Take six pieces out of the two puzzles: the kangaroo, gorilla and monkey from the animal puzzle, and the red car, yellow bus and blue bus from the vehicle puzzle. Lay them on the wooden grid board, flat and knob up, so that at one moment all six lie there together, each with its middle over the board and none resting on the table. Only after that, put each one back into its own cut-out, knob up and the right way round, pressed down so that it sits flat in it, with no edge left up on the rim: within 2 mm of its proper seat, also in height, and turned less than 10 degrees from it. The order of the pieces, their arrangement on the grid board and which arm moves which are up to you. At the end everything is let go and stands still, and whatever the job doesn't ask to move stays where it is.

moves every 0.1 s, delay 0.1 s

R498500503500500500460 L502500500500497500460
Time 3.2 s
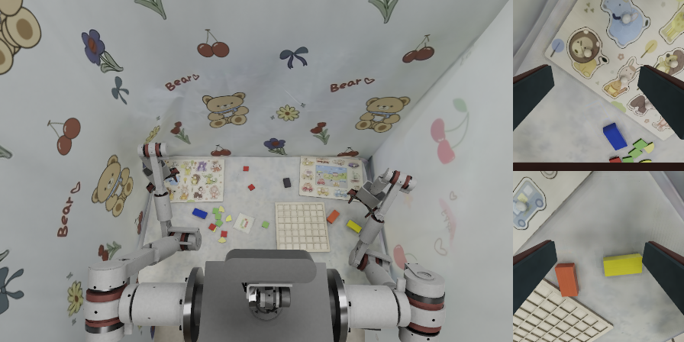C562 R611791360501600501569500428079e599776305 L408787383500600506576496564078e427767320

R499500508500501500460 L504501499498494500460
R495500517500501500460 L510501500498484499460
R491500525500501500471 L516502501499474499473e516497501
R487499532500501500487 L522502501498469498489e519496500
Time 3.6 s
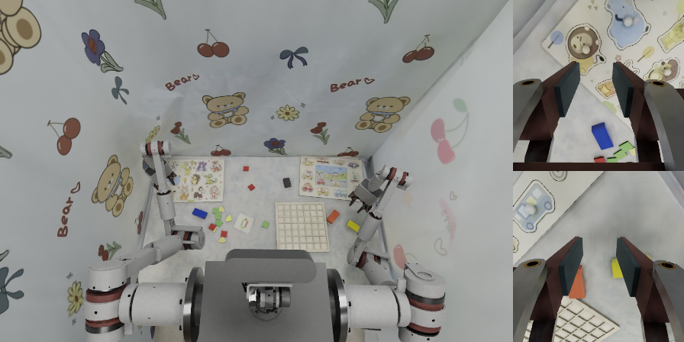C562 R609791364501600500568499427030e597775308 L410786383499600505562496578030e431766321

R486499536500501500500 L524502501497466498500
R486499534500501500500 L523503501498470499500
R488500530500501501500 L520505500498474499500e513498498
R492504522 L514513498497482499500e499505494
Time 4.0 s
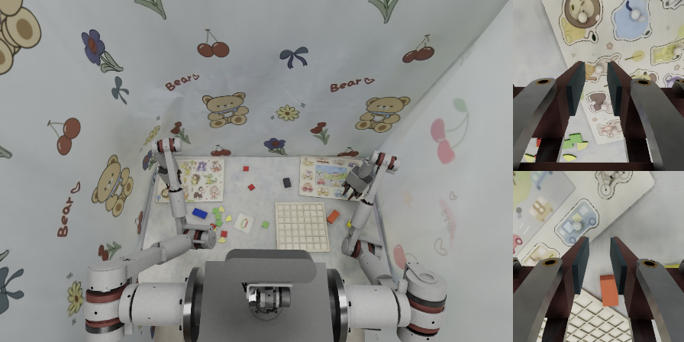C562 R601791380500600500567500425022e592769315 L421787385501600503513497599023e441764320

R496507515500501500500 L506519498498490500500
R499512508 L502521497499495501500
R500516502 L499521498e482513490
R502512500 L500516498e476513492
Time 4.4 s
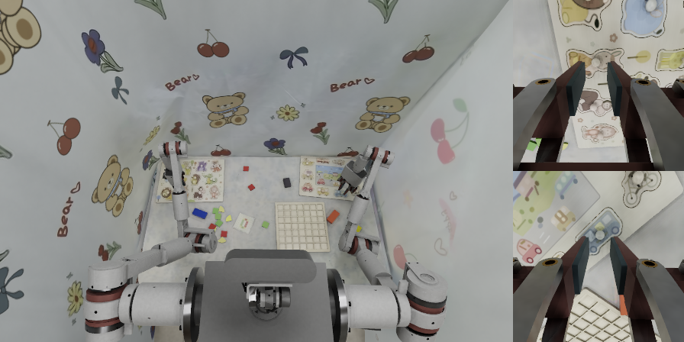C562 R600795384501600500566500425022e590768317 L424794385501600502504498600023e440766318

R502508500 L497511498
R502504502 L498507498
R503502501 L500503498e494503498
R503501501 L500502497e494502499
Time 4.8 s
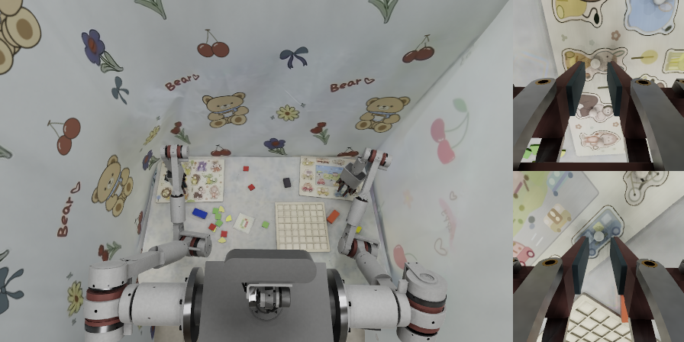C562 R600797383501600500566499425022e589769315 L423797385500600502504498600023e436768316

R503500502 L499502498
R503500502 L499502498
R503500502 L499502498
R502500501
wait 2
R503503501 L499503500
R505505502500499500500 L498507501500501500500
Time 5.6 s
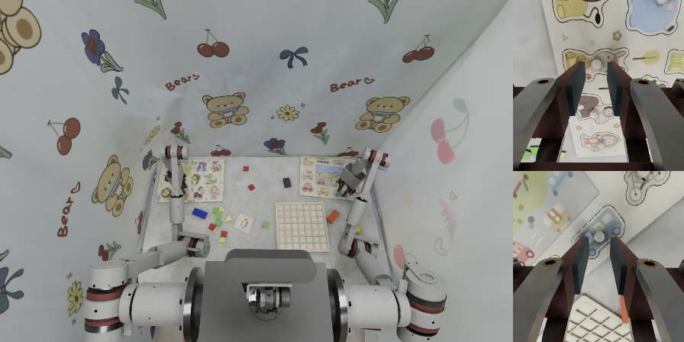C562 R600798384500600500566500425022e589769315 L422798385500600501504499600023e433769315

R504507502 L498509500e483506497
R503508502 L497509499499499500500e480507496
R501506501 L497506500
R500503500499499501500 L500503500
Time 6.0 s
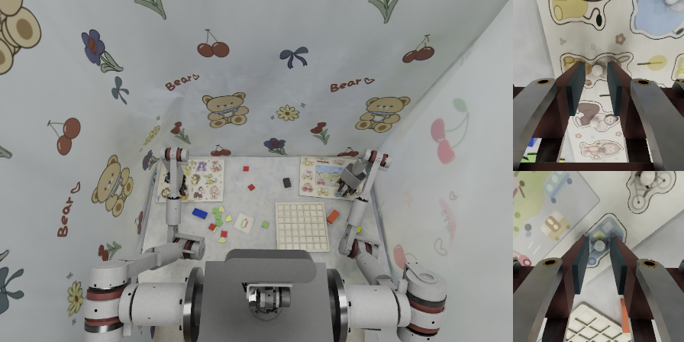C562 R601801385500600500566500425022e590770314 L421801385500600500504500600023e429771314

hold
Le492502498
Le492502499
hold
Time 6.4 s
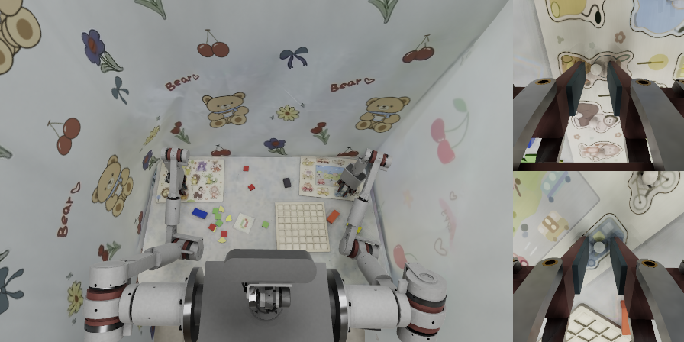C562 R601801385499600499567500425022e590770314 L422802385500600500504500600023e428771314

hold
hold
hold
hold
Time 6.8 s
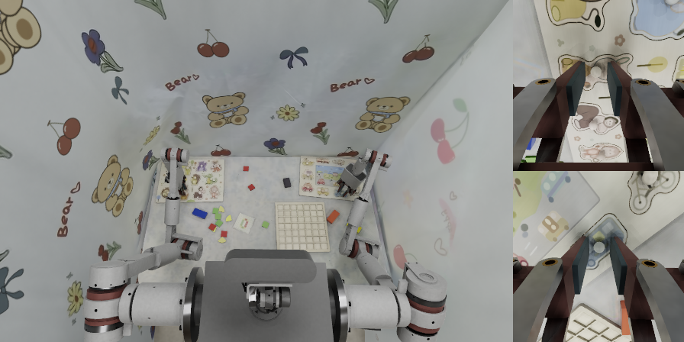C562 R601801385499600499567500426022e590770314 L421802385500600500504500600023e427771314

hold
hold
hold
R500500500500500500478 L500500500500500500478
R500500500500500500478 L500500500500500500478
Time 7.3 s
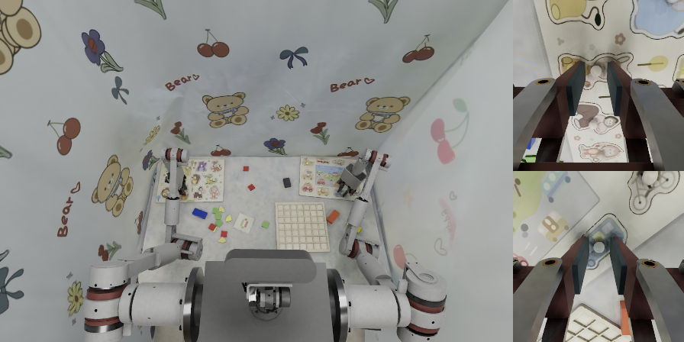C562 R601801385499600499567500426011e590770314 L422802385500600500504500600012e427771314

R500498501500500500489 L500499501500500500489
R500497502501500500492 L500497502501500500492e487500502
R500494501501500500492 L500494502501500500492e485500504
R500491499500500499492 L500492500500500500492
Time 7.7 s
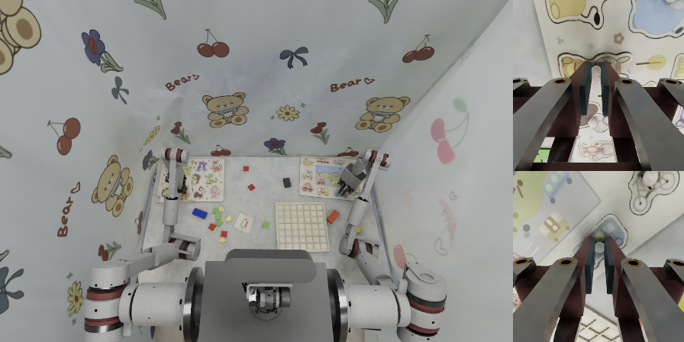C562 R601801385499600500567500426009e590769315 L422801385500600501504499600009e425771315

R499486499500499499492 L505486499500502500492
R498483499 L509482499500506500492
R493486497500495500492 L524487494500514500492e497498505
R486489494500492501492 L539492489500521500492e500501500
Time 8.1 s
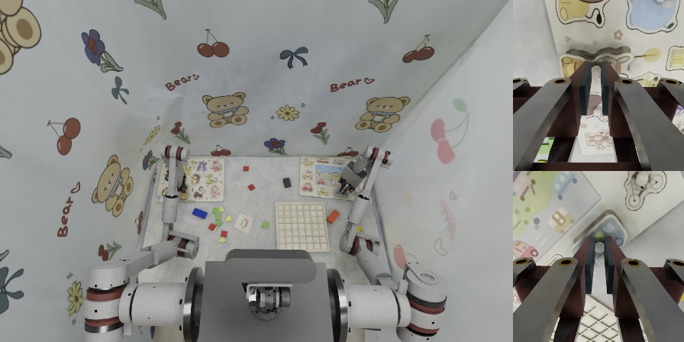C562 R600795384500600499569500427009e590768317 L425795384500600501511499599009e424770317

R484496491500491500492 L550496486500528500492
R483501489500489500492 L559499484500532500492
R483501488500489500492 L562500483500533500492
R484500488500490500492 L563500484500533500492
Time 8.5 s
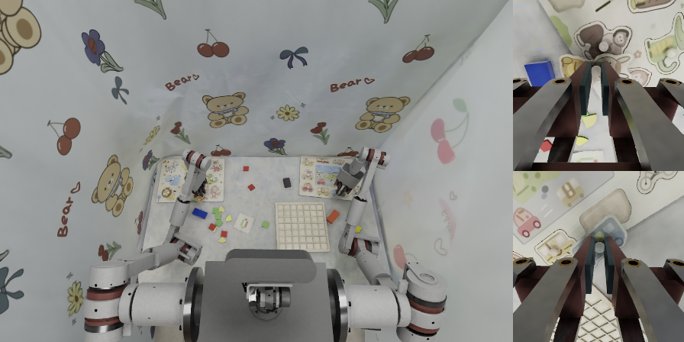C562 R594793380500600500579500438009e589769315 L447794378500600501552499586009e427770316

R483500488500489500492 L562500485500532500492e507495508
R483501489500489500492 L561499485500532500492e505492512
R483501489500490500492 L561498485501533500492
R483500489500489500492 L561499485501533500492
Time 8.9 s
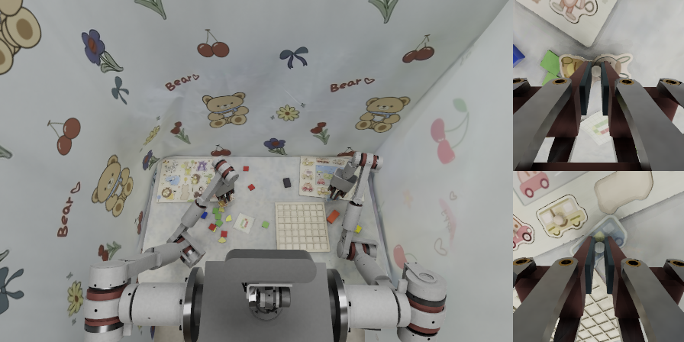C562 R587793375500600500588500452009e588771312 L475794370501600500587499550009e432768319

R483500489500489500492 L561499483500533500492
R483500489500489500492 L561499483500532500492e517480519
R483500489500489500492 L561499484501532500492e518477521
R484500489500490500492 L560499485501533501492
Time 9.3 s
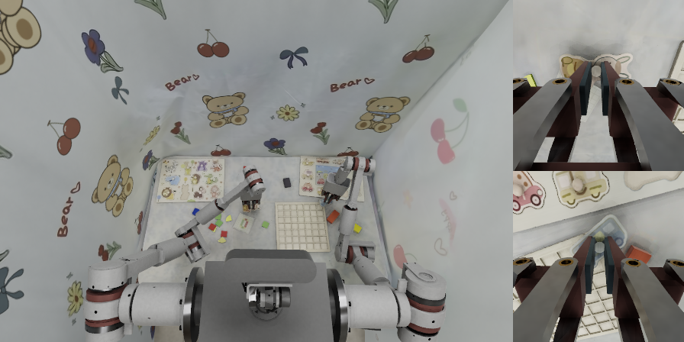C562 R578793370500600499595500470009e586773309 L505794362501600500600499495009e442760325

R485500489501490500492 L557499486500530501492
R485500490501491500492 L554498486500528500492
R489503493500493499492 L541499489501521500492
R493505496500495499492e504503497 L529500493501515500492
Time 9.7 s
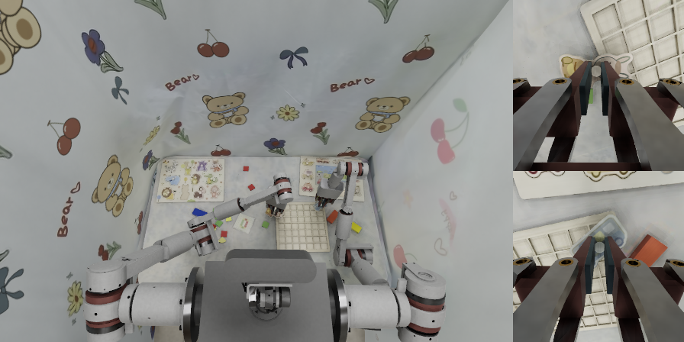C562 R572793366500600500599500483009e585774306 L528794355501600500589499455009e452751329

R496508498e506503496 L517503496500509500492
R499510499 L505506500500503501492
R500509499 L500508500
R500507499 L498508501
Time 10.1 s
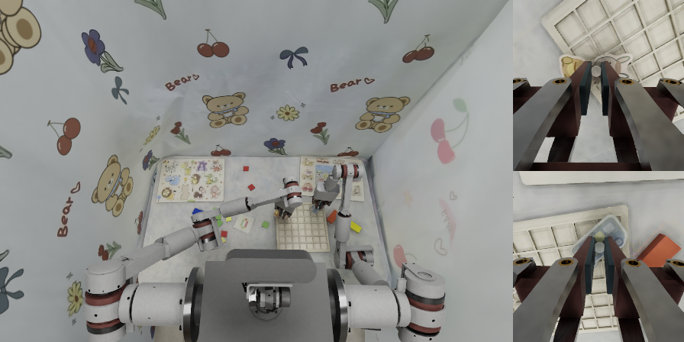C562 R570796365500600500599500486009e585775304 L532796354501600500585499447009e455748331

R500503500 L499504501
hold
hold
hold
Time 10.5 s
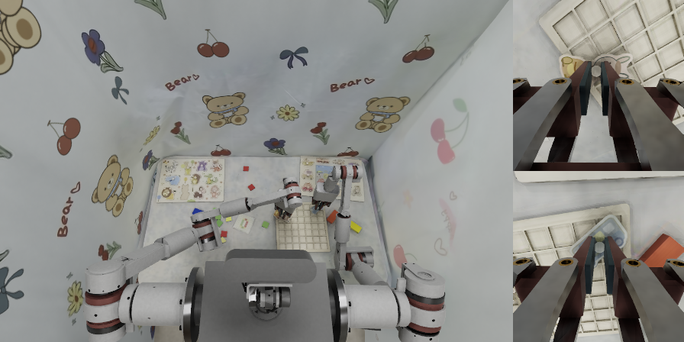C562 R571797365500600500599500486009e585776303 L532797354501600500585499447009e454748331

R500503500500499500492 L499503499
R501506501 L499505498500499500492
R501507501 L499507498
R501508501499499500492 L498509498e502509490
R501506500 L499506498e503509490
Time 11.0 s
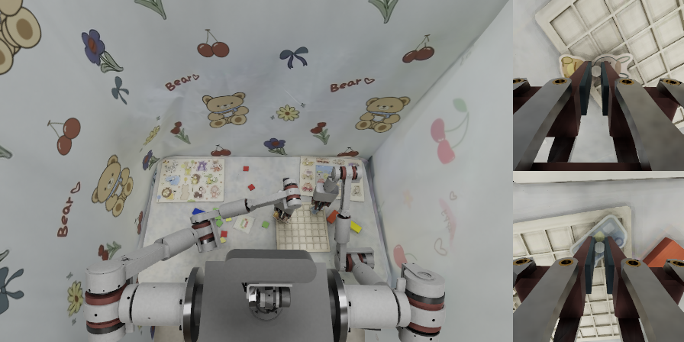C562 R571800365500600500599500486009e586776303 L531799354500600500585500448009e454749331

R500504500 L502504497500501500492
R500502500 L501501499
hold
hold
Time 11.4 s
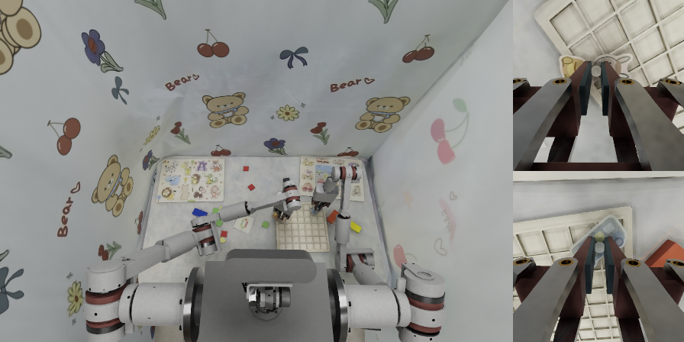C562 R571801365500600499599500487009e586777302 L531801354500600501585500447009e454751329

hold
R500499500500500500514 L500499500500500500514
R500497500500500500514 L500498500500499500514
R500498500500500500511 L499498500500499500511
R500498501 L499498500
R500496501 L501495500
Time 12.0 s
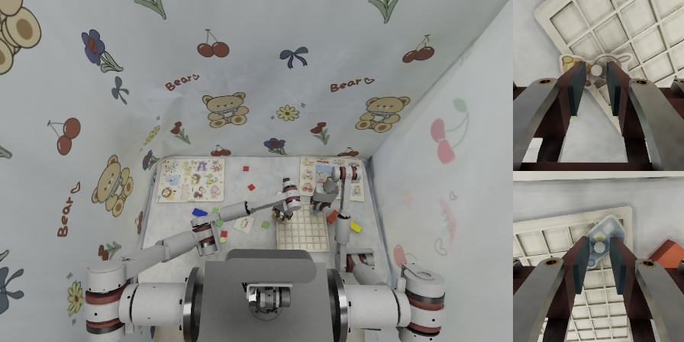C562 R571801365500600499599500487021e586777302 L531800354500600501585500448021e454751329

R500494500 L502492500
R500490502501501500500 L496489502500498500500
R500486503501503500500 L488487505500495500500
R501490508500507500500 L471491510500485500500
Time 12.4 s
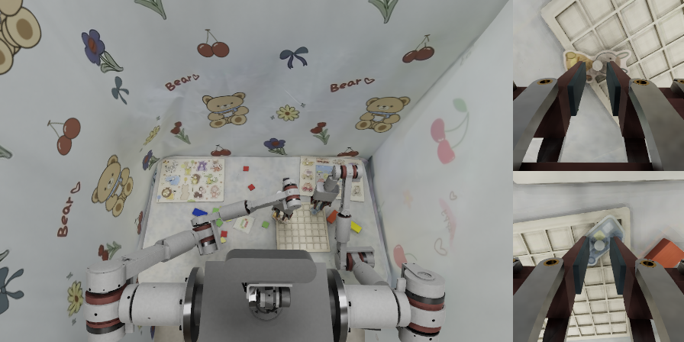C562 R571798366500600499599500486021e586776304 L530797354500600500586500450021e453751329

R503495512500509500500 L455496514500477500500
R504498513500510500500 L444499517500473499500
R505499514500512500500 L437501520500469500500
R504499515500512501500e502495509 L434501520500468500500
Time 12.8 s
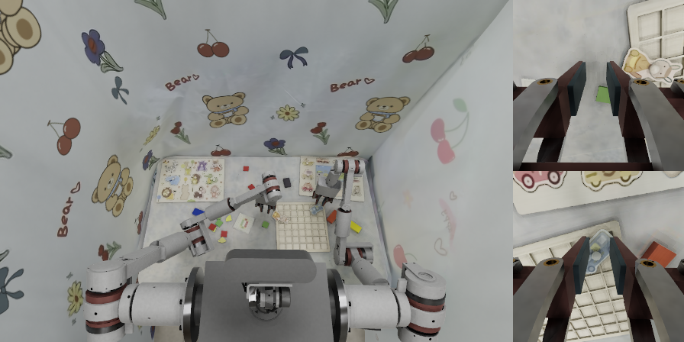C562 R573796370501600499596499472021e585773308 L510794361500600501599500484021e442757328

R504499515500512501500e502495509 L434500520500468500500
R505499514500512500500 L433501521500468500500
R505499514500512500500 L435501520500468500500
R504499514500512500500 L434500520500468500500
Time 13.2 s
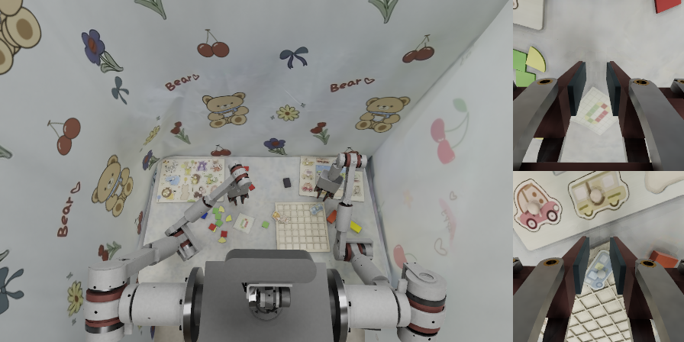C562 R576796377500600499589500454021e584771312 L481794370500600501594500533021e428765325

R504499515500512500500 L434500520500468499500
R504499514500511500500 L437501519500469500500
R504499513501511500500 L441501518500471500500
R504499511501509500500e504496507 L454500514500478500500
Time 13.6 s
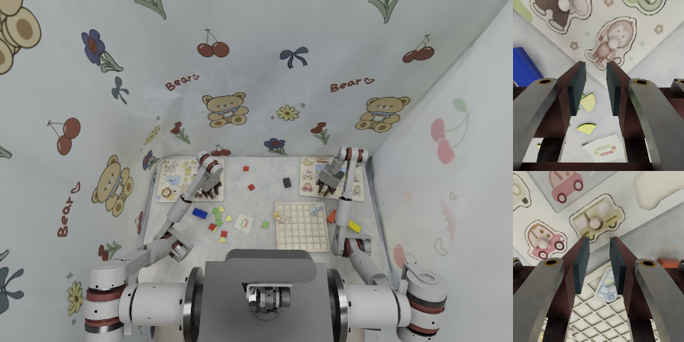C562 R578796384500600500577500437021e583768315 L451795380500600501564499577021e417768321

R503499509500507500500e506496507 L466501510500484500500
R503500505500504500500 L481504506500491500500
R502502502 L492506503500496500500
R501503501 L498506501
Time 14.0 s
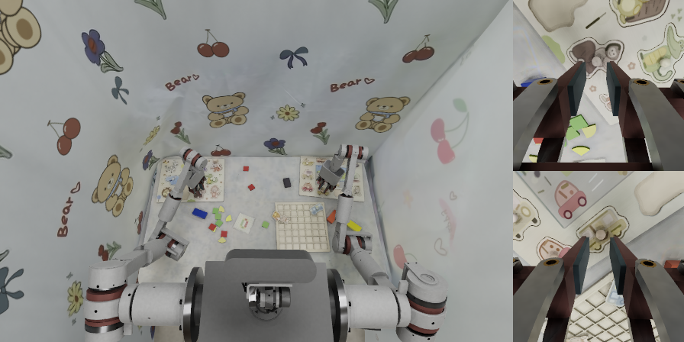C562 R578796386500600500573500432021e583767317 L441796383500600501552499586021e413769320

R500502499 L500505499500501500500
L500502499
hold
hold
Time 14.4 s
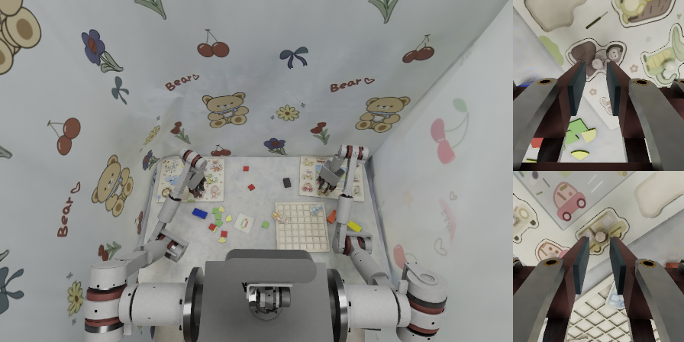C562 R578797386500600500573500432021e583768316 L441797383500600501551499586021e412770319

hold
R502504501499501500500 L499503501
R503508502 L499506501500501500500
R503509502 L498507501
R502509501 L498508501
R501507500 L499507500
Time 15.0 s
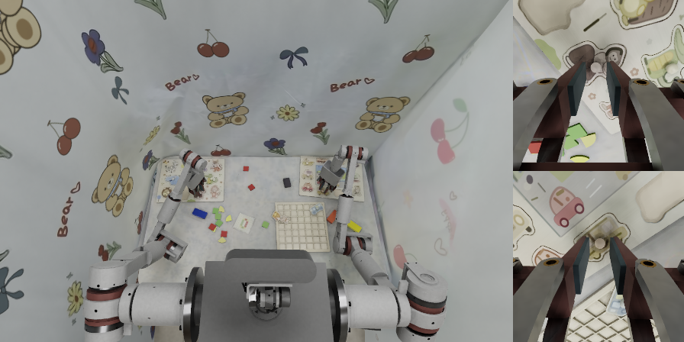C562 R580800387500600500572500431021e584768316 L440800383500600501552499585021e411770319

R500505499 L499505500
R500503500 L500502500
hold
hold
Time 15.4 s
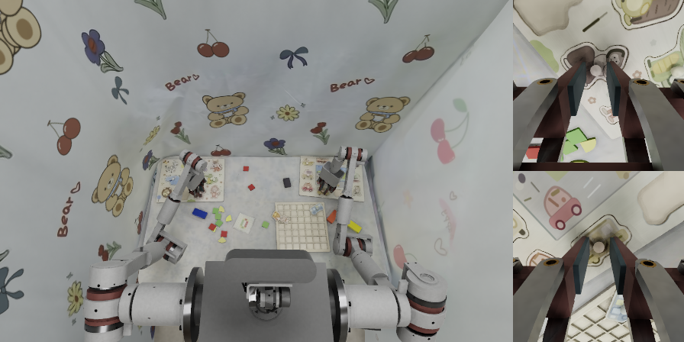C562 R580802387500600499572499431021e584769315 L440801383500600501552499585021e411770318

hold
R500500500500501500479 L500500500500500500479
R500500500500501500479 L500500500500500500479
R500498501500500500489 L500498501500500500490
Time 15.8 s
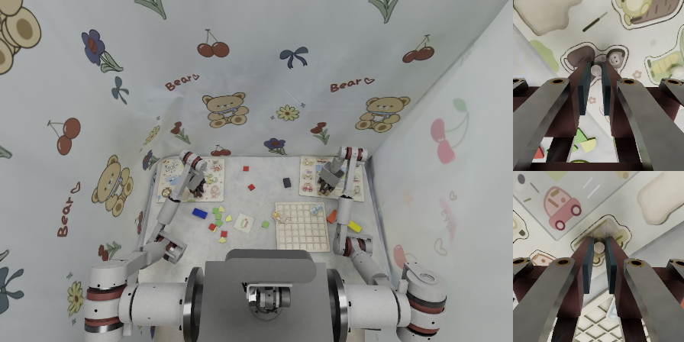C562 R580802387500600499572500431010e584769315 L440801383500600501552499585010e411770318

R500497502501500500492 L500496502501500500492
R500494501501499500492 L501493501501500499492
R500491499500499499492 L502491499500499499492
R500486498500499499492 L506487498500501500492
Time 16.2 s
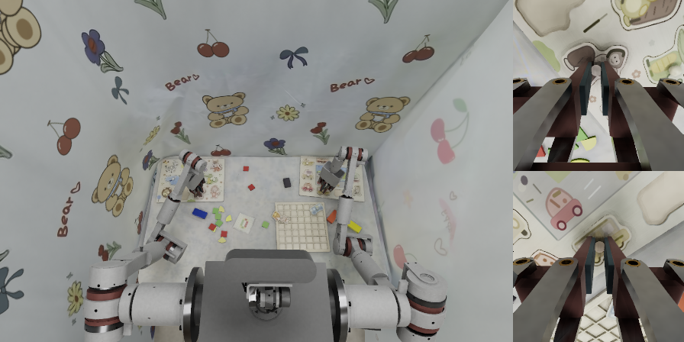C562 R580800387500600500573500431009e584768316 L440800383500600501552499586009e412770319

R500482498500498500492e507495508 L509484497500504500492
R498486492500495500492e508500503 L523487489500511500492
R497491485500493500492 L537492482500517500492
R495496480500491500492 L549497478500521500492
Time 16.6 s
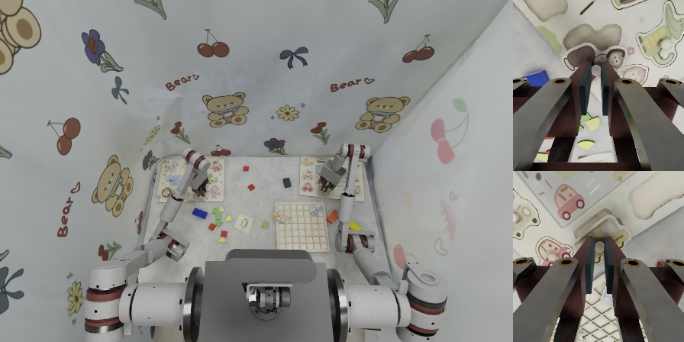C562 R579794385500600500576500435009e586768317 L447794380500600501561499579009e415769321

R495500478500489500492 L555499475500524500492
R495501477500489500492 L557500473500525500492
R495501477500490500492 L557501473500524500492
R494500477500489500492 L558500474500525500492
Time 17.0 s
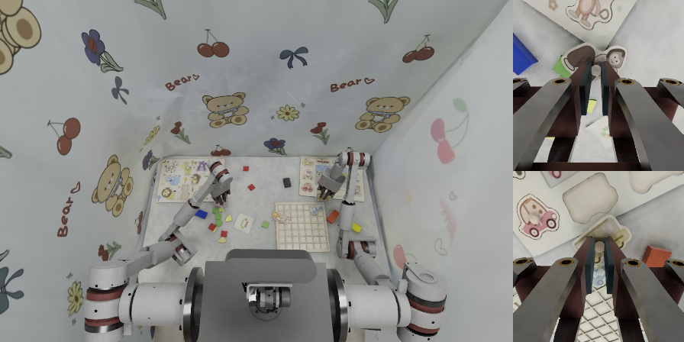C562 R576793374500600500587500450009e588772312 L473794367500600501587499549009e426768320

R494500477500489500492 L558498475500525500492
R495500477500489500492 L558498474500524500492
R495501477500489500492 L557499474500524500492e525488507
R495501477500489500492 L557499474500525500492e526486508
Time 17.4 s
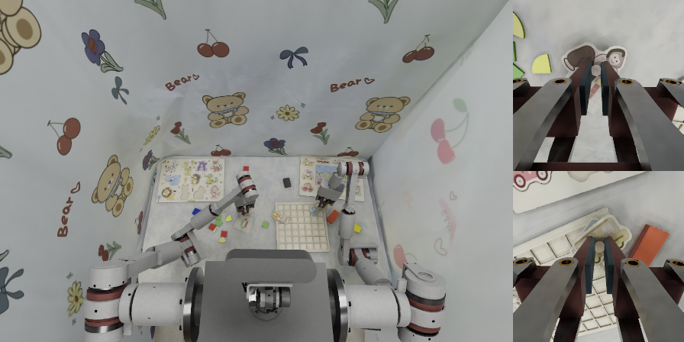C562 R574793365500600500594500465009e589775307 L495794357500600500599500517009e436766321

R495500476500489500492 L556499474501525500492
R495500478500490500492 L553499475501523500492
R495500480500491500492 L551499476500521500492
R497502485501493500492 L539500482500516500492
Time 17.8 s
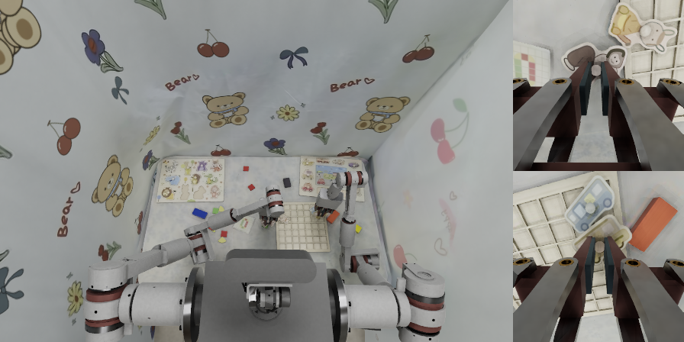C562 R571793354500600499598500482009e591778301 L522794344500600500597500477009e449759323

R498504490501495500492 L529500487500512500492
R499507494 L516503492500507500492
R499509499 L506506497
R500508500 L501507499
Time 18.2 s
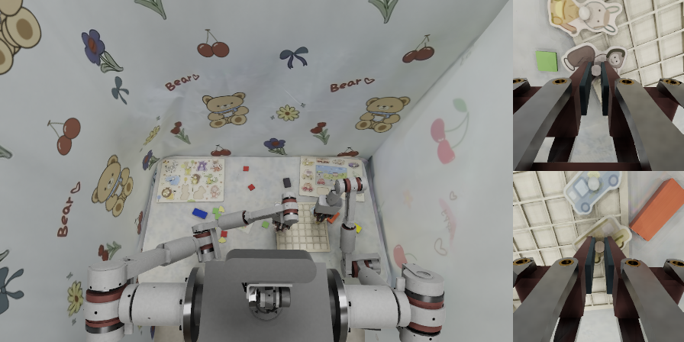C562 R570795351500600500599500487009e591780298 L530795340501600500594500466009e455756324

R500506499 L498506501
R500503499 L498504501
hold
hold
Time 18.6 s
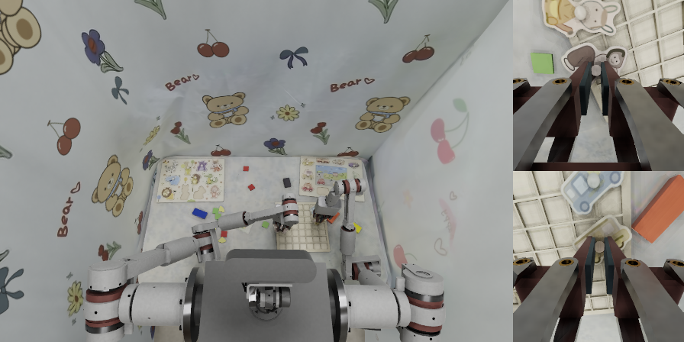C562 R570797350500600500599500487009e592780296 L530796340501600500594499465009e454756324

hold
R500503500 L500503500
R500505500500499500492 L501506499
R500507499 L501508499
R501508499 L500509499
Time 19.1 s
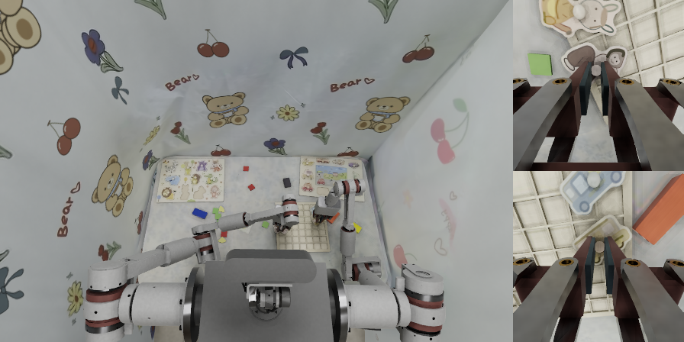C562 R570799350500600500599500488009e592781295 L530799340501600501594499465009e454757322

R500507499 L501506498
R500505500 L502503498
L502501499
Le503502495
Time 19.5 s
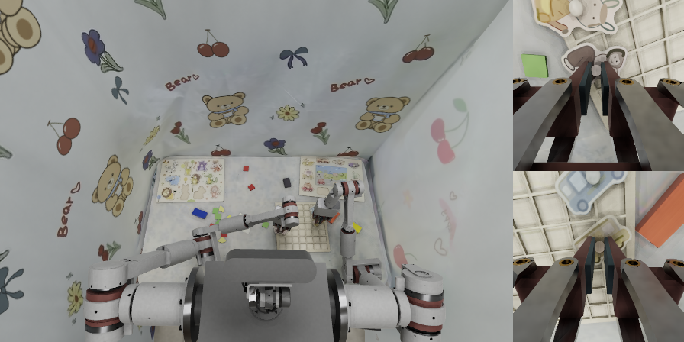C562 R570801350500600500599500488009e592781293 L530800340501600501594500465009e454758321

Le502502496
hold
hold
hold
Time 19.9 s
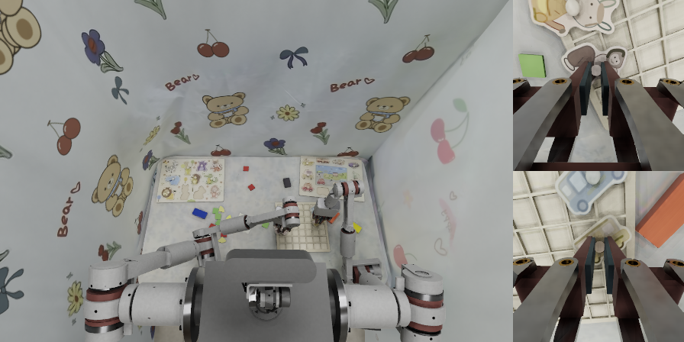C562 R570801350500600500599500488009e592781293 L531800340501600501594499465009e455759320

hold
R500499500500499500514 L500499500500500500514
R500497501500499500514 L500498501500499500514
R500497501500500500511 L499498501500499500511
R500497500 L497498501
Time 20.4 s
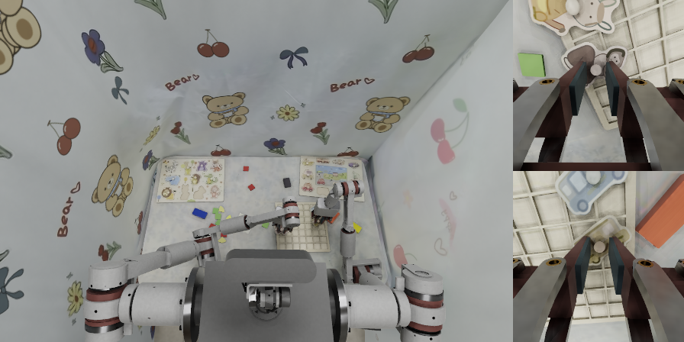C562 R570801351500600500599500489021e592781293 L531800340501600500594499466021e455758320

R499495500 L499496500
R499493501501501500500 L502493499
R499489503501502500500 L497489502500498500500
R499485504500502500500 L491486507500495500500
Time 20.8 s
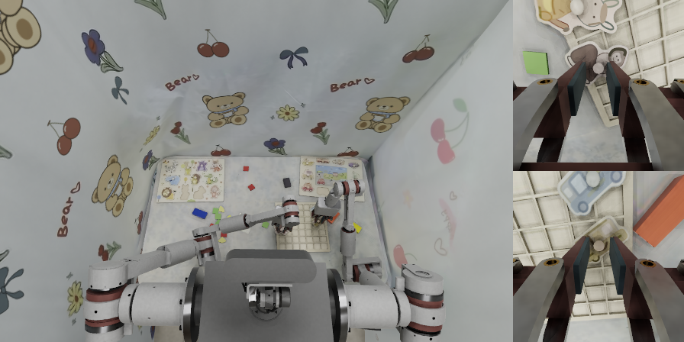C562 R571798351500600500599500488021e592780296 L530798340500600500594500467021e454758321

R497488514500504500500 L477491515500487500500
R495493522500506500500 L463496522500479500500
R494496525500507501500 L453500528500474500500
R493498528500508501500 L448501531500471500500
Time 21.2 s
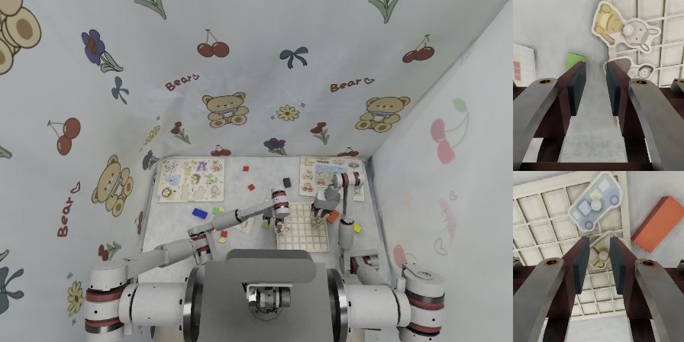C562 R570795357500600500598500481021e590777302 L519795348501600501600499490021e449760322

R493499529500508500500 L446501532500470500500
R493499529500507500500 L447500531500470500500
R493499529500507500500 L447500531500470500500
R493499529500508500500 L447500532500471500500
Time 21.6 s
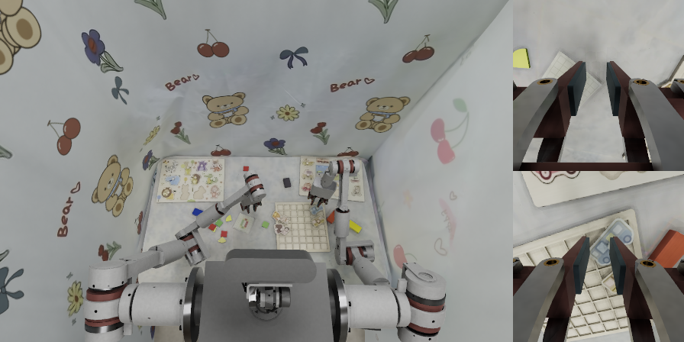C562 R567795370500600500595500469021e585773309 L496795362500600501593499536021e438765322

R493498528500508500500 L446500533500470500500e470501506
R493498528500508500500 L446499533500470500500e470499508
R493499527500507500500 L448499532500472500500
R493498526500507500500e500486518 L452500529500473500500
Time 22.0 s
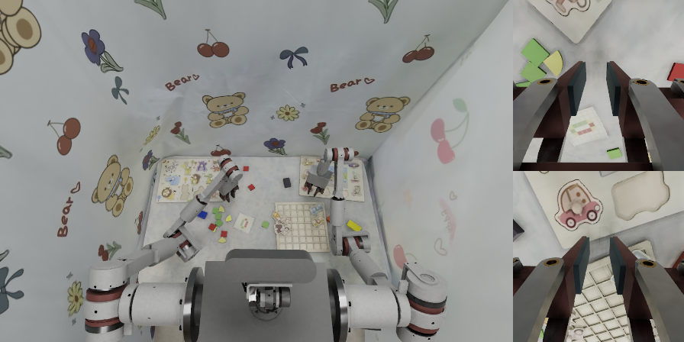C562 R564795384500600500590500456021e582767317 L470795377500600501564499577021e426766323

R495500520500505500500e503489515 L463501522500479500500
R498500515500503500500 L473501517500485500500
R499504507 L484504509500492500500
R501508501 L493507502500497500500e488501500
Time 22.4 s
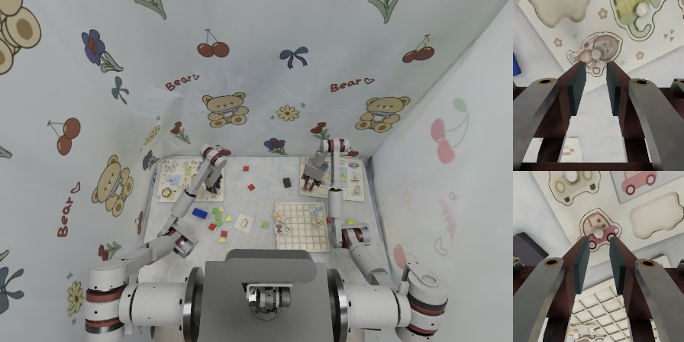C562 R562795390500600500587500451021e581764321 L458795386500600501544499590021e421765324

R501507500 L498506500e489500501
R500505500 L499504500
L500502500
Re505499502
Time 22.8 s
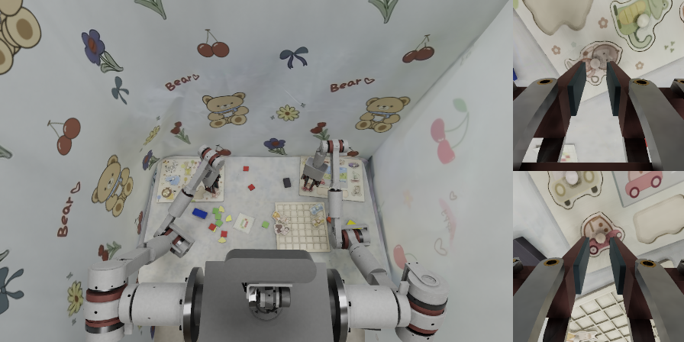C562 R562797391500600500587500451021e581764320 L457797386500600501543499590021e419766325

Re505499503
hold
hold
hold
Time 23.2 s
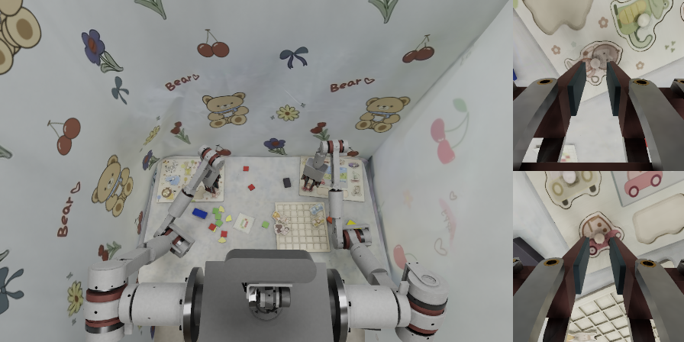C562 R563798390500600500587500451021e582765320 L457797386500600501543499590021e418766324

R500502501 L499503500500501500500
R501505502 L498506500
R501507502 L497508500
R501507502499499500500 L497509500
R501506501 L498507500
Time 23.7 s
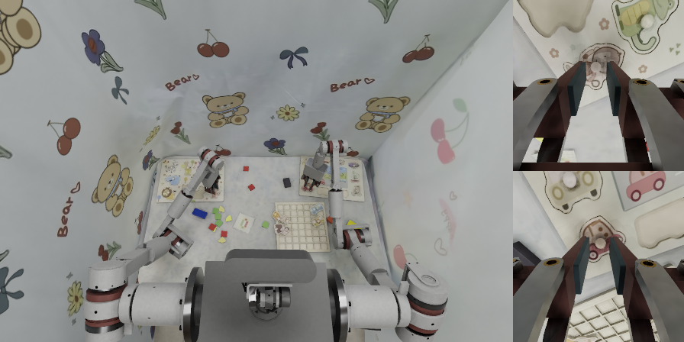C562 R563800391500600500587500451021e583765320 L456800386500600501543499590021e418766324

R501504500 L500505500
L500503500
hold
hold
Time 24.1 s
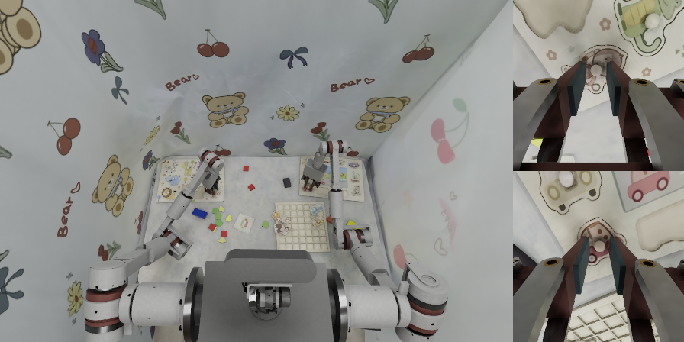C562 R563801392500600499587499451021e583765320 L456802386500600501543499590021e417767323

hold
R500500500500500500479 L500500500500501500479
R500500500500500500479 L500500500500501500479
R500498501500500500489 L500498501500500500490
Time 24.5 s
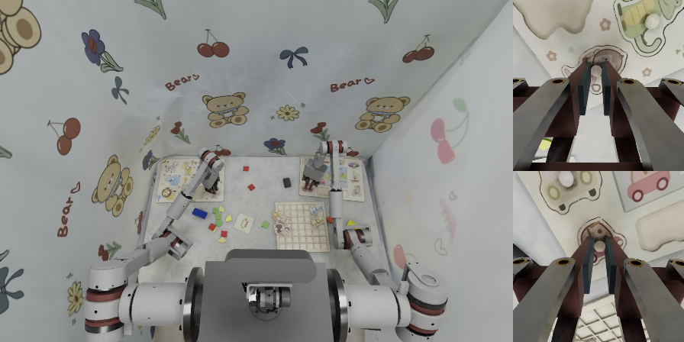C562 R563801392500600499587500451009e583765320 L456802386500600501544499590009e417767323

R500496502501500500491 L500497502501500500492
R500493501501500500491 L501493501500499500492
R500492500500500500491 L502491499499499499492
R500487497500499500491 L507486498500503499492
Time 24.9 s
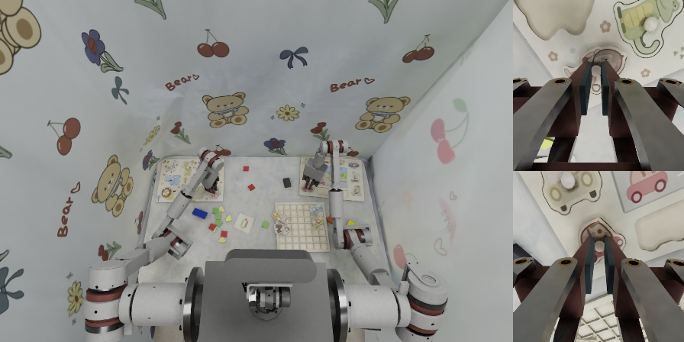C562 R563800392500600500587500451009e583765321 L456801386500600501543500590009e417766324

R500483494e506497506 L510483497500506500492
R501488481500497500491e508505496 L528486495500516500492e506490512
R503493467500494500491 L544491491500525500492e511488513
R503498458500493500491 L557495488501532500492
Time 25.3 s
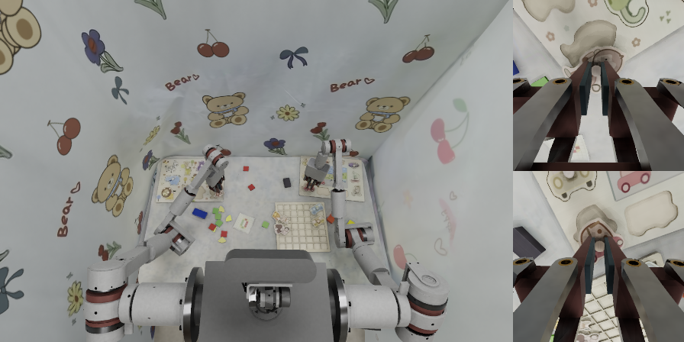C562 R563793384500600500590500456009e585766319 L467794383500600500562500578009e422762328

R503501452500492500491 L567498486501536500492
R502501450500491500491 L570499484500537500492
R503500451500492500491 L569499484500537500492
R503502450500492499491 L570499484500537500492
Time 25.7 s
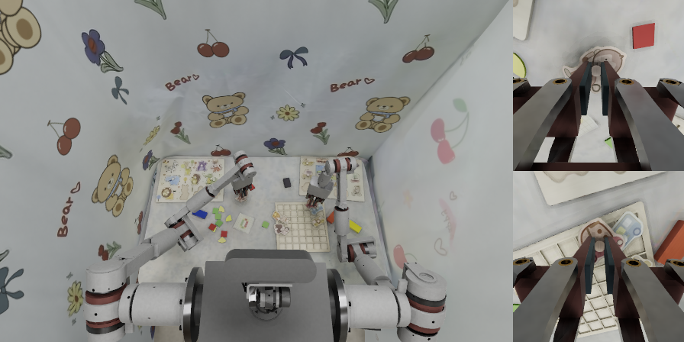C562 R564793365500600500594500466009e588773309 L493794377501600500592499539009e432756332

R503502450500491499491 L570499484501538500492
R502500454500492500491 L565498485501535500492
R502501456500493500491 L561498486500532500492
R502502466500494500491 L546499490500525501492
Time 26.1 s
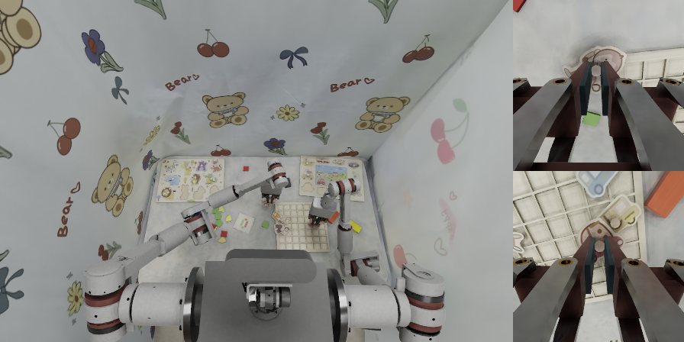C562 R565793344500600500598500478009e591780298 L522794370501600500599499484009e447746337

R502502476500496500491 L534501492500517501492
R501505487 L519504495500510500492
R500508496501499500491 L504507500501504500492
R500507499500501500491 L501508499
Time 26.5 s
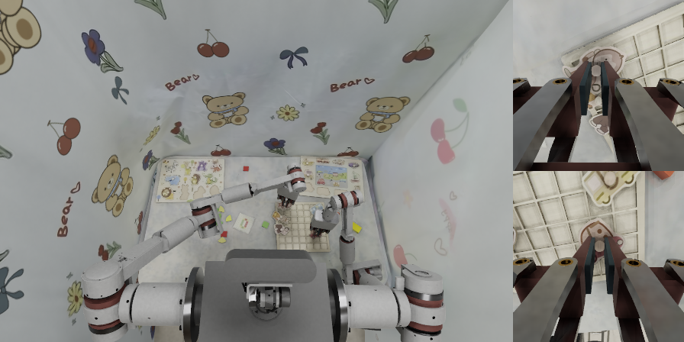C562 R565795335500600500599500484009e593782290 L536795366501600500592499461009e455736340

R501506499499503500491 L500506500
R501503500 L500502500
hold
hold
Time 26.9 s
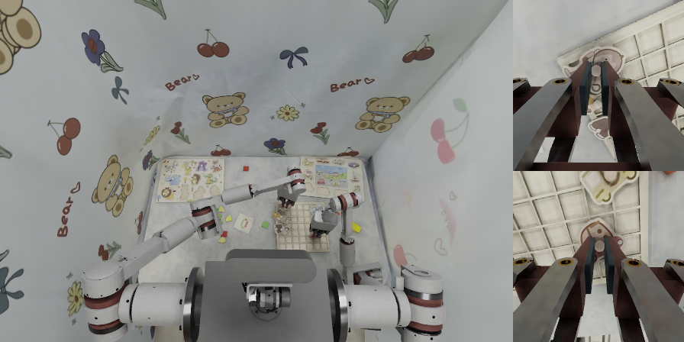C562 R565796335500600499598500482009e593783288 L536797366501600500592499461009e455737339

hold
R499503500500499500491 L498505502500499501492
R499506499500498500491 L496509503501498501492
R500508499 L498509501
R500509500 L500508500500501500492e502507494
R500507499 L500506500e502508493
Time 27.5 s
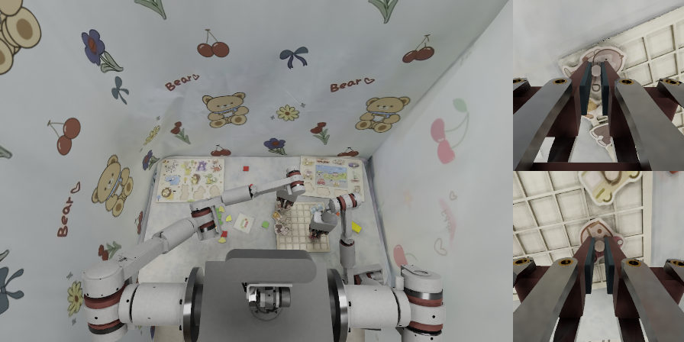C562 R565799335500600500598500483009e594784287 L535800367500600501593500462009e454738339

R500504499 L500504499
L499502500
hold
hold
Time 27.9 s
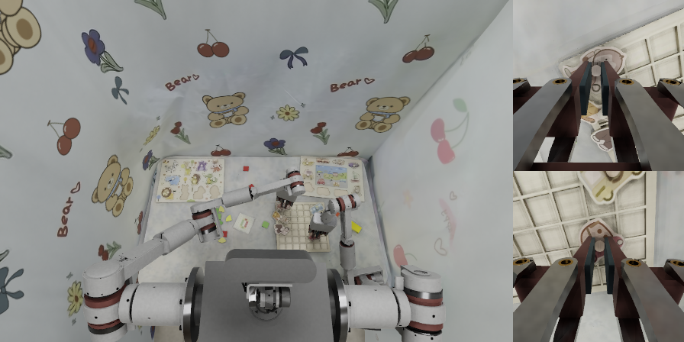C562 R565800335500600499599500483009e594784285 L535801368500600501592500462009e455740337

hold
R499498500500499500514 L500500500500500500514
R498496500500499500513 L500499500500500500514
R499497501501500500511 L500499500500500500511
L499498501500501500500
R500497500 L500496500
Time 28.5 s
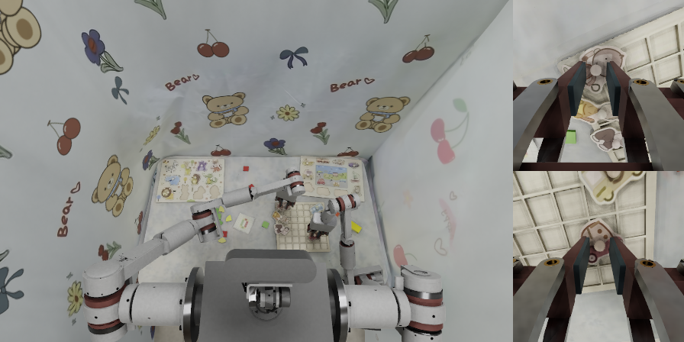C562 R565800335500600500599500483021e594784286 L535801367500600501592500462021e455740337

R500495500 L500495500
R501493508 L500490498
R503490516 L499486497
R507493536 L497491489500504500500
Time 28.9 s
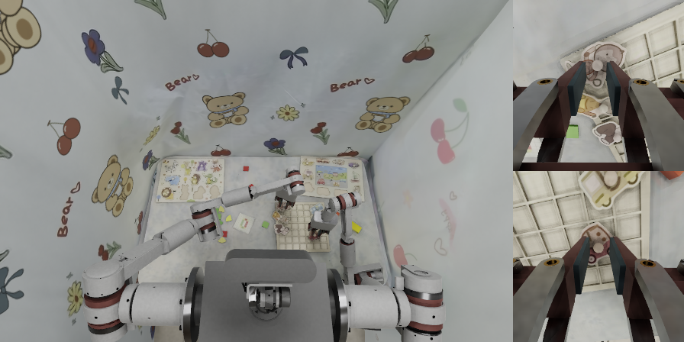C562 R566798337501600500599499483021e594783289 L534798367500600500592500461021e455740337

R511497554 L495497480500508500500
R512498554 L495499476500509500500e497520487
R510498549 L495500476500508500500e500522484
R506499532 L498501478499506499500
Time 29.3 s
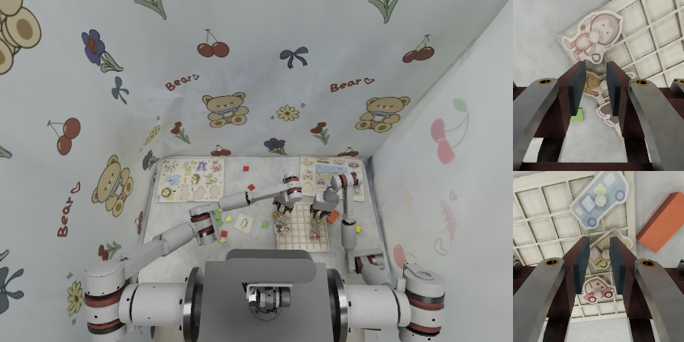C562 R569796357500600500599500484021e595778302 L531797359499600501588501452021e453744336

R503500517 L497501484499505499500
R501501507 L498500491500503500500
L499500496e505508490
Le505507491
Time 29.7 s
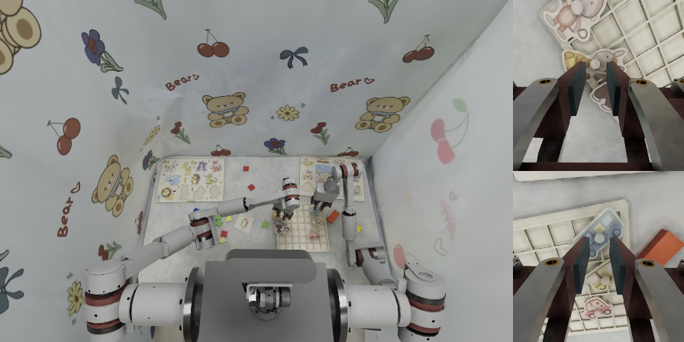C562 R571797364500600499599500483021e596776307 L529797354499600501584501446021e452748332

L501500498
hold
hold
R501504500 L502503502
R501507501 L503506505
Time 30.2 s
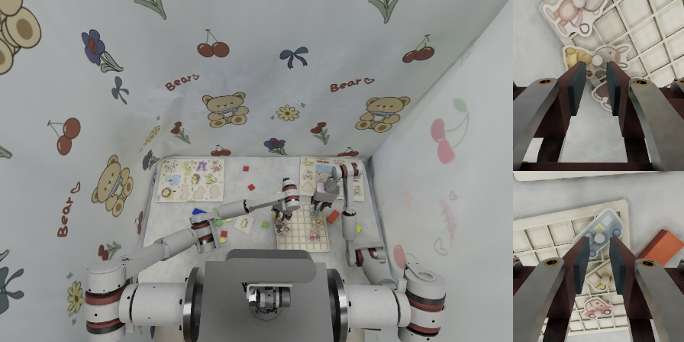C562 R571797364500600500599500483021e596776307 L530797353500600500584500446021e453750331

R501508502 L503506504
R500508502 L503506503e504505493
R500506500 L501505501e504507492
R500504500 L499505498
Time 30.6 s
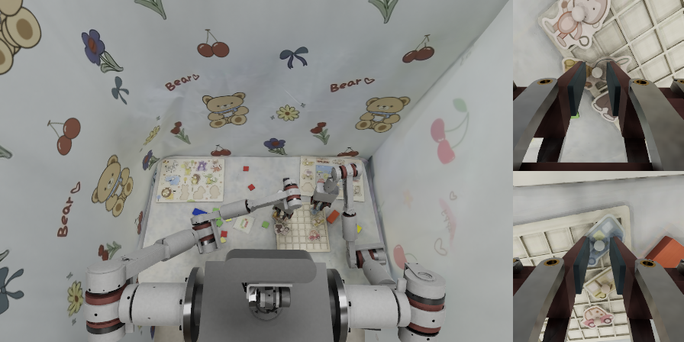C562 R571800365500600500599500483021e597776306 L531800355500600501584500446021e454750330

R500503500 L499502499
hold
hold
hold
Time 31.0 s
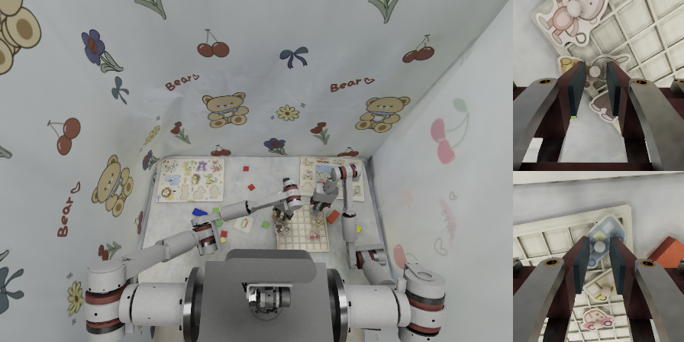C562 R571800365500600500599500483021e597777305 L532800354500600500584500446021e454751329

hold
R500500500500500500479 L500500500500500500479
R499500500500500500479 L500500500500500500479
R500498501500500500489 L501498501500500500490
R500497502501500500492 L501496502500500499492
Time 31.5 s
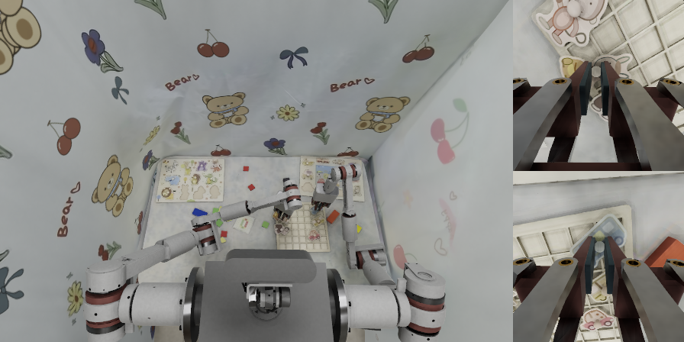C562 R571800365500600500599500483009e597777305 L532800354500600500584500446009e454751329

R498494501500500501492 L501494500500500499492
R497491499500500501492 L501493499500499500492
R500487501500501501492 L494490501500496500492
R502484502500503501492 L488487504500494500492
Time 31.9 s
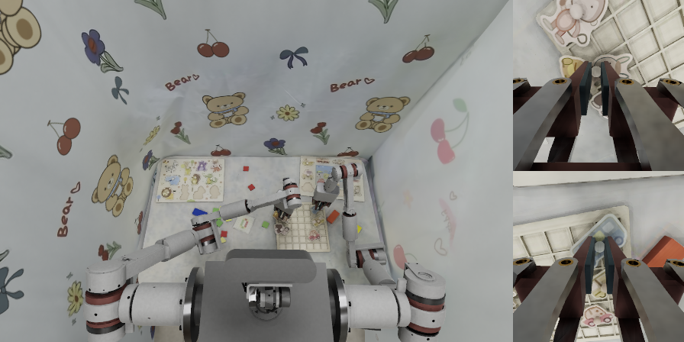C562 R571798365500600500599500483009e597776306 L531798354501600500585499448009e454750330

R508487506500506500492 L471491509499484500492
R513492509499508500492 L455496512499474500492
R515496512499511501492 L443499515499468500492
R515499514499512501492 L435501517498464500492
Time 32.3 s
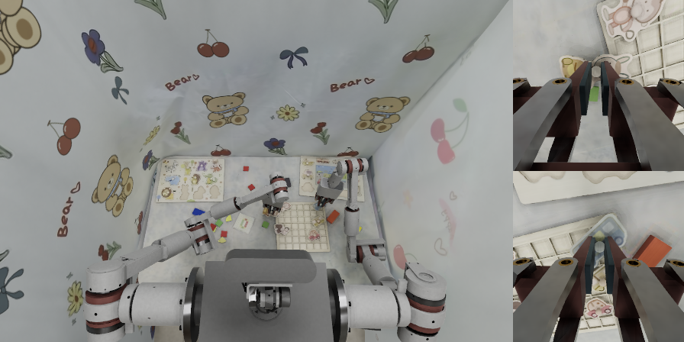C562 R574793368498600499597501474009e597774310 L517793358501600500597499475009e446755329

R515500513499512501492 L434502518498463500492
R516499513499512501492 L433501518499463500492
R516499513499512501492 L433501517499464500492
R516499512499512501492 L434501517498464501492
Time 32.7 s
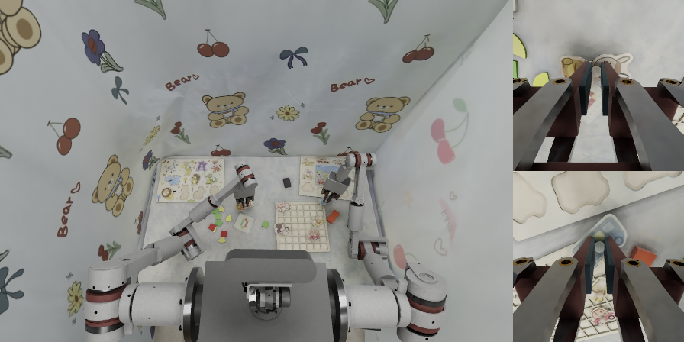C562 R581793373497600497590502457009e598772313 L488793367502600498595499531009e432764325

R516500512499512500492 L434501517498463501492e470509494
R516500512499512500492 L434501517499463501492e470507495
R516499512499512501491 L432501518499463501492
R516499513499512501491 L433500518498463501492
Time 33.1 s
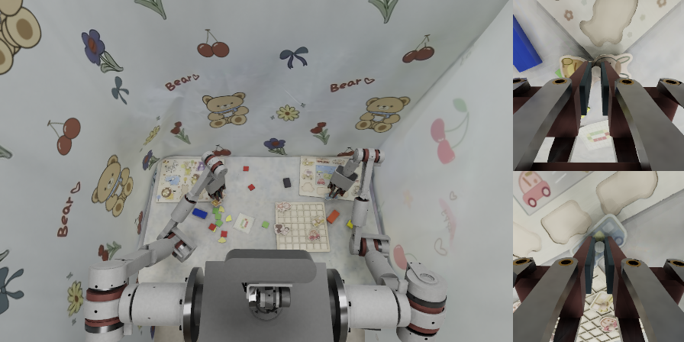C562 R589793379495600496579502439009e600769316 L456794376502600497557501582009e420768322

R515500512499511500491 L437500517498465501492
R514500510499510500491 L442499517499467501492
R510501508499508501491 L456500513499475501492
R507502506499506500492 L469502510500483501492
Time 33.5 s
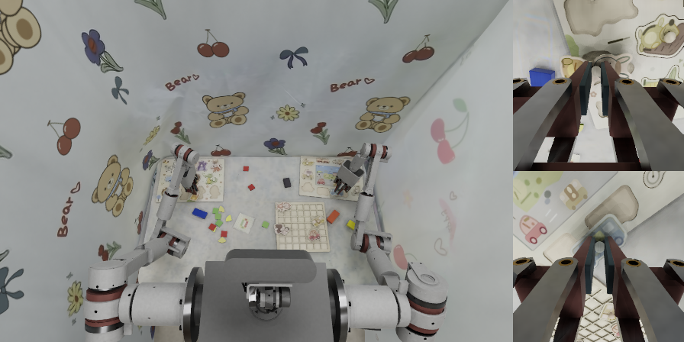C562 R595794384494600496569501428009e601768319 L431794383502600495512504599009e413768321

R507506502 L480506504500492500492
R507509499500499501491 L487509500
R508508499 L489508500
R509506498 L491506500e499502497
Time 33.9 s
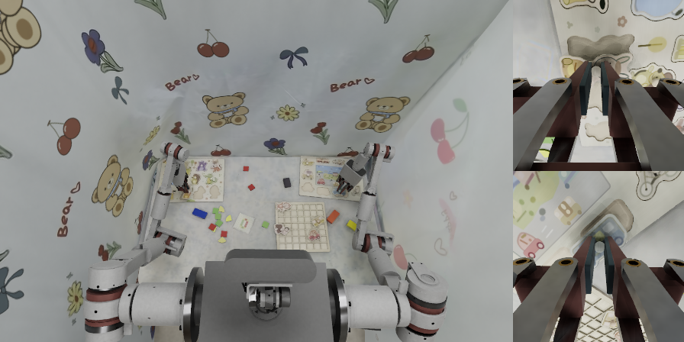C562 R598796384494600496568501426009e602768319 L425796384503600496505504600009e410769320

R505503499 L495503500e503501499
hold
hold
hold
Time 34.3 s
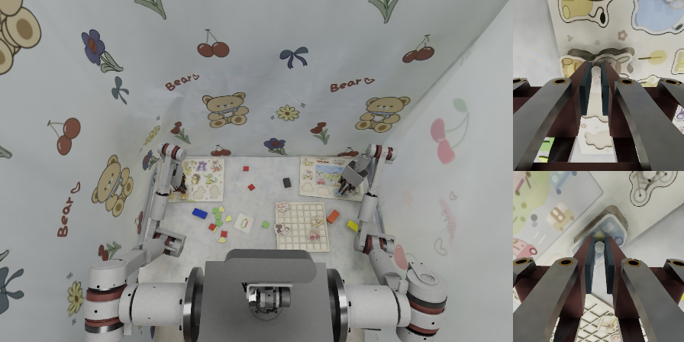C562 R600797384494600496568501426009e604769317 L422797384502600496505504600009e410769319

hold
R501504500 L499504501
R503508501501500499492 L498508503501501500492
R503508500 L498508502
R502506500 L500507500
R502504500 L499505500501500500492
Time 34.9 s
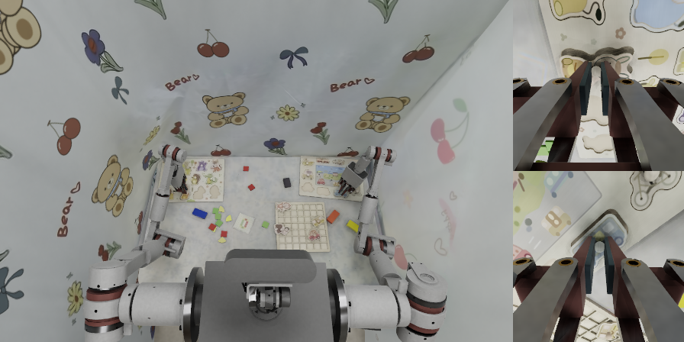C562 R601800385495600497568501426009e604769316 L423800385503600496506503600009e409770318

R501503500 L498503500
R501502500500501499491 L497502501
R502501500 L497501501
R502501501 L498501501
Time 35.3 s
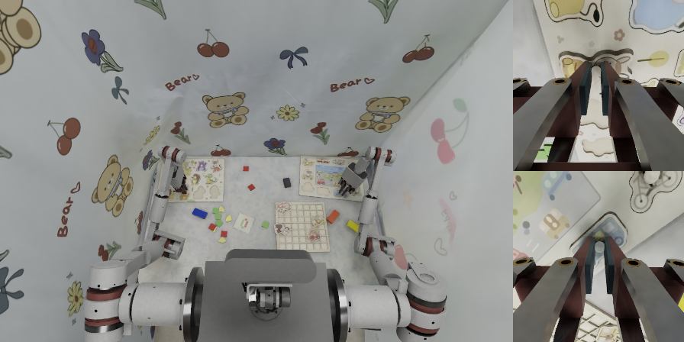C562 R601801385495600497567501426009e604770316 L422801385503600498507502600009e408770317

R501501502501500500491 L499501502501501500492
R501502500 L499502500
R501503498 L499504498
R500503499 L500503499
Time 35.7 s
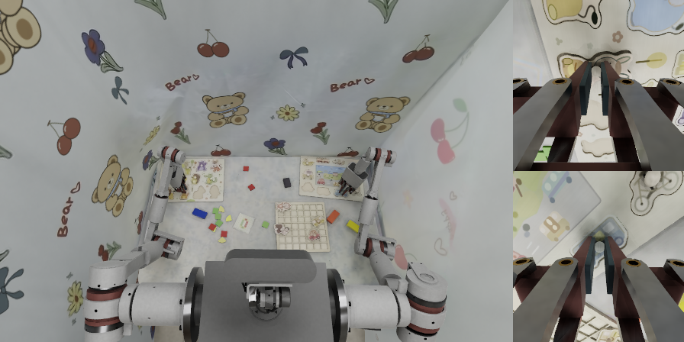C562 R601801385495600498568502426009e604770315 L422801386503600499507501600009e408770317

L500502499
L499502499
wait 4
L500499501
L500496502
L501494500
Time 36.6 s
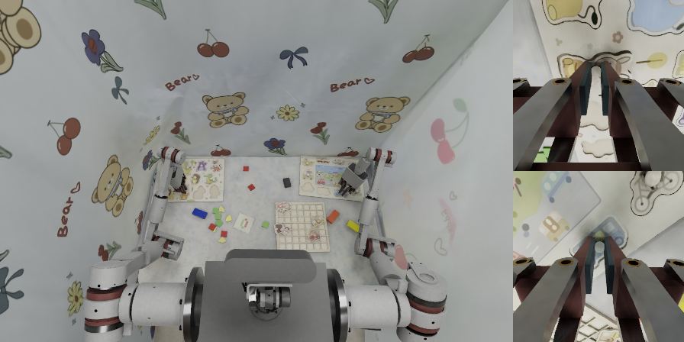C562 R601801385495600498568502426009e604770315 L422801386503600498508501600009e408770317

L502493499499499500492
L503488499498499500492
L503482500497500501492
L507484500497500501492
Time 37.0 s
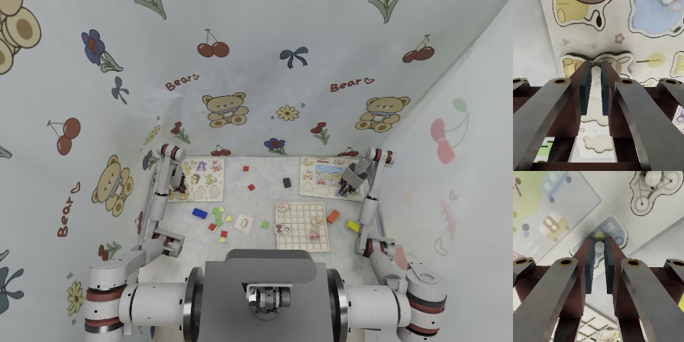C562 R601801385495600498568502426009e604770315 L422796385502600495506505600009e409768320

L512488499497499501492
L512495498
L511501499499499500492
L502507499499500500492
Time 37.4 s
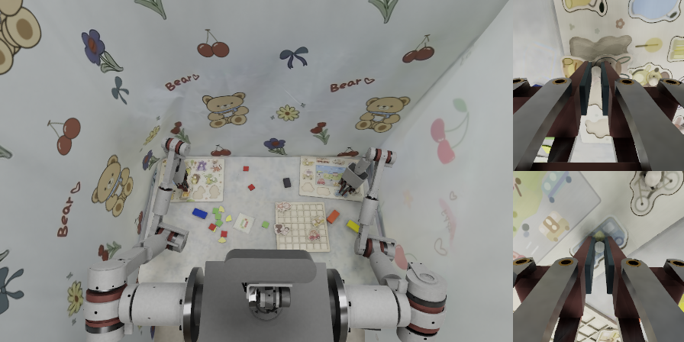C562 R601801385495600498568502426009e604770315 L426793385501600492505508600009e412766323

L494510499
L491509500
L492506501
L495503500
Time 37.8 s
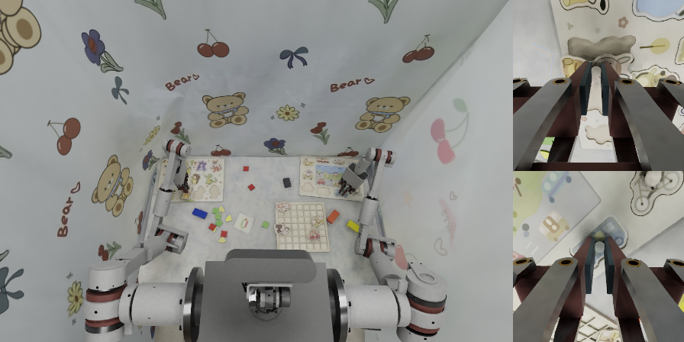C562 R601801385495600498568502426009e604770315 L425797384501600491506508599009e412767322

hold
hold
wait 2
L497504501500501500492
L494508502501502500492
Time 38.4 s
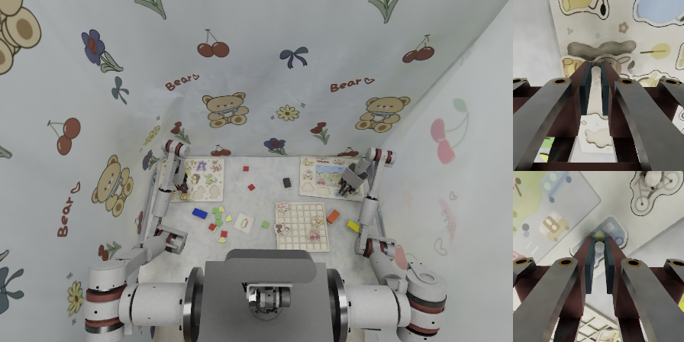C562 R601801385495600498568502426009e604770315 L424798385501600492506508599009e411767322

L493508501
L495507501
L497505501
L499503500501500500492
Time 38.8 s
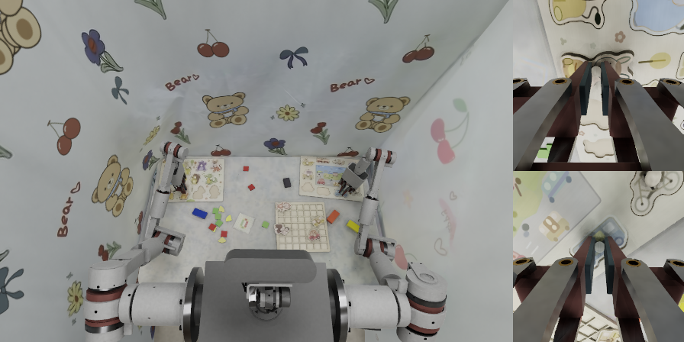C562 R601801385495600498568502427009e604770315 L421801385501600492507508599009e409768320

L499502500
L498501500
L498501502
L498501502501501500492
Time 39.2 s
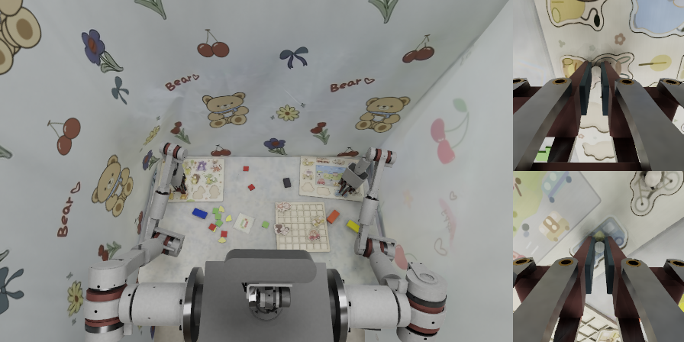C562 R601801385495600498568502427009e604770315 L421801386501600493508507599009e408769320

L499502500
L500503498
L500502498
hold
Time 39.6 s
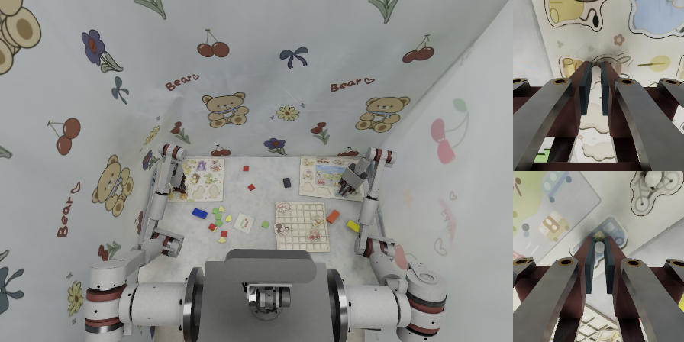C562 R601801385495600498568502427009e604770315 L421802386501600495508505600009e408769319

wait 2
R500499499500500500514 L500498501500500500514
R500498499500500500513 L500496501500500500514
R500498500500500500511 L500497501500500500511
R500498501
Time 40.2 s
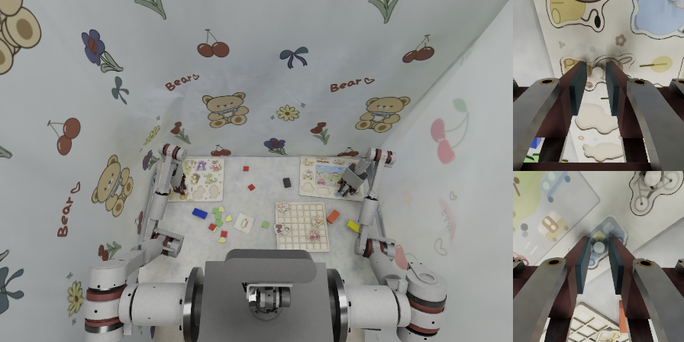C562 R601802385495600498568502427020e604770315 L421802386501600494508506600021e408769319

R500495501 L500496500
R501492501 L501493500501499500500
R499488499500499499500 L506488500501502500500
R497484497 L511484499500505500500
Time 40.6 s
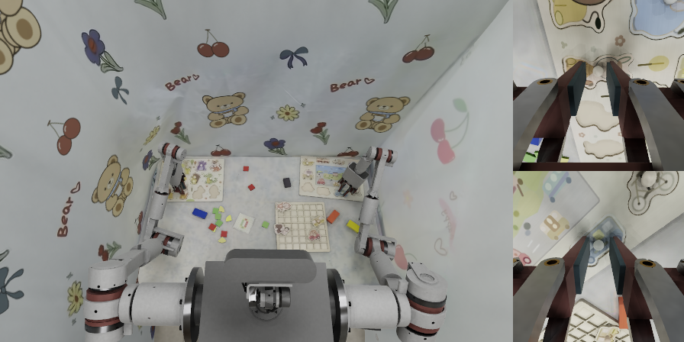C562 R601799384495600497568501427020e604770316 L420799385500600494509506599021e408768320

R490487489501495500500 L527487497501513499500
R484492481501492500500 L541491494501520499500
R481497476501491500500 L553496491501525499500
R480500473501490500500 L561500491502529498500
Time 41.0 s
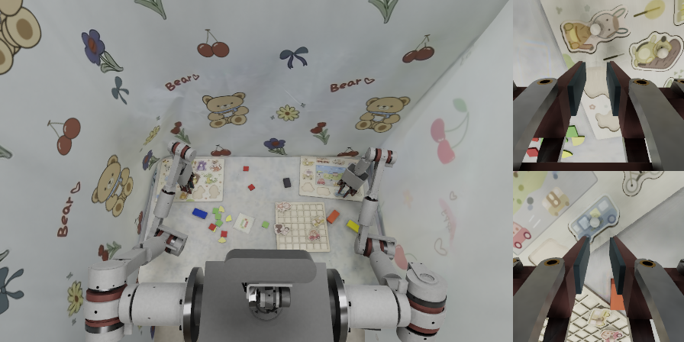C562 R597794378497600499575502434021e603771314 L437794383500600495536504593021e413767323

R480501471500490499500 L563500491501529498500
R480501472500490499500 L563499491501529499500
R480500472501490499500 L563500490502529500500
R480500472501490499500 L563499490502529500500
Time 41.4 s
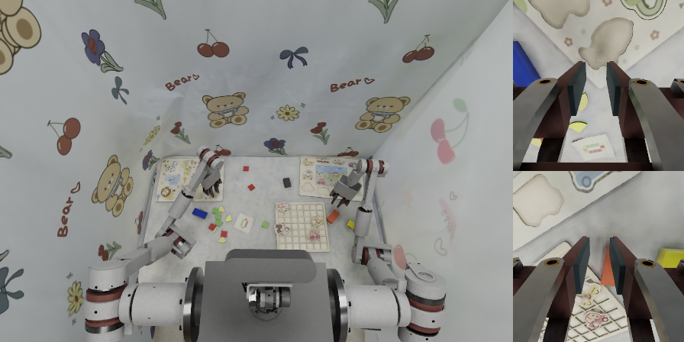C562 R588794365498600499584501446021e601775307 L464795378501600497573501568021e423765325

R480501472501489499500 L563499490501529499500
R480501472500489500500 L563499490501529499500
R480501471500490500500 L562499490501529500500
R480500472501490499500 L562499490502529500500e524477517
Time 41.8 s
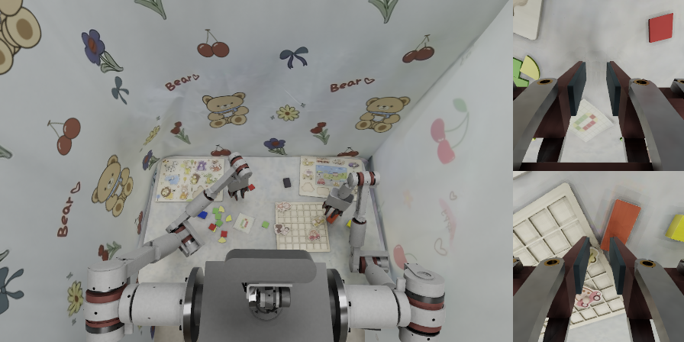C562 R579794353499600499592501460021e598779300 L492795374501600498596500529021e434759329

R480500472501490499500 L563499490502530500500e526475517
R479500472500490500500 L562499490501530501500
R481500473500490500500 L559498491501527500500
R482500475500490499500 L555498492501525500500
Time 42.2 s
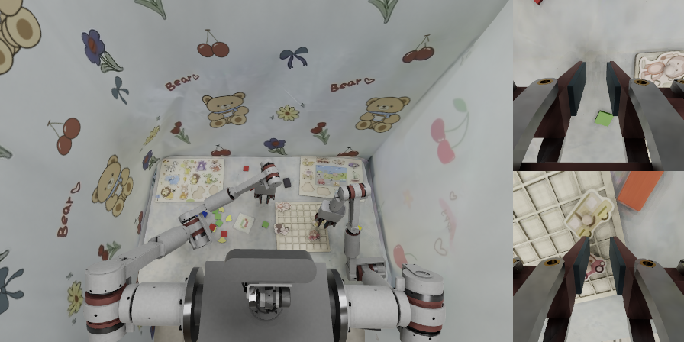C562 R570794341500600500597500475021e595781294 L519795369501600500599499484021e446749334

R486501480500493499500 L542500494500519500500
R489501485500495500500 L530501496500514500500
R495504492501498500500 L517503497501508500500
R500506499 L505505500
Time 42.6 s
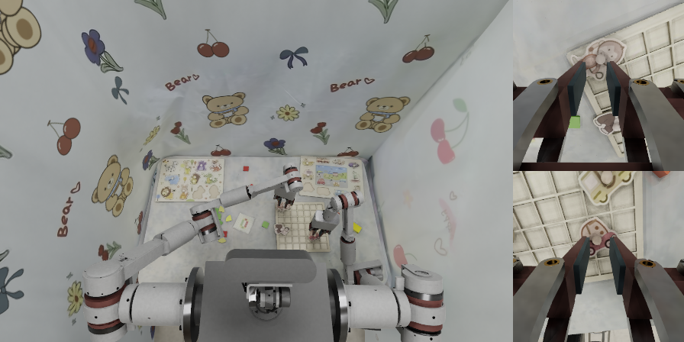C562 R565795334500600500599500483021e593783290 L534795367502600500592499462021e455740337

R501506499 L502506500
R500506499499501500500 L499506500500499501500
R500503500 L499504500
hold
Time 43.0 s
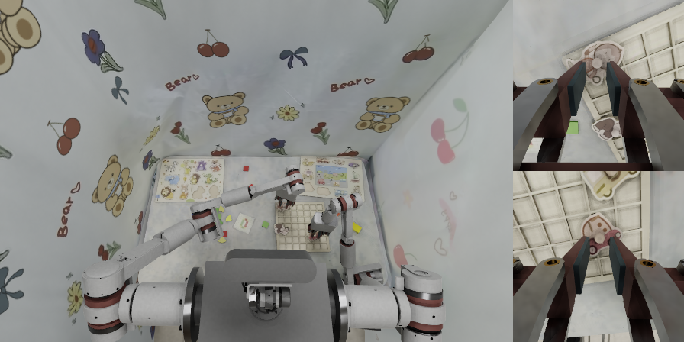C562 R565797334500600500599500483021e593783288 L534797367501600500593500462021e455739338

hold
hold
R500503501 L501501501
R500505502500499500500 L502503503500502500500
R500507502 L502506502
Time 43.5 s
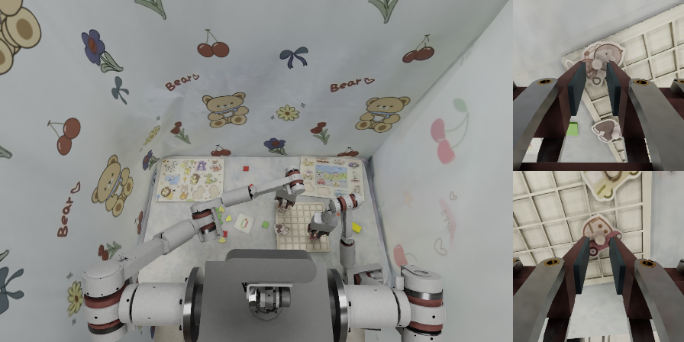C562 R565797334500600500599500483021e594784287 L534798367501600500592500462021e455739338

R500508502 L502507500
R500506501 L501505500
R500504500 L499503501500499500500
R500502500 L499501501
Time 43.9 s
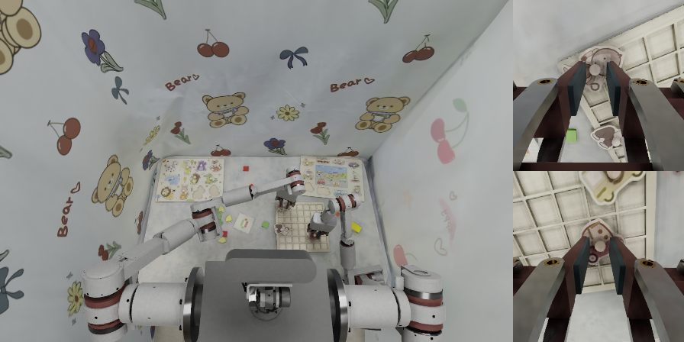C562 R565800335500600500599500483021e594784286 L535800367501600500592500461021e455739338

hold
hold
hold
R500500500500500500479 L500500500500499500479
R500500500500500500479 L500500500500500500479
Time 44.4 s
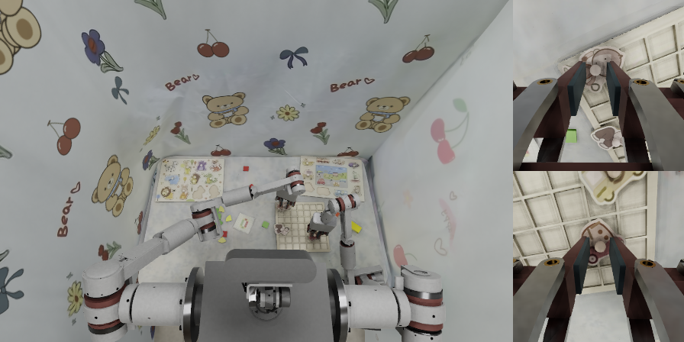C562 R565800335500600500599500483016e594784285 L535800367501600500592500461016e455739338

R499498501500499500489 L500499501500500500490
R498497501501499500491 L500498501500500500492
R499495500500500500491 L500495500500501500492
R500491500499501501491 L500492500500501500492
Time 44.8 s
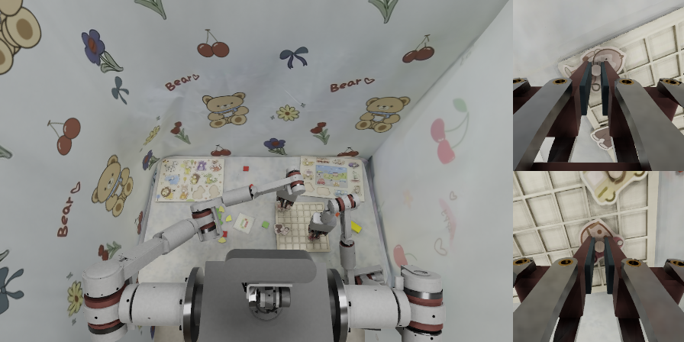C562 R565800335500600500599500484009e594784287 L535800368500600500592500461009e455738338

R500487504 L495488502500497500492
R500485507500501500491 L490485504500493500492
R497488521500505501491 L473488507499484500492
R495491534500508501491 L458492509499475500492e476525494
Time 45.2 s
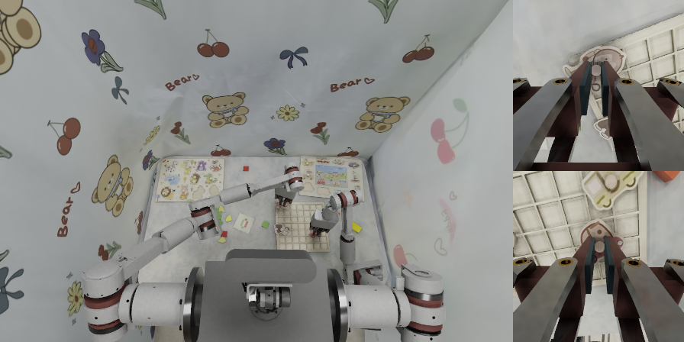C562 R565794339499600499598501481009e592781294 L529794369501600500596499474009e451740339

R494494543499508501491e493486532 L445497512499468500492e469532490
R493498549499508501491 L439500512498464499492
R494500550499508500491 L436501514499463500492
R493498549499508501491 L435502514499462500492
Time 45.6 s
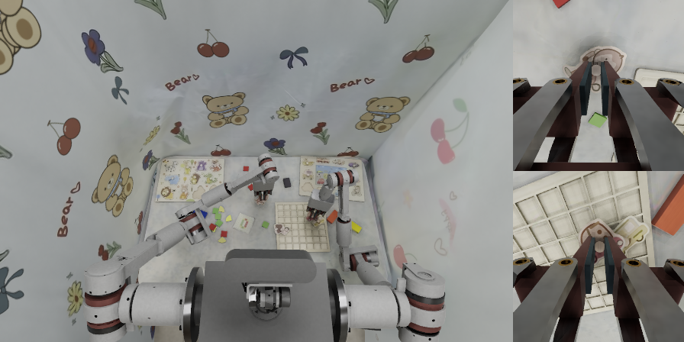C562 R563794359498600497595501468009e589775306 L504793375501600499596500527009e437751336

R492499548499508501491 L435501514499463500492
R492499548498508501491 L435501514499463501492
R493499545498508501491 L439501513499465501492
R494498544499508500491 L442501512499467500492
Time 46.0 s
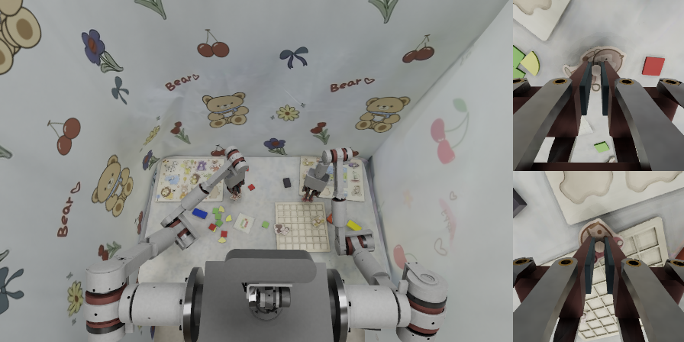C562 R560793380496600496590502457009e585767318 L476793381501600498567501574009e424759332

R495500533500505500491 L456502509499474500492
R496501523500503500491 L468503506499482501492
R502505512 L479505504499491500492e486502498
R508509503499500500491 L487507503e485502498
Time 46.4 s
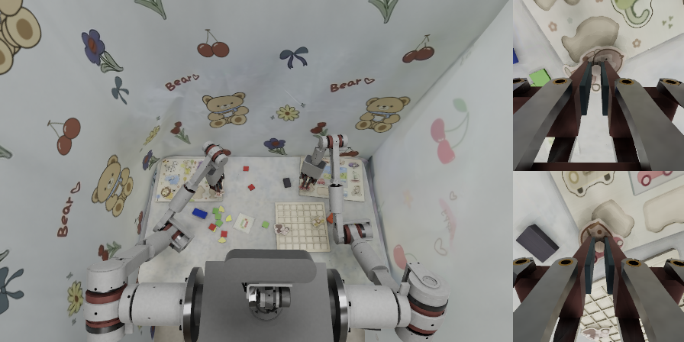C562 R558794391496600496587502452009e583762324 L461795385502600497543502590009e417762329

R509508500 L489506502
R509505499 L492505500
R505502500 L496503500
hold
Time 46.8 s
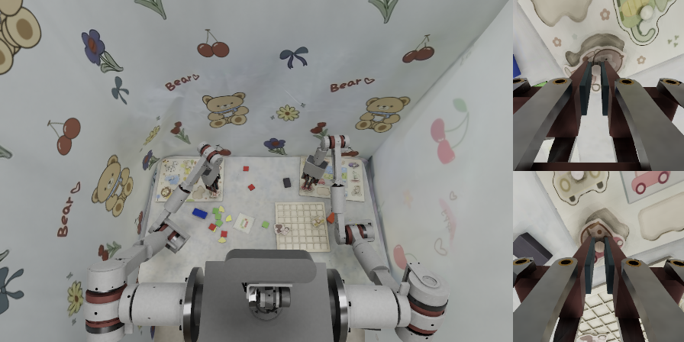C562 R561797391496600495587501451009e585762324 L457797385502600497542502591009e414763328

hold
hold
R502504501 L497505501
R504508502501500500491 L495509501501501499492
R504508501 L495509501
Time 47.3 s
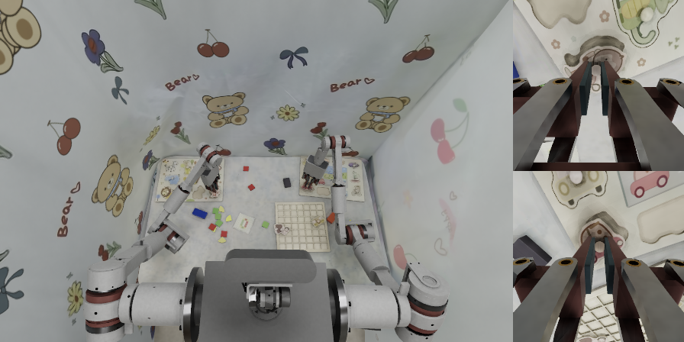C562 R562798392496600496587501451009e585763323 L457799385502600497543502590009e413763327

R503508500 L496508500
R502505500501501500491 L498505500
R501503500 L499504500
R502502500 L498502501
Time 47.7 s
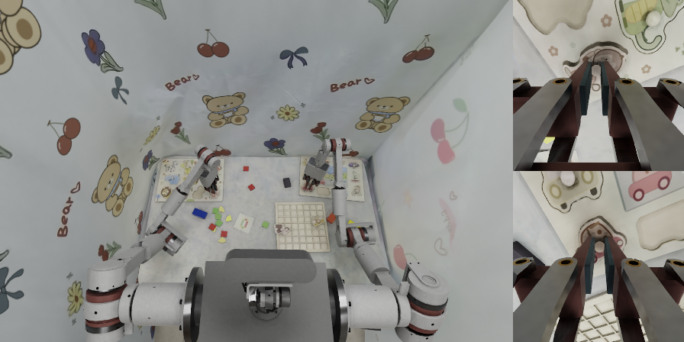C562 R563800392496600497587502451009e586764322 L456801386503600497543501590009e411764326

R502501500 L498501501
R502501501 L498501501
R501500502 L499500502501500500492
R501502501 L499502501
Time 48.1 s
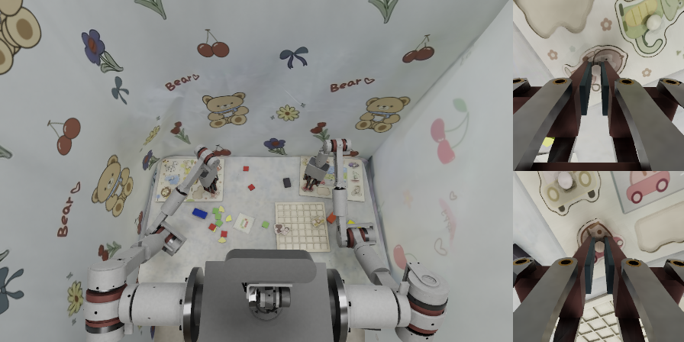C562 R564801392496600497587502451009e586764322 L455801386503600498543501590009e411764326

R501504499 L499504498
R501502498 L499502499
hold
hold
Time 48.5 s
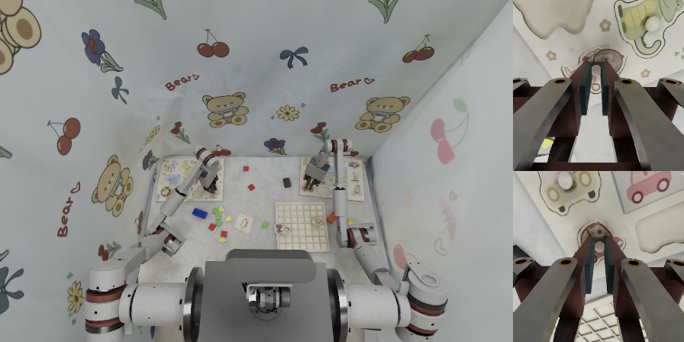C562 R564801392496600498587503451009e587765322 L455801386503600499543500590009e410765325

hold
R500499500500500499514 L500500500500500500514
R500498499500500499513 L500498500500499500514
R500498499500500500511 L499499499500499500511
R500498501
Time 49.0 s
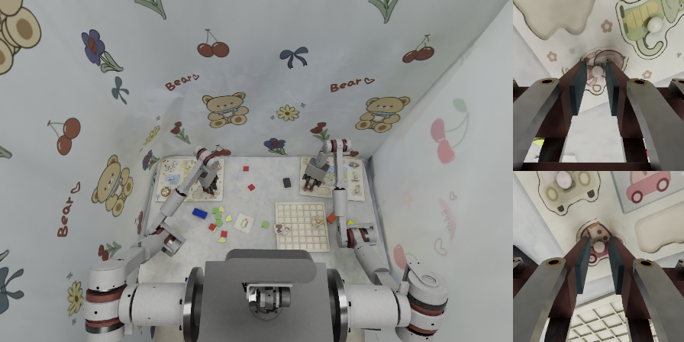C562 R564801392496600498587502451020e587765322 L455802386503600498543500590020e410765325

R499495501 L501495501
R498492501500501500500 L502491501
R499487499500500500500 L506486499500502500500
R500484496501497500500 L509483497501505500500
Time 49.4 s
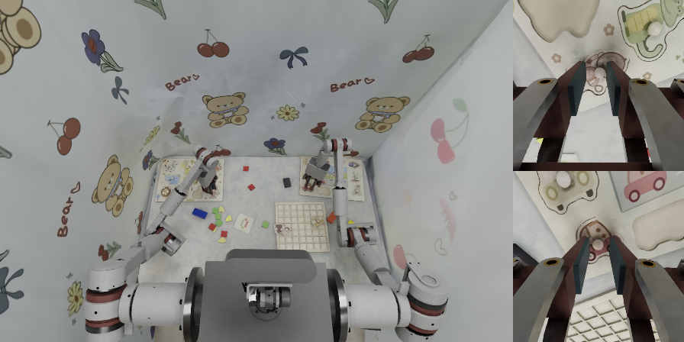C562 R564799391497600497587501451021e587764322 L454799386502600498543501590021e411764326

R502488488501495499500 L523487487501513500500
R505493480500495499500 L536493477500521500500
R505497475501494499500 L547496471501526500500
R505500471501493499500 L553498468501529500500
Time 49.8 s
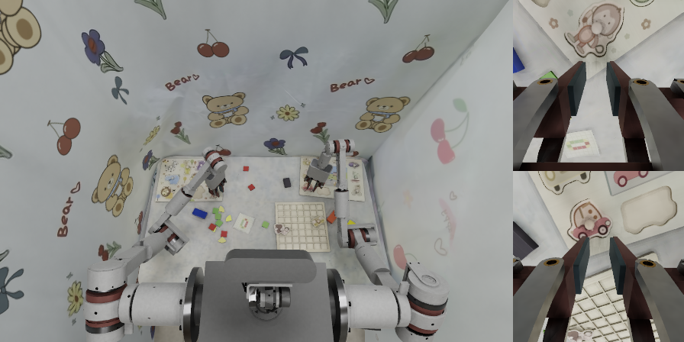C562 R565794385497600498590501457021e588766320 L466795379502600499563500578021e415763328

R505500469501492499500 L556500467501530500500
R505500470501492499500 L556499468502530499500
R505501470501493499500 L555499468501530500500
R505501470501493499500 L554499468501530501500e536494500
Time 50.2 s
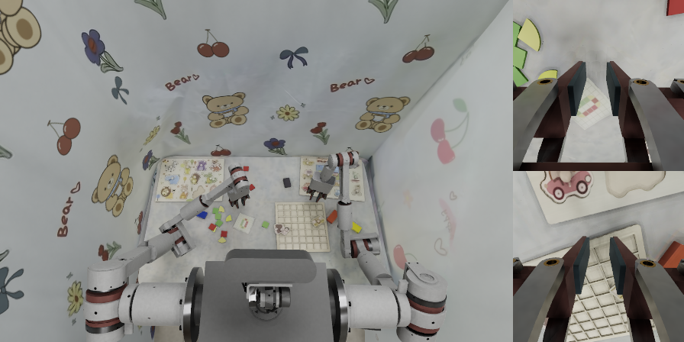C562 R567794370499600499595501469021e592772312 L492796362501600499593499536021e428762328

R505500470500492499500 L555498468501529500500e539494497
R505500470500492499500 L556498466501529500500
R505500472501493500500 L553498468501529500500
R505500472501493500500 L551498470501527500500
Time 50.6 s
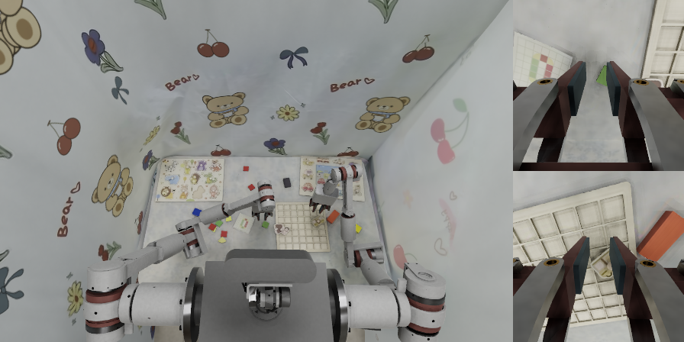C562 R569794359500600499598500480021e595776306 L513795350501600500600499497021e441759327

R504501478500494499500 L540499477501521500500e533493491
R503501484500496499500 L530499482500516500500e530500484
R502502492 L518502487499509500500
R500504498 L507504494500503500500
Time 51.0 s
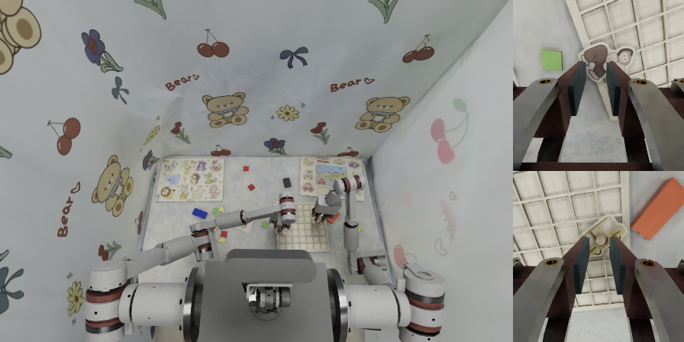C562 R570795350500600500599500487021e598779300 L530795339501600500594499466021e453756324

R500505499 L502504499
R500505499 L502503500
R500502500
hold
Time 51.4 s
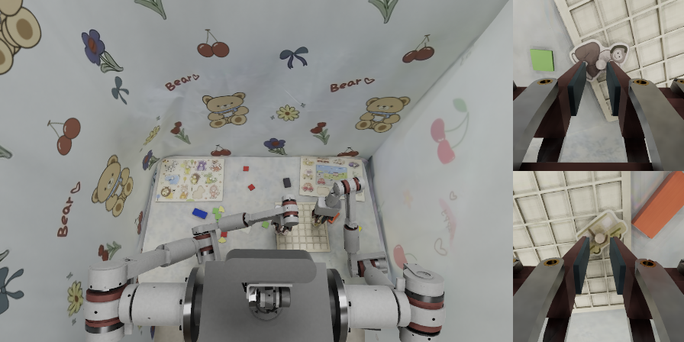C562 R570797349500600500599500487021e598780298 L530797340500600500594500466021e455757323

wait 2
R500502501 L502503500
R500506502 L503505501500501500500
R501508502 L504506500
R501508502 L504506500
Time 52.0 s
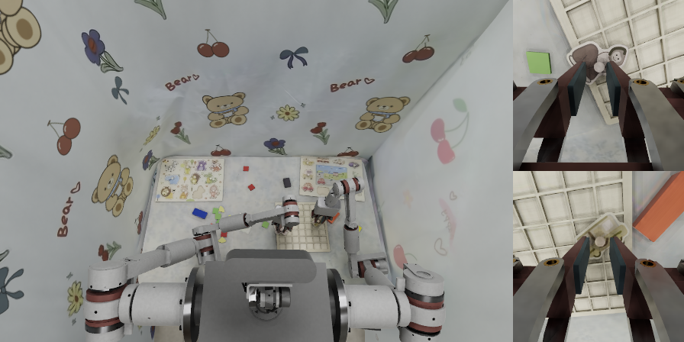C562 R570799350500600500599500487021e598780297 L531799340501600500594500465021e455757322

R500506501 L502505499
R500504500 L500504499
L500502499
hold
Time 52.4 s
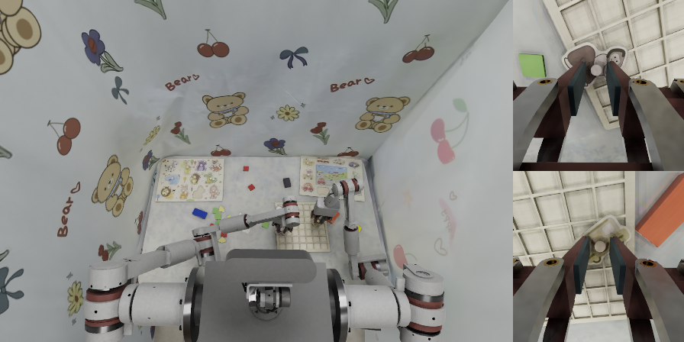C562 R570801350500600500599500487021e599781296 L531801340501600500594499465021e455758321

hold
hold
R500500500500500500479 L500500500500500500479
R500500500500500500479 L499499500500500499479
R500498501500500500489 L500498500500500499490
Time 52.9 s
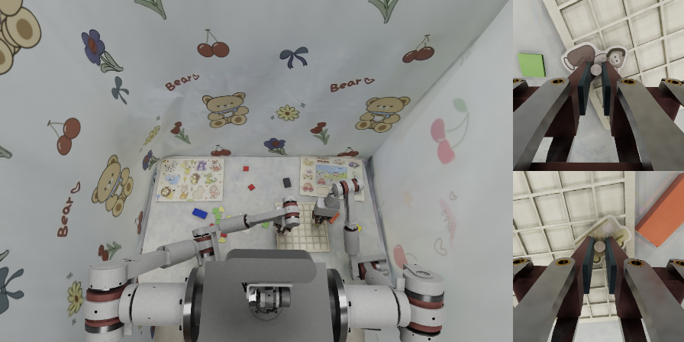C562 R570801350500600500599500487009e599781296 L531800339501600500594499465009e455758321

R501497502501500500492 L501496501500500499492
R499494501501500501492 L501493500500500499492
R497491499500500501492 L500492499500499500492
R498487501499501500492 L496489502500497500492
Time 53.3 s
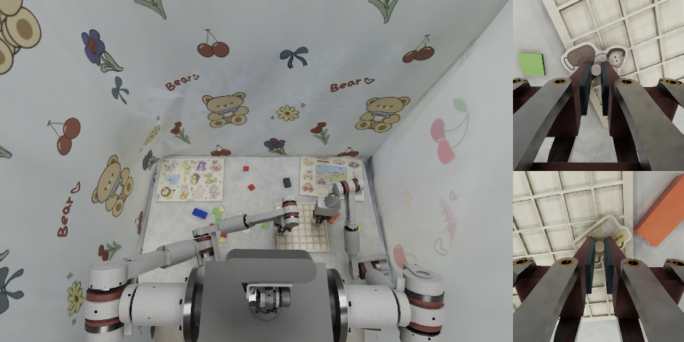C562 R571799350500600500599500487009e599780297 L531799339502600500594498465009e455758321

R501484504499503500492 L491486506500496500492
R501487511500505501492 L475491512499489500492
R501492516499507501492 L461496518499482500492
R502496520499510501492 L452499523499478500492
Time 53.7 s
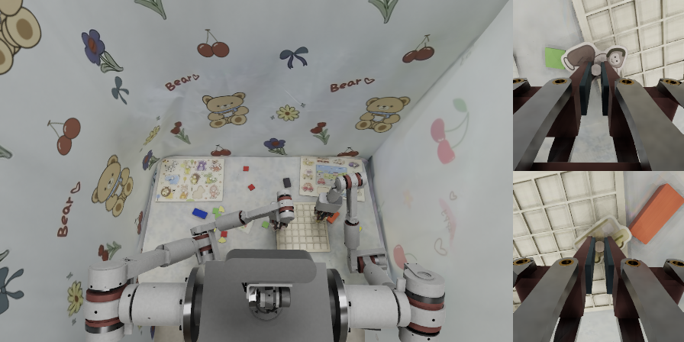C562 R571794353500600498598500482009e597778302 L524794343502600500597498477009e452758323

R501499524500511501492 L446501525498476500492
R501499524499511501492 L444501526498475500492
R502499523498511501492 L444501526499475500492
R502499523499511501492 L444501526499475501492
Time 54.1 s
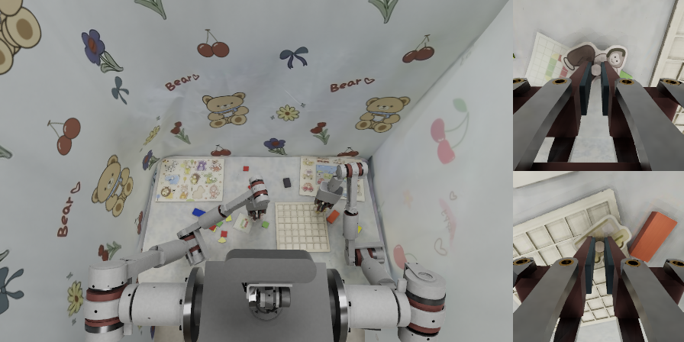C562 R572793363498600497594501466009e595775308 L502794354502600498599498514009e439764322

R502499523499511501492 L444501526499475501492
R501500523498510501492 L444500527499475500492
R501500523499510500492 L443499527499475501492
R502499523499511500492 L444499527499475501492e470500504
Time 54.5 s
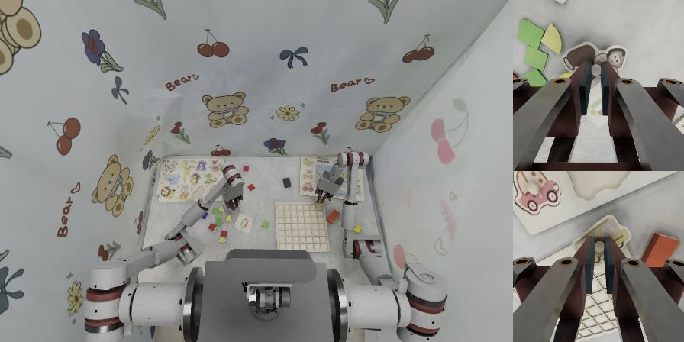C562 R573794374497600496586501449009e592770315 L474794367502600496584500554009e426767321

R502499523498511501492 L444500526499475501492e471499504
R501499522499510501492 L446500525499477501492
R501499520499509500492 L451501523499478501492
R501501514499507500492 L462502518500483501492
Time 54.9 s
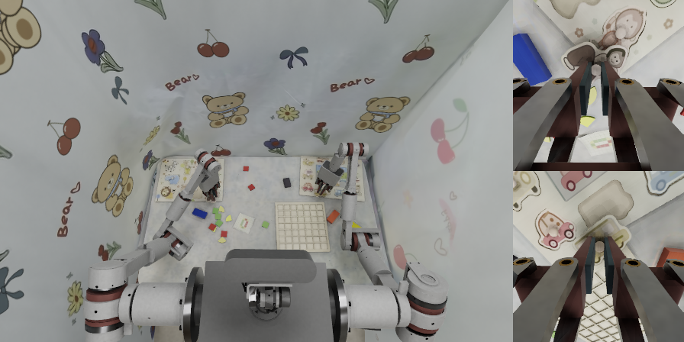C562 R574794383495600494578500438009e591767320 L454794377502600495563502578009e417767322

R500502511500505500492 L473502514501488500492
R505506505 L482505507500494500492
R509509500499500500492 L487509501
R509508499 L490508500
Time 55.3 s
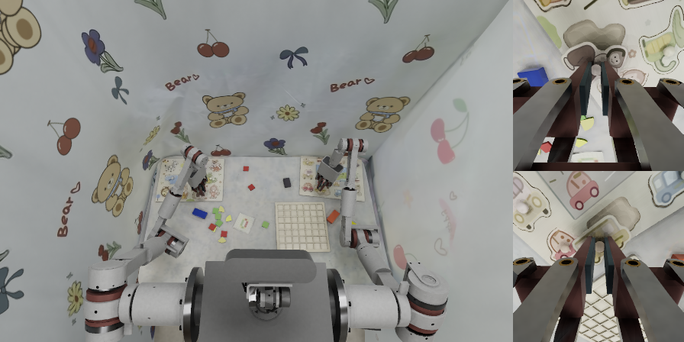C562 R575795387495600494574500433009e590765322 L443796382502600496550502586009e412767323

R508506499 L491506500
R505503499 L495502500
L498500500
hold
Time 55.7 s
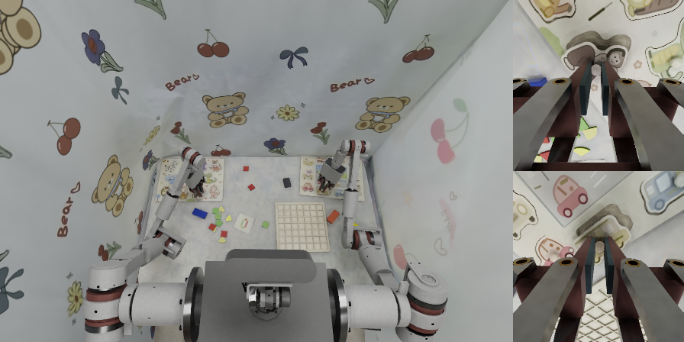C562 R578797387495600493574499433009e592766321 L441798382502600496550503586009e409768321

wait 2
R502504501 L497504501501501499492
R505507502501500500492 L496509502501502499492
R504507502 L496508502
R503507501501500499492 L497505502501501500492
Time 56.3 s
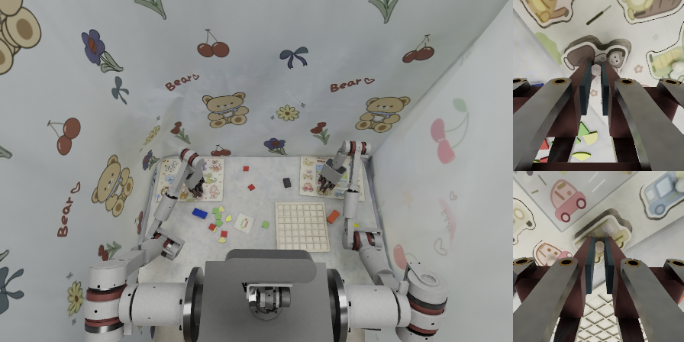C562 R579799387495600495574500433009e592767320 L440801383503600497552501585009e408769320

R502504500 L498504501
R501503499 L498503500
R501502500 L498502500
R502501501 L498502500
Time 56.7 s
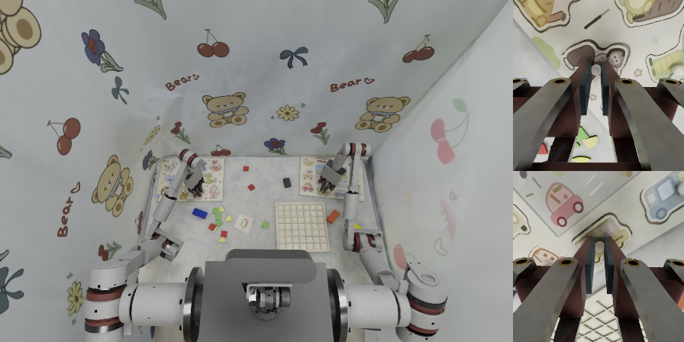C562 R580801387496600495574500433009e593767319 L439801383503600498553500585009e407769320

R502501501 L498501501501501500492
R502500502501501500492 L498501502
R501502500 L498503500
R500504498 L499504498
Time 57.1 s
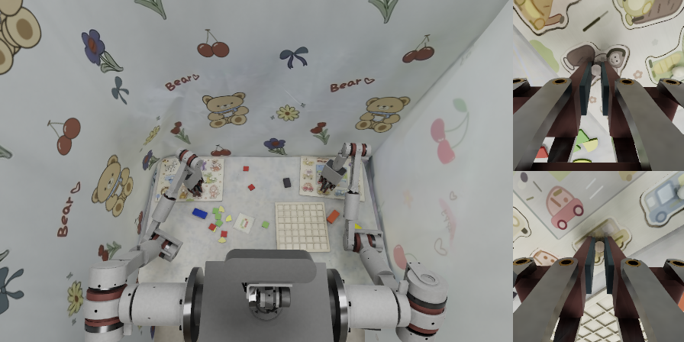C562 R580801388496600497574501433009e593768319 L439802384503600499553499585009e406769319

R501502499 L499503498
hold
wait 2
R500498500500500500540 L500500500500499499540
R500496501500500499540 L500498500501499499540
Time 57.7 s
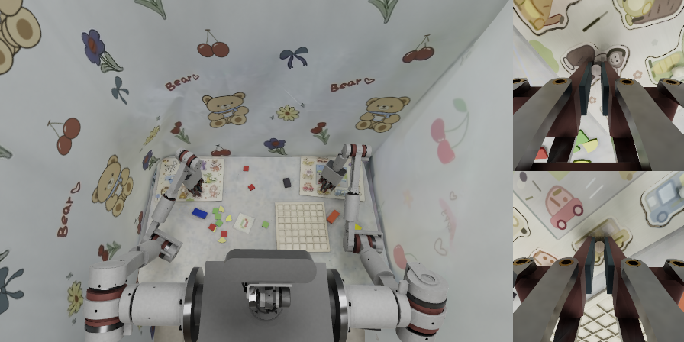C562 R580801388495600497574501433012e593768318 L439802384504600499553499585013e406769319

R500497501500500499540 L500498500500499500540
R500499500500500500540 L500499499500500500540
R499494500501500499528 L500494499501500501528
R498489500502501498517 L500490500501500502516
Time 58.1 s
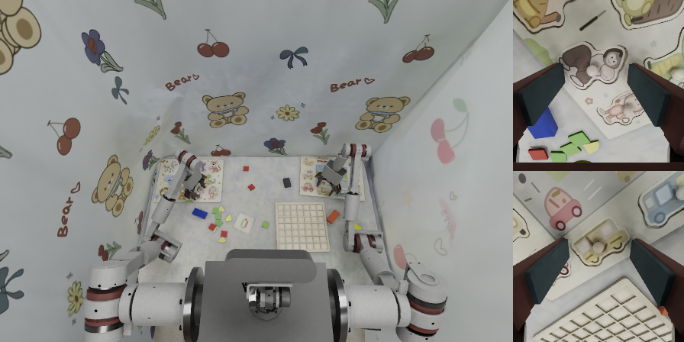C562 R581801387497600497574500433073e593767319 L438802383503600499552499585074e406769319

R498479501503501498505 L501480501
R499470501503500498500 L501470500502500501500
R500466502 L501466501
R500466502 L500466501
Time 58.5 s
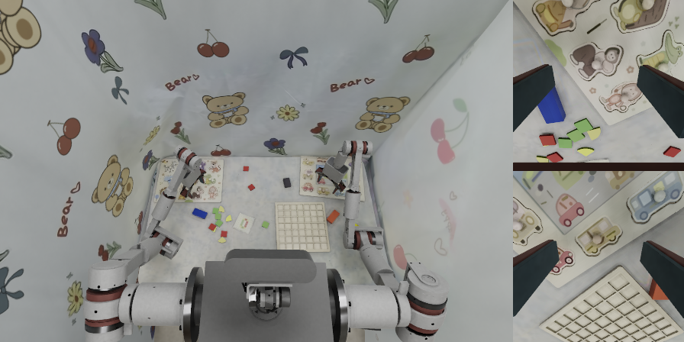C562 R581789387500600500574500432077e593765322 L438791383500600500553499585077e408767323

R500475502 L500475502
R500484501 L500485502e511495507
R500492500 L500493501e509498503
R500498501 L501498500
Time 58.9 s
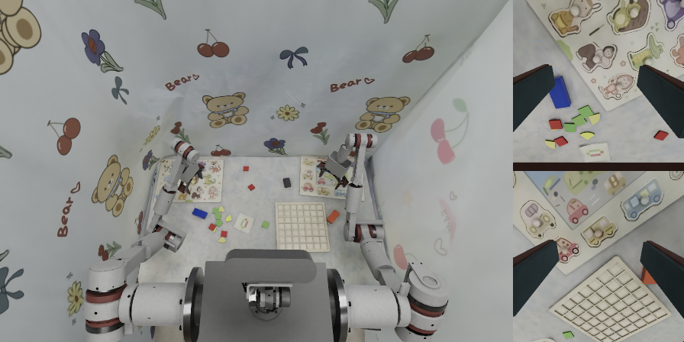C562 R581782388500600500573500432077e593761326 L438784383501600501553499585077e411764326

hold
hold
hold
hold
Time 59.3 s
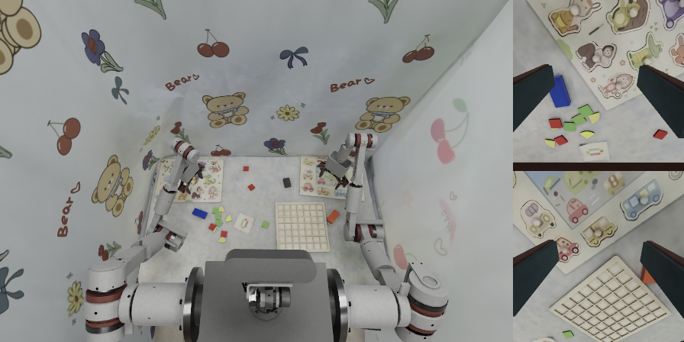C562 R581782388500600500573500432077e593761326 L438783383501600501553499585077e411764327

hold
hold
hold
hold
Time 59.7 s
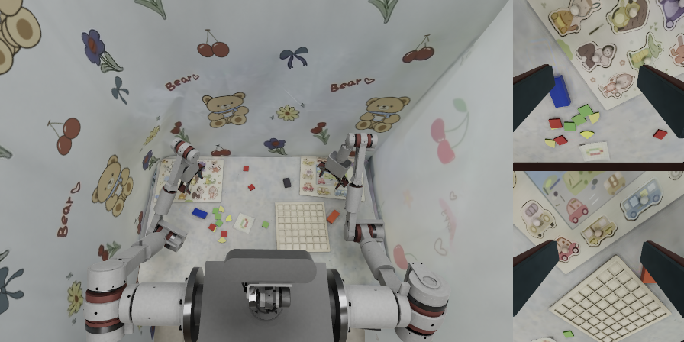C562 R581782388500600500573500432077e593761326 L438783383501600501553499585077e411764327

hold
hold
hold
hold
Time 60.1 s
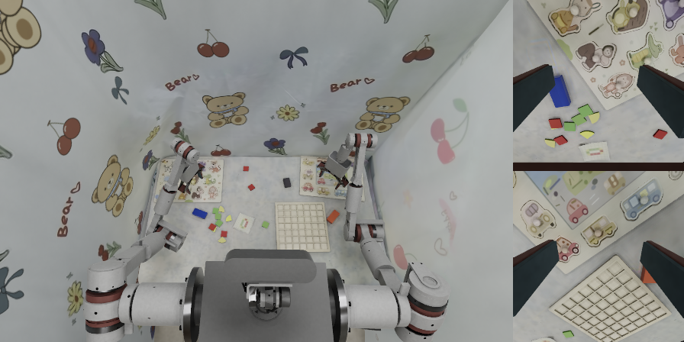C562 R581782388500600500573500432077e593761326 L438783383501600501553499585077e411764327

done
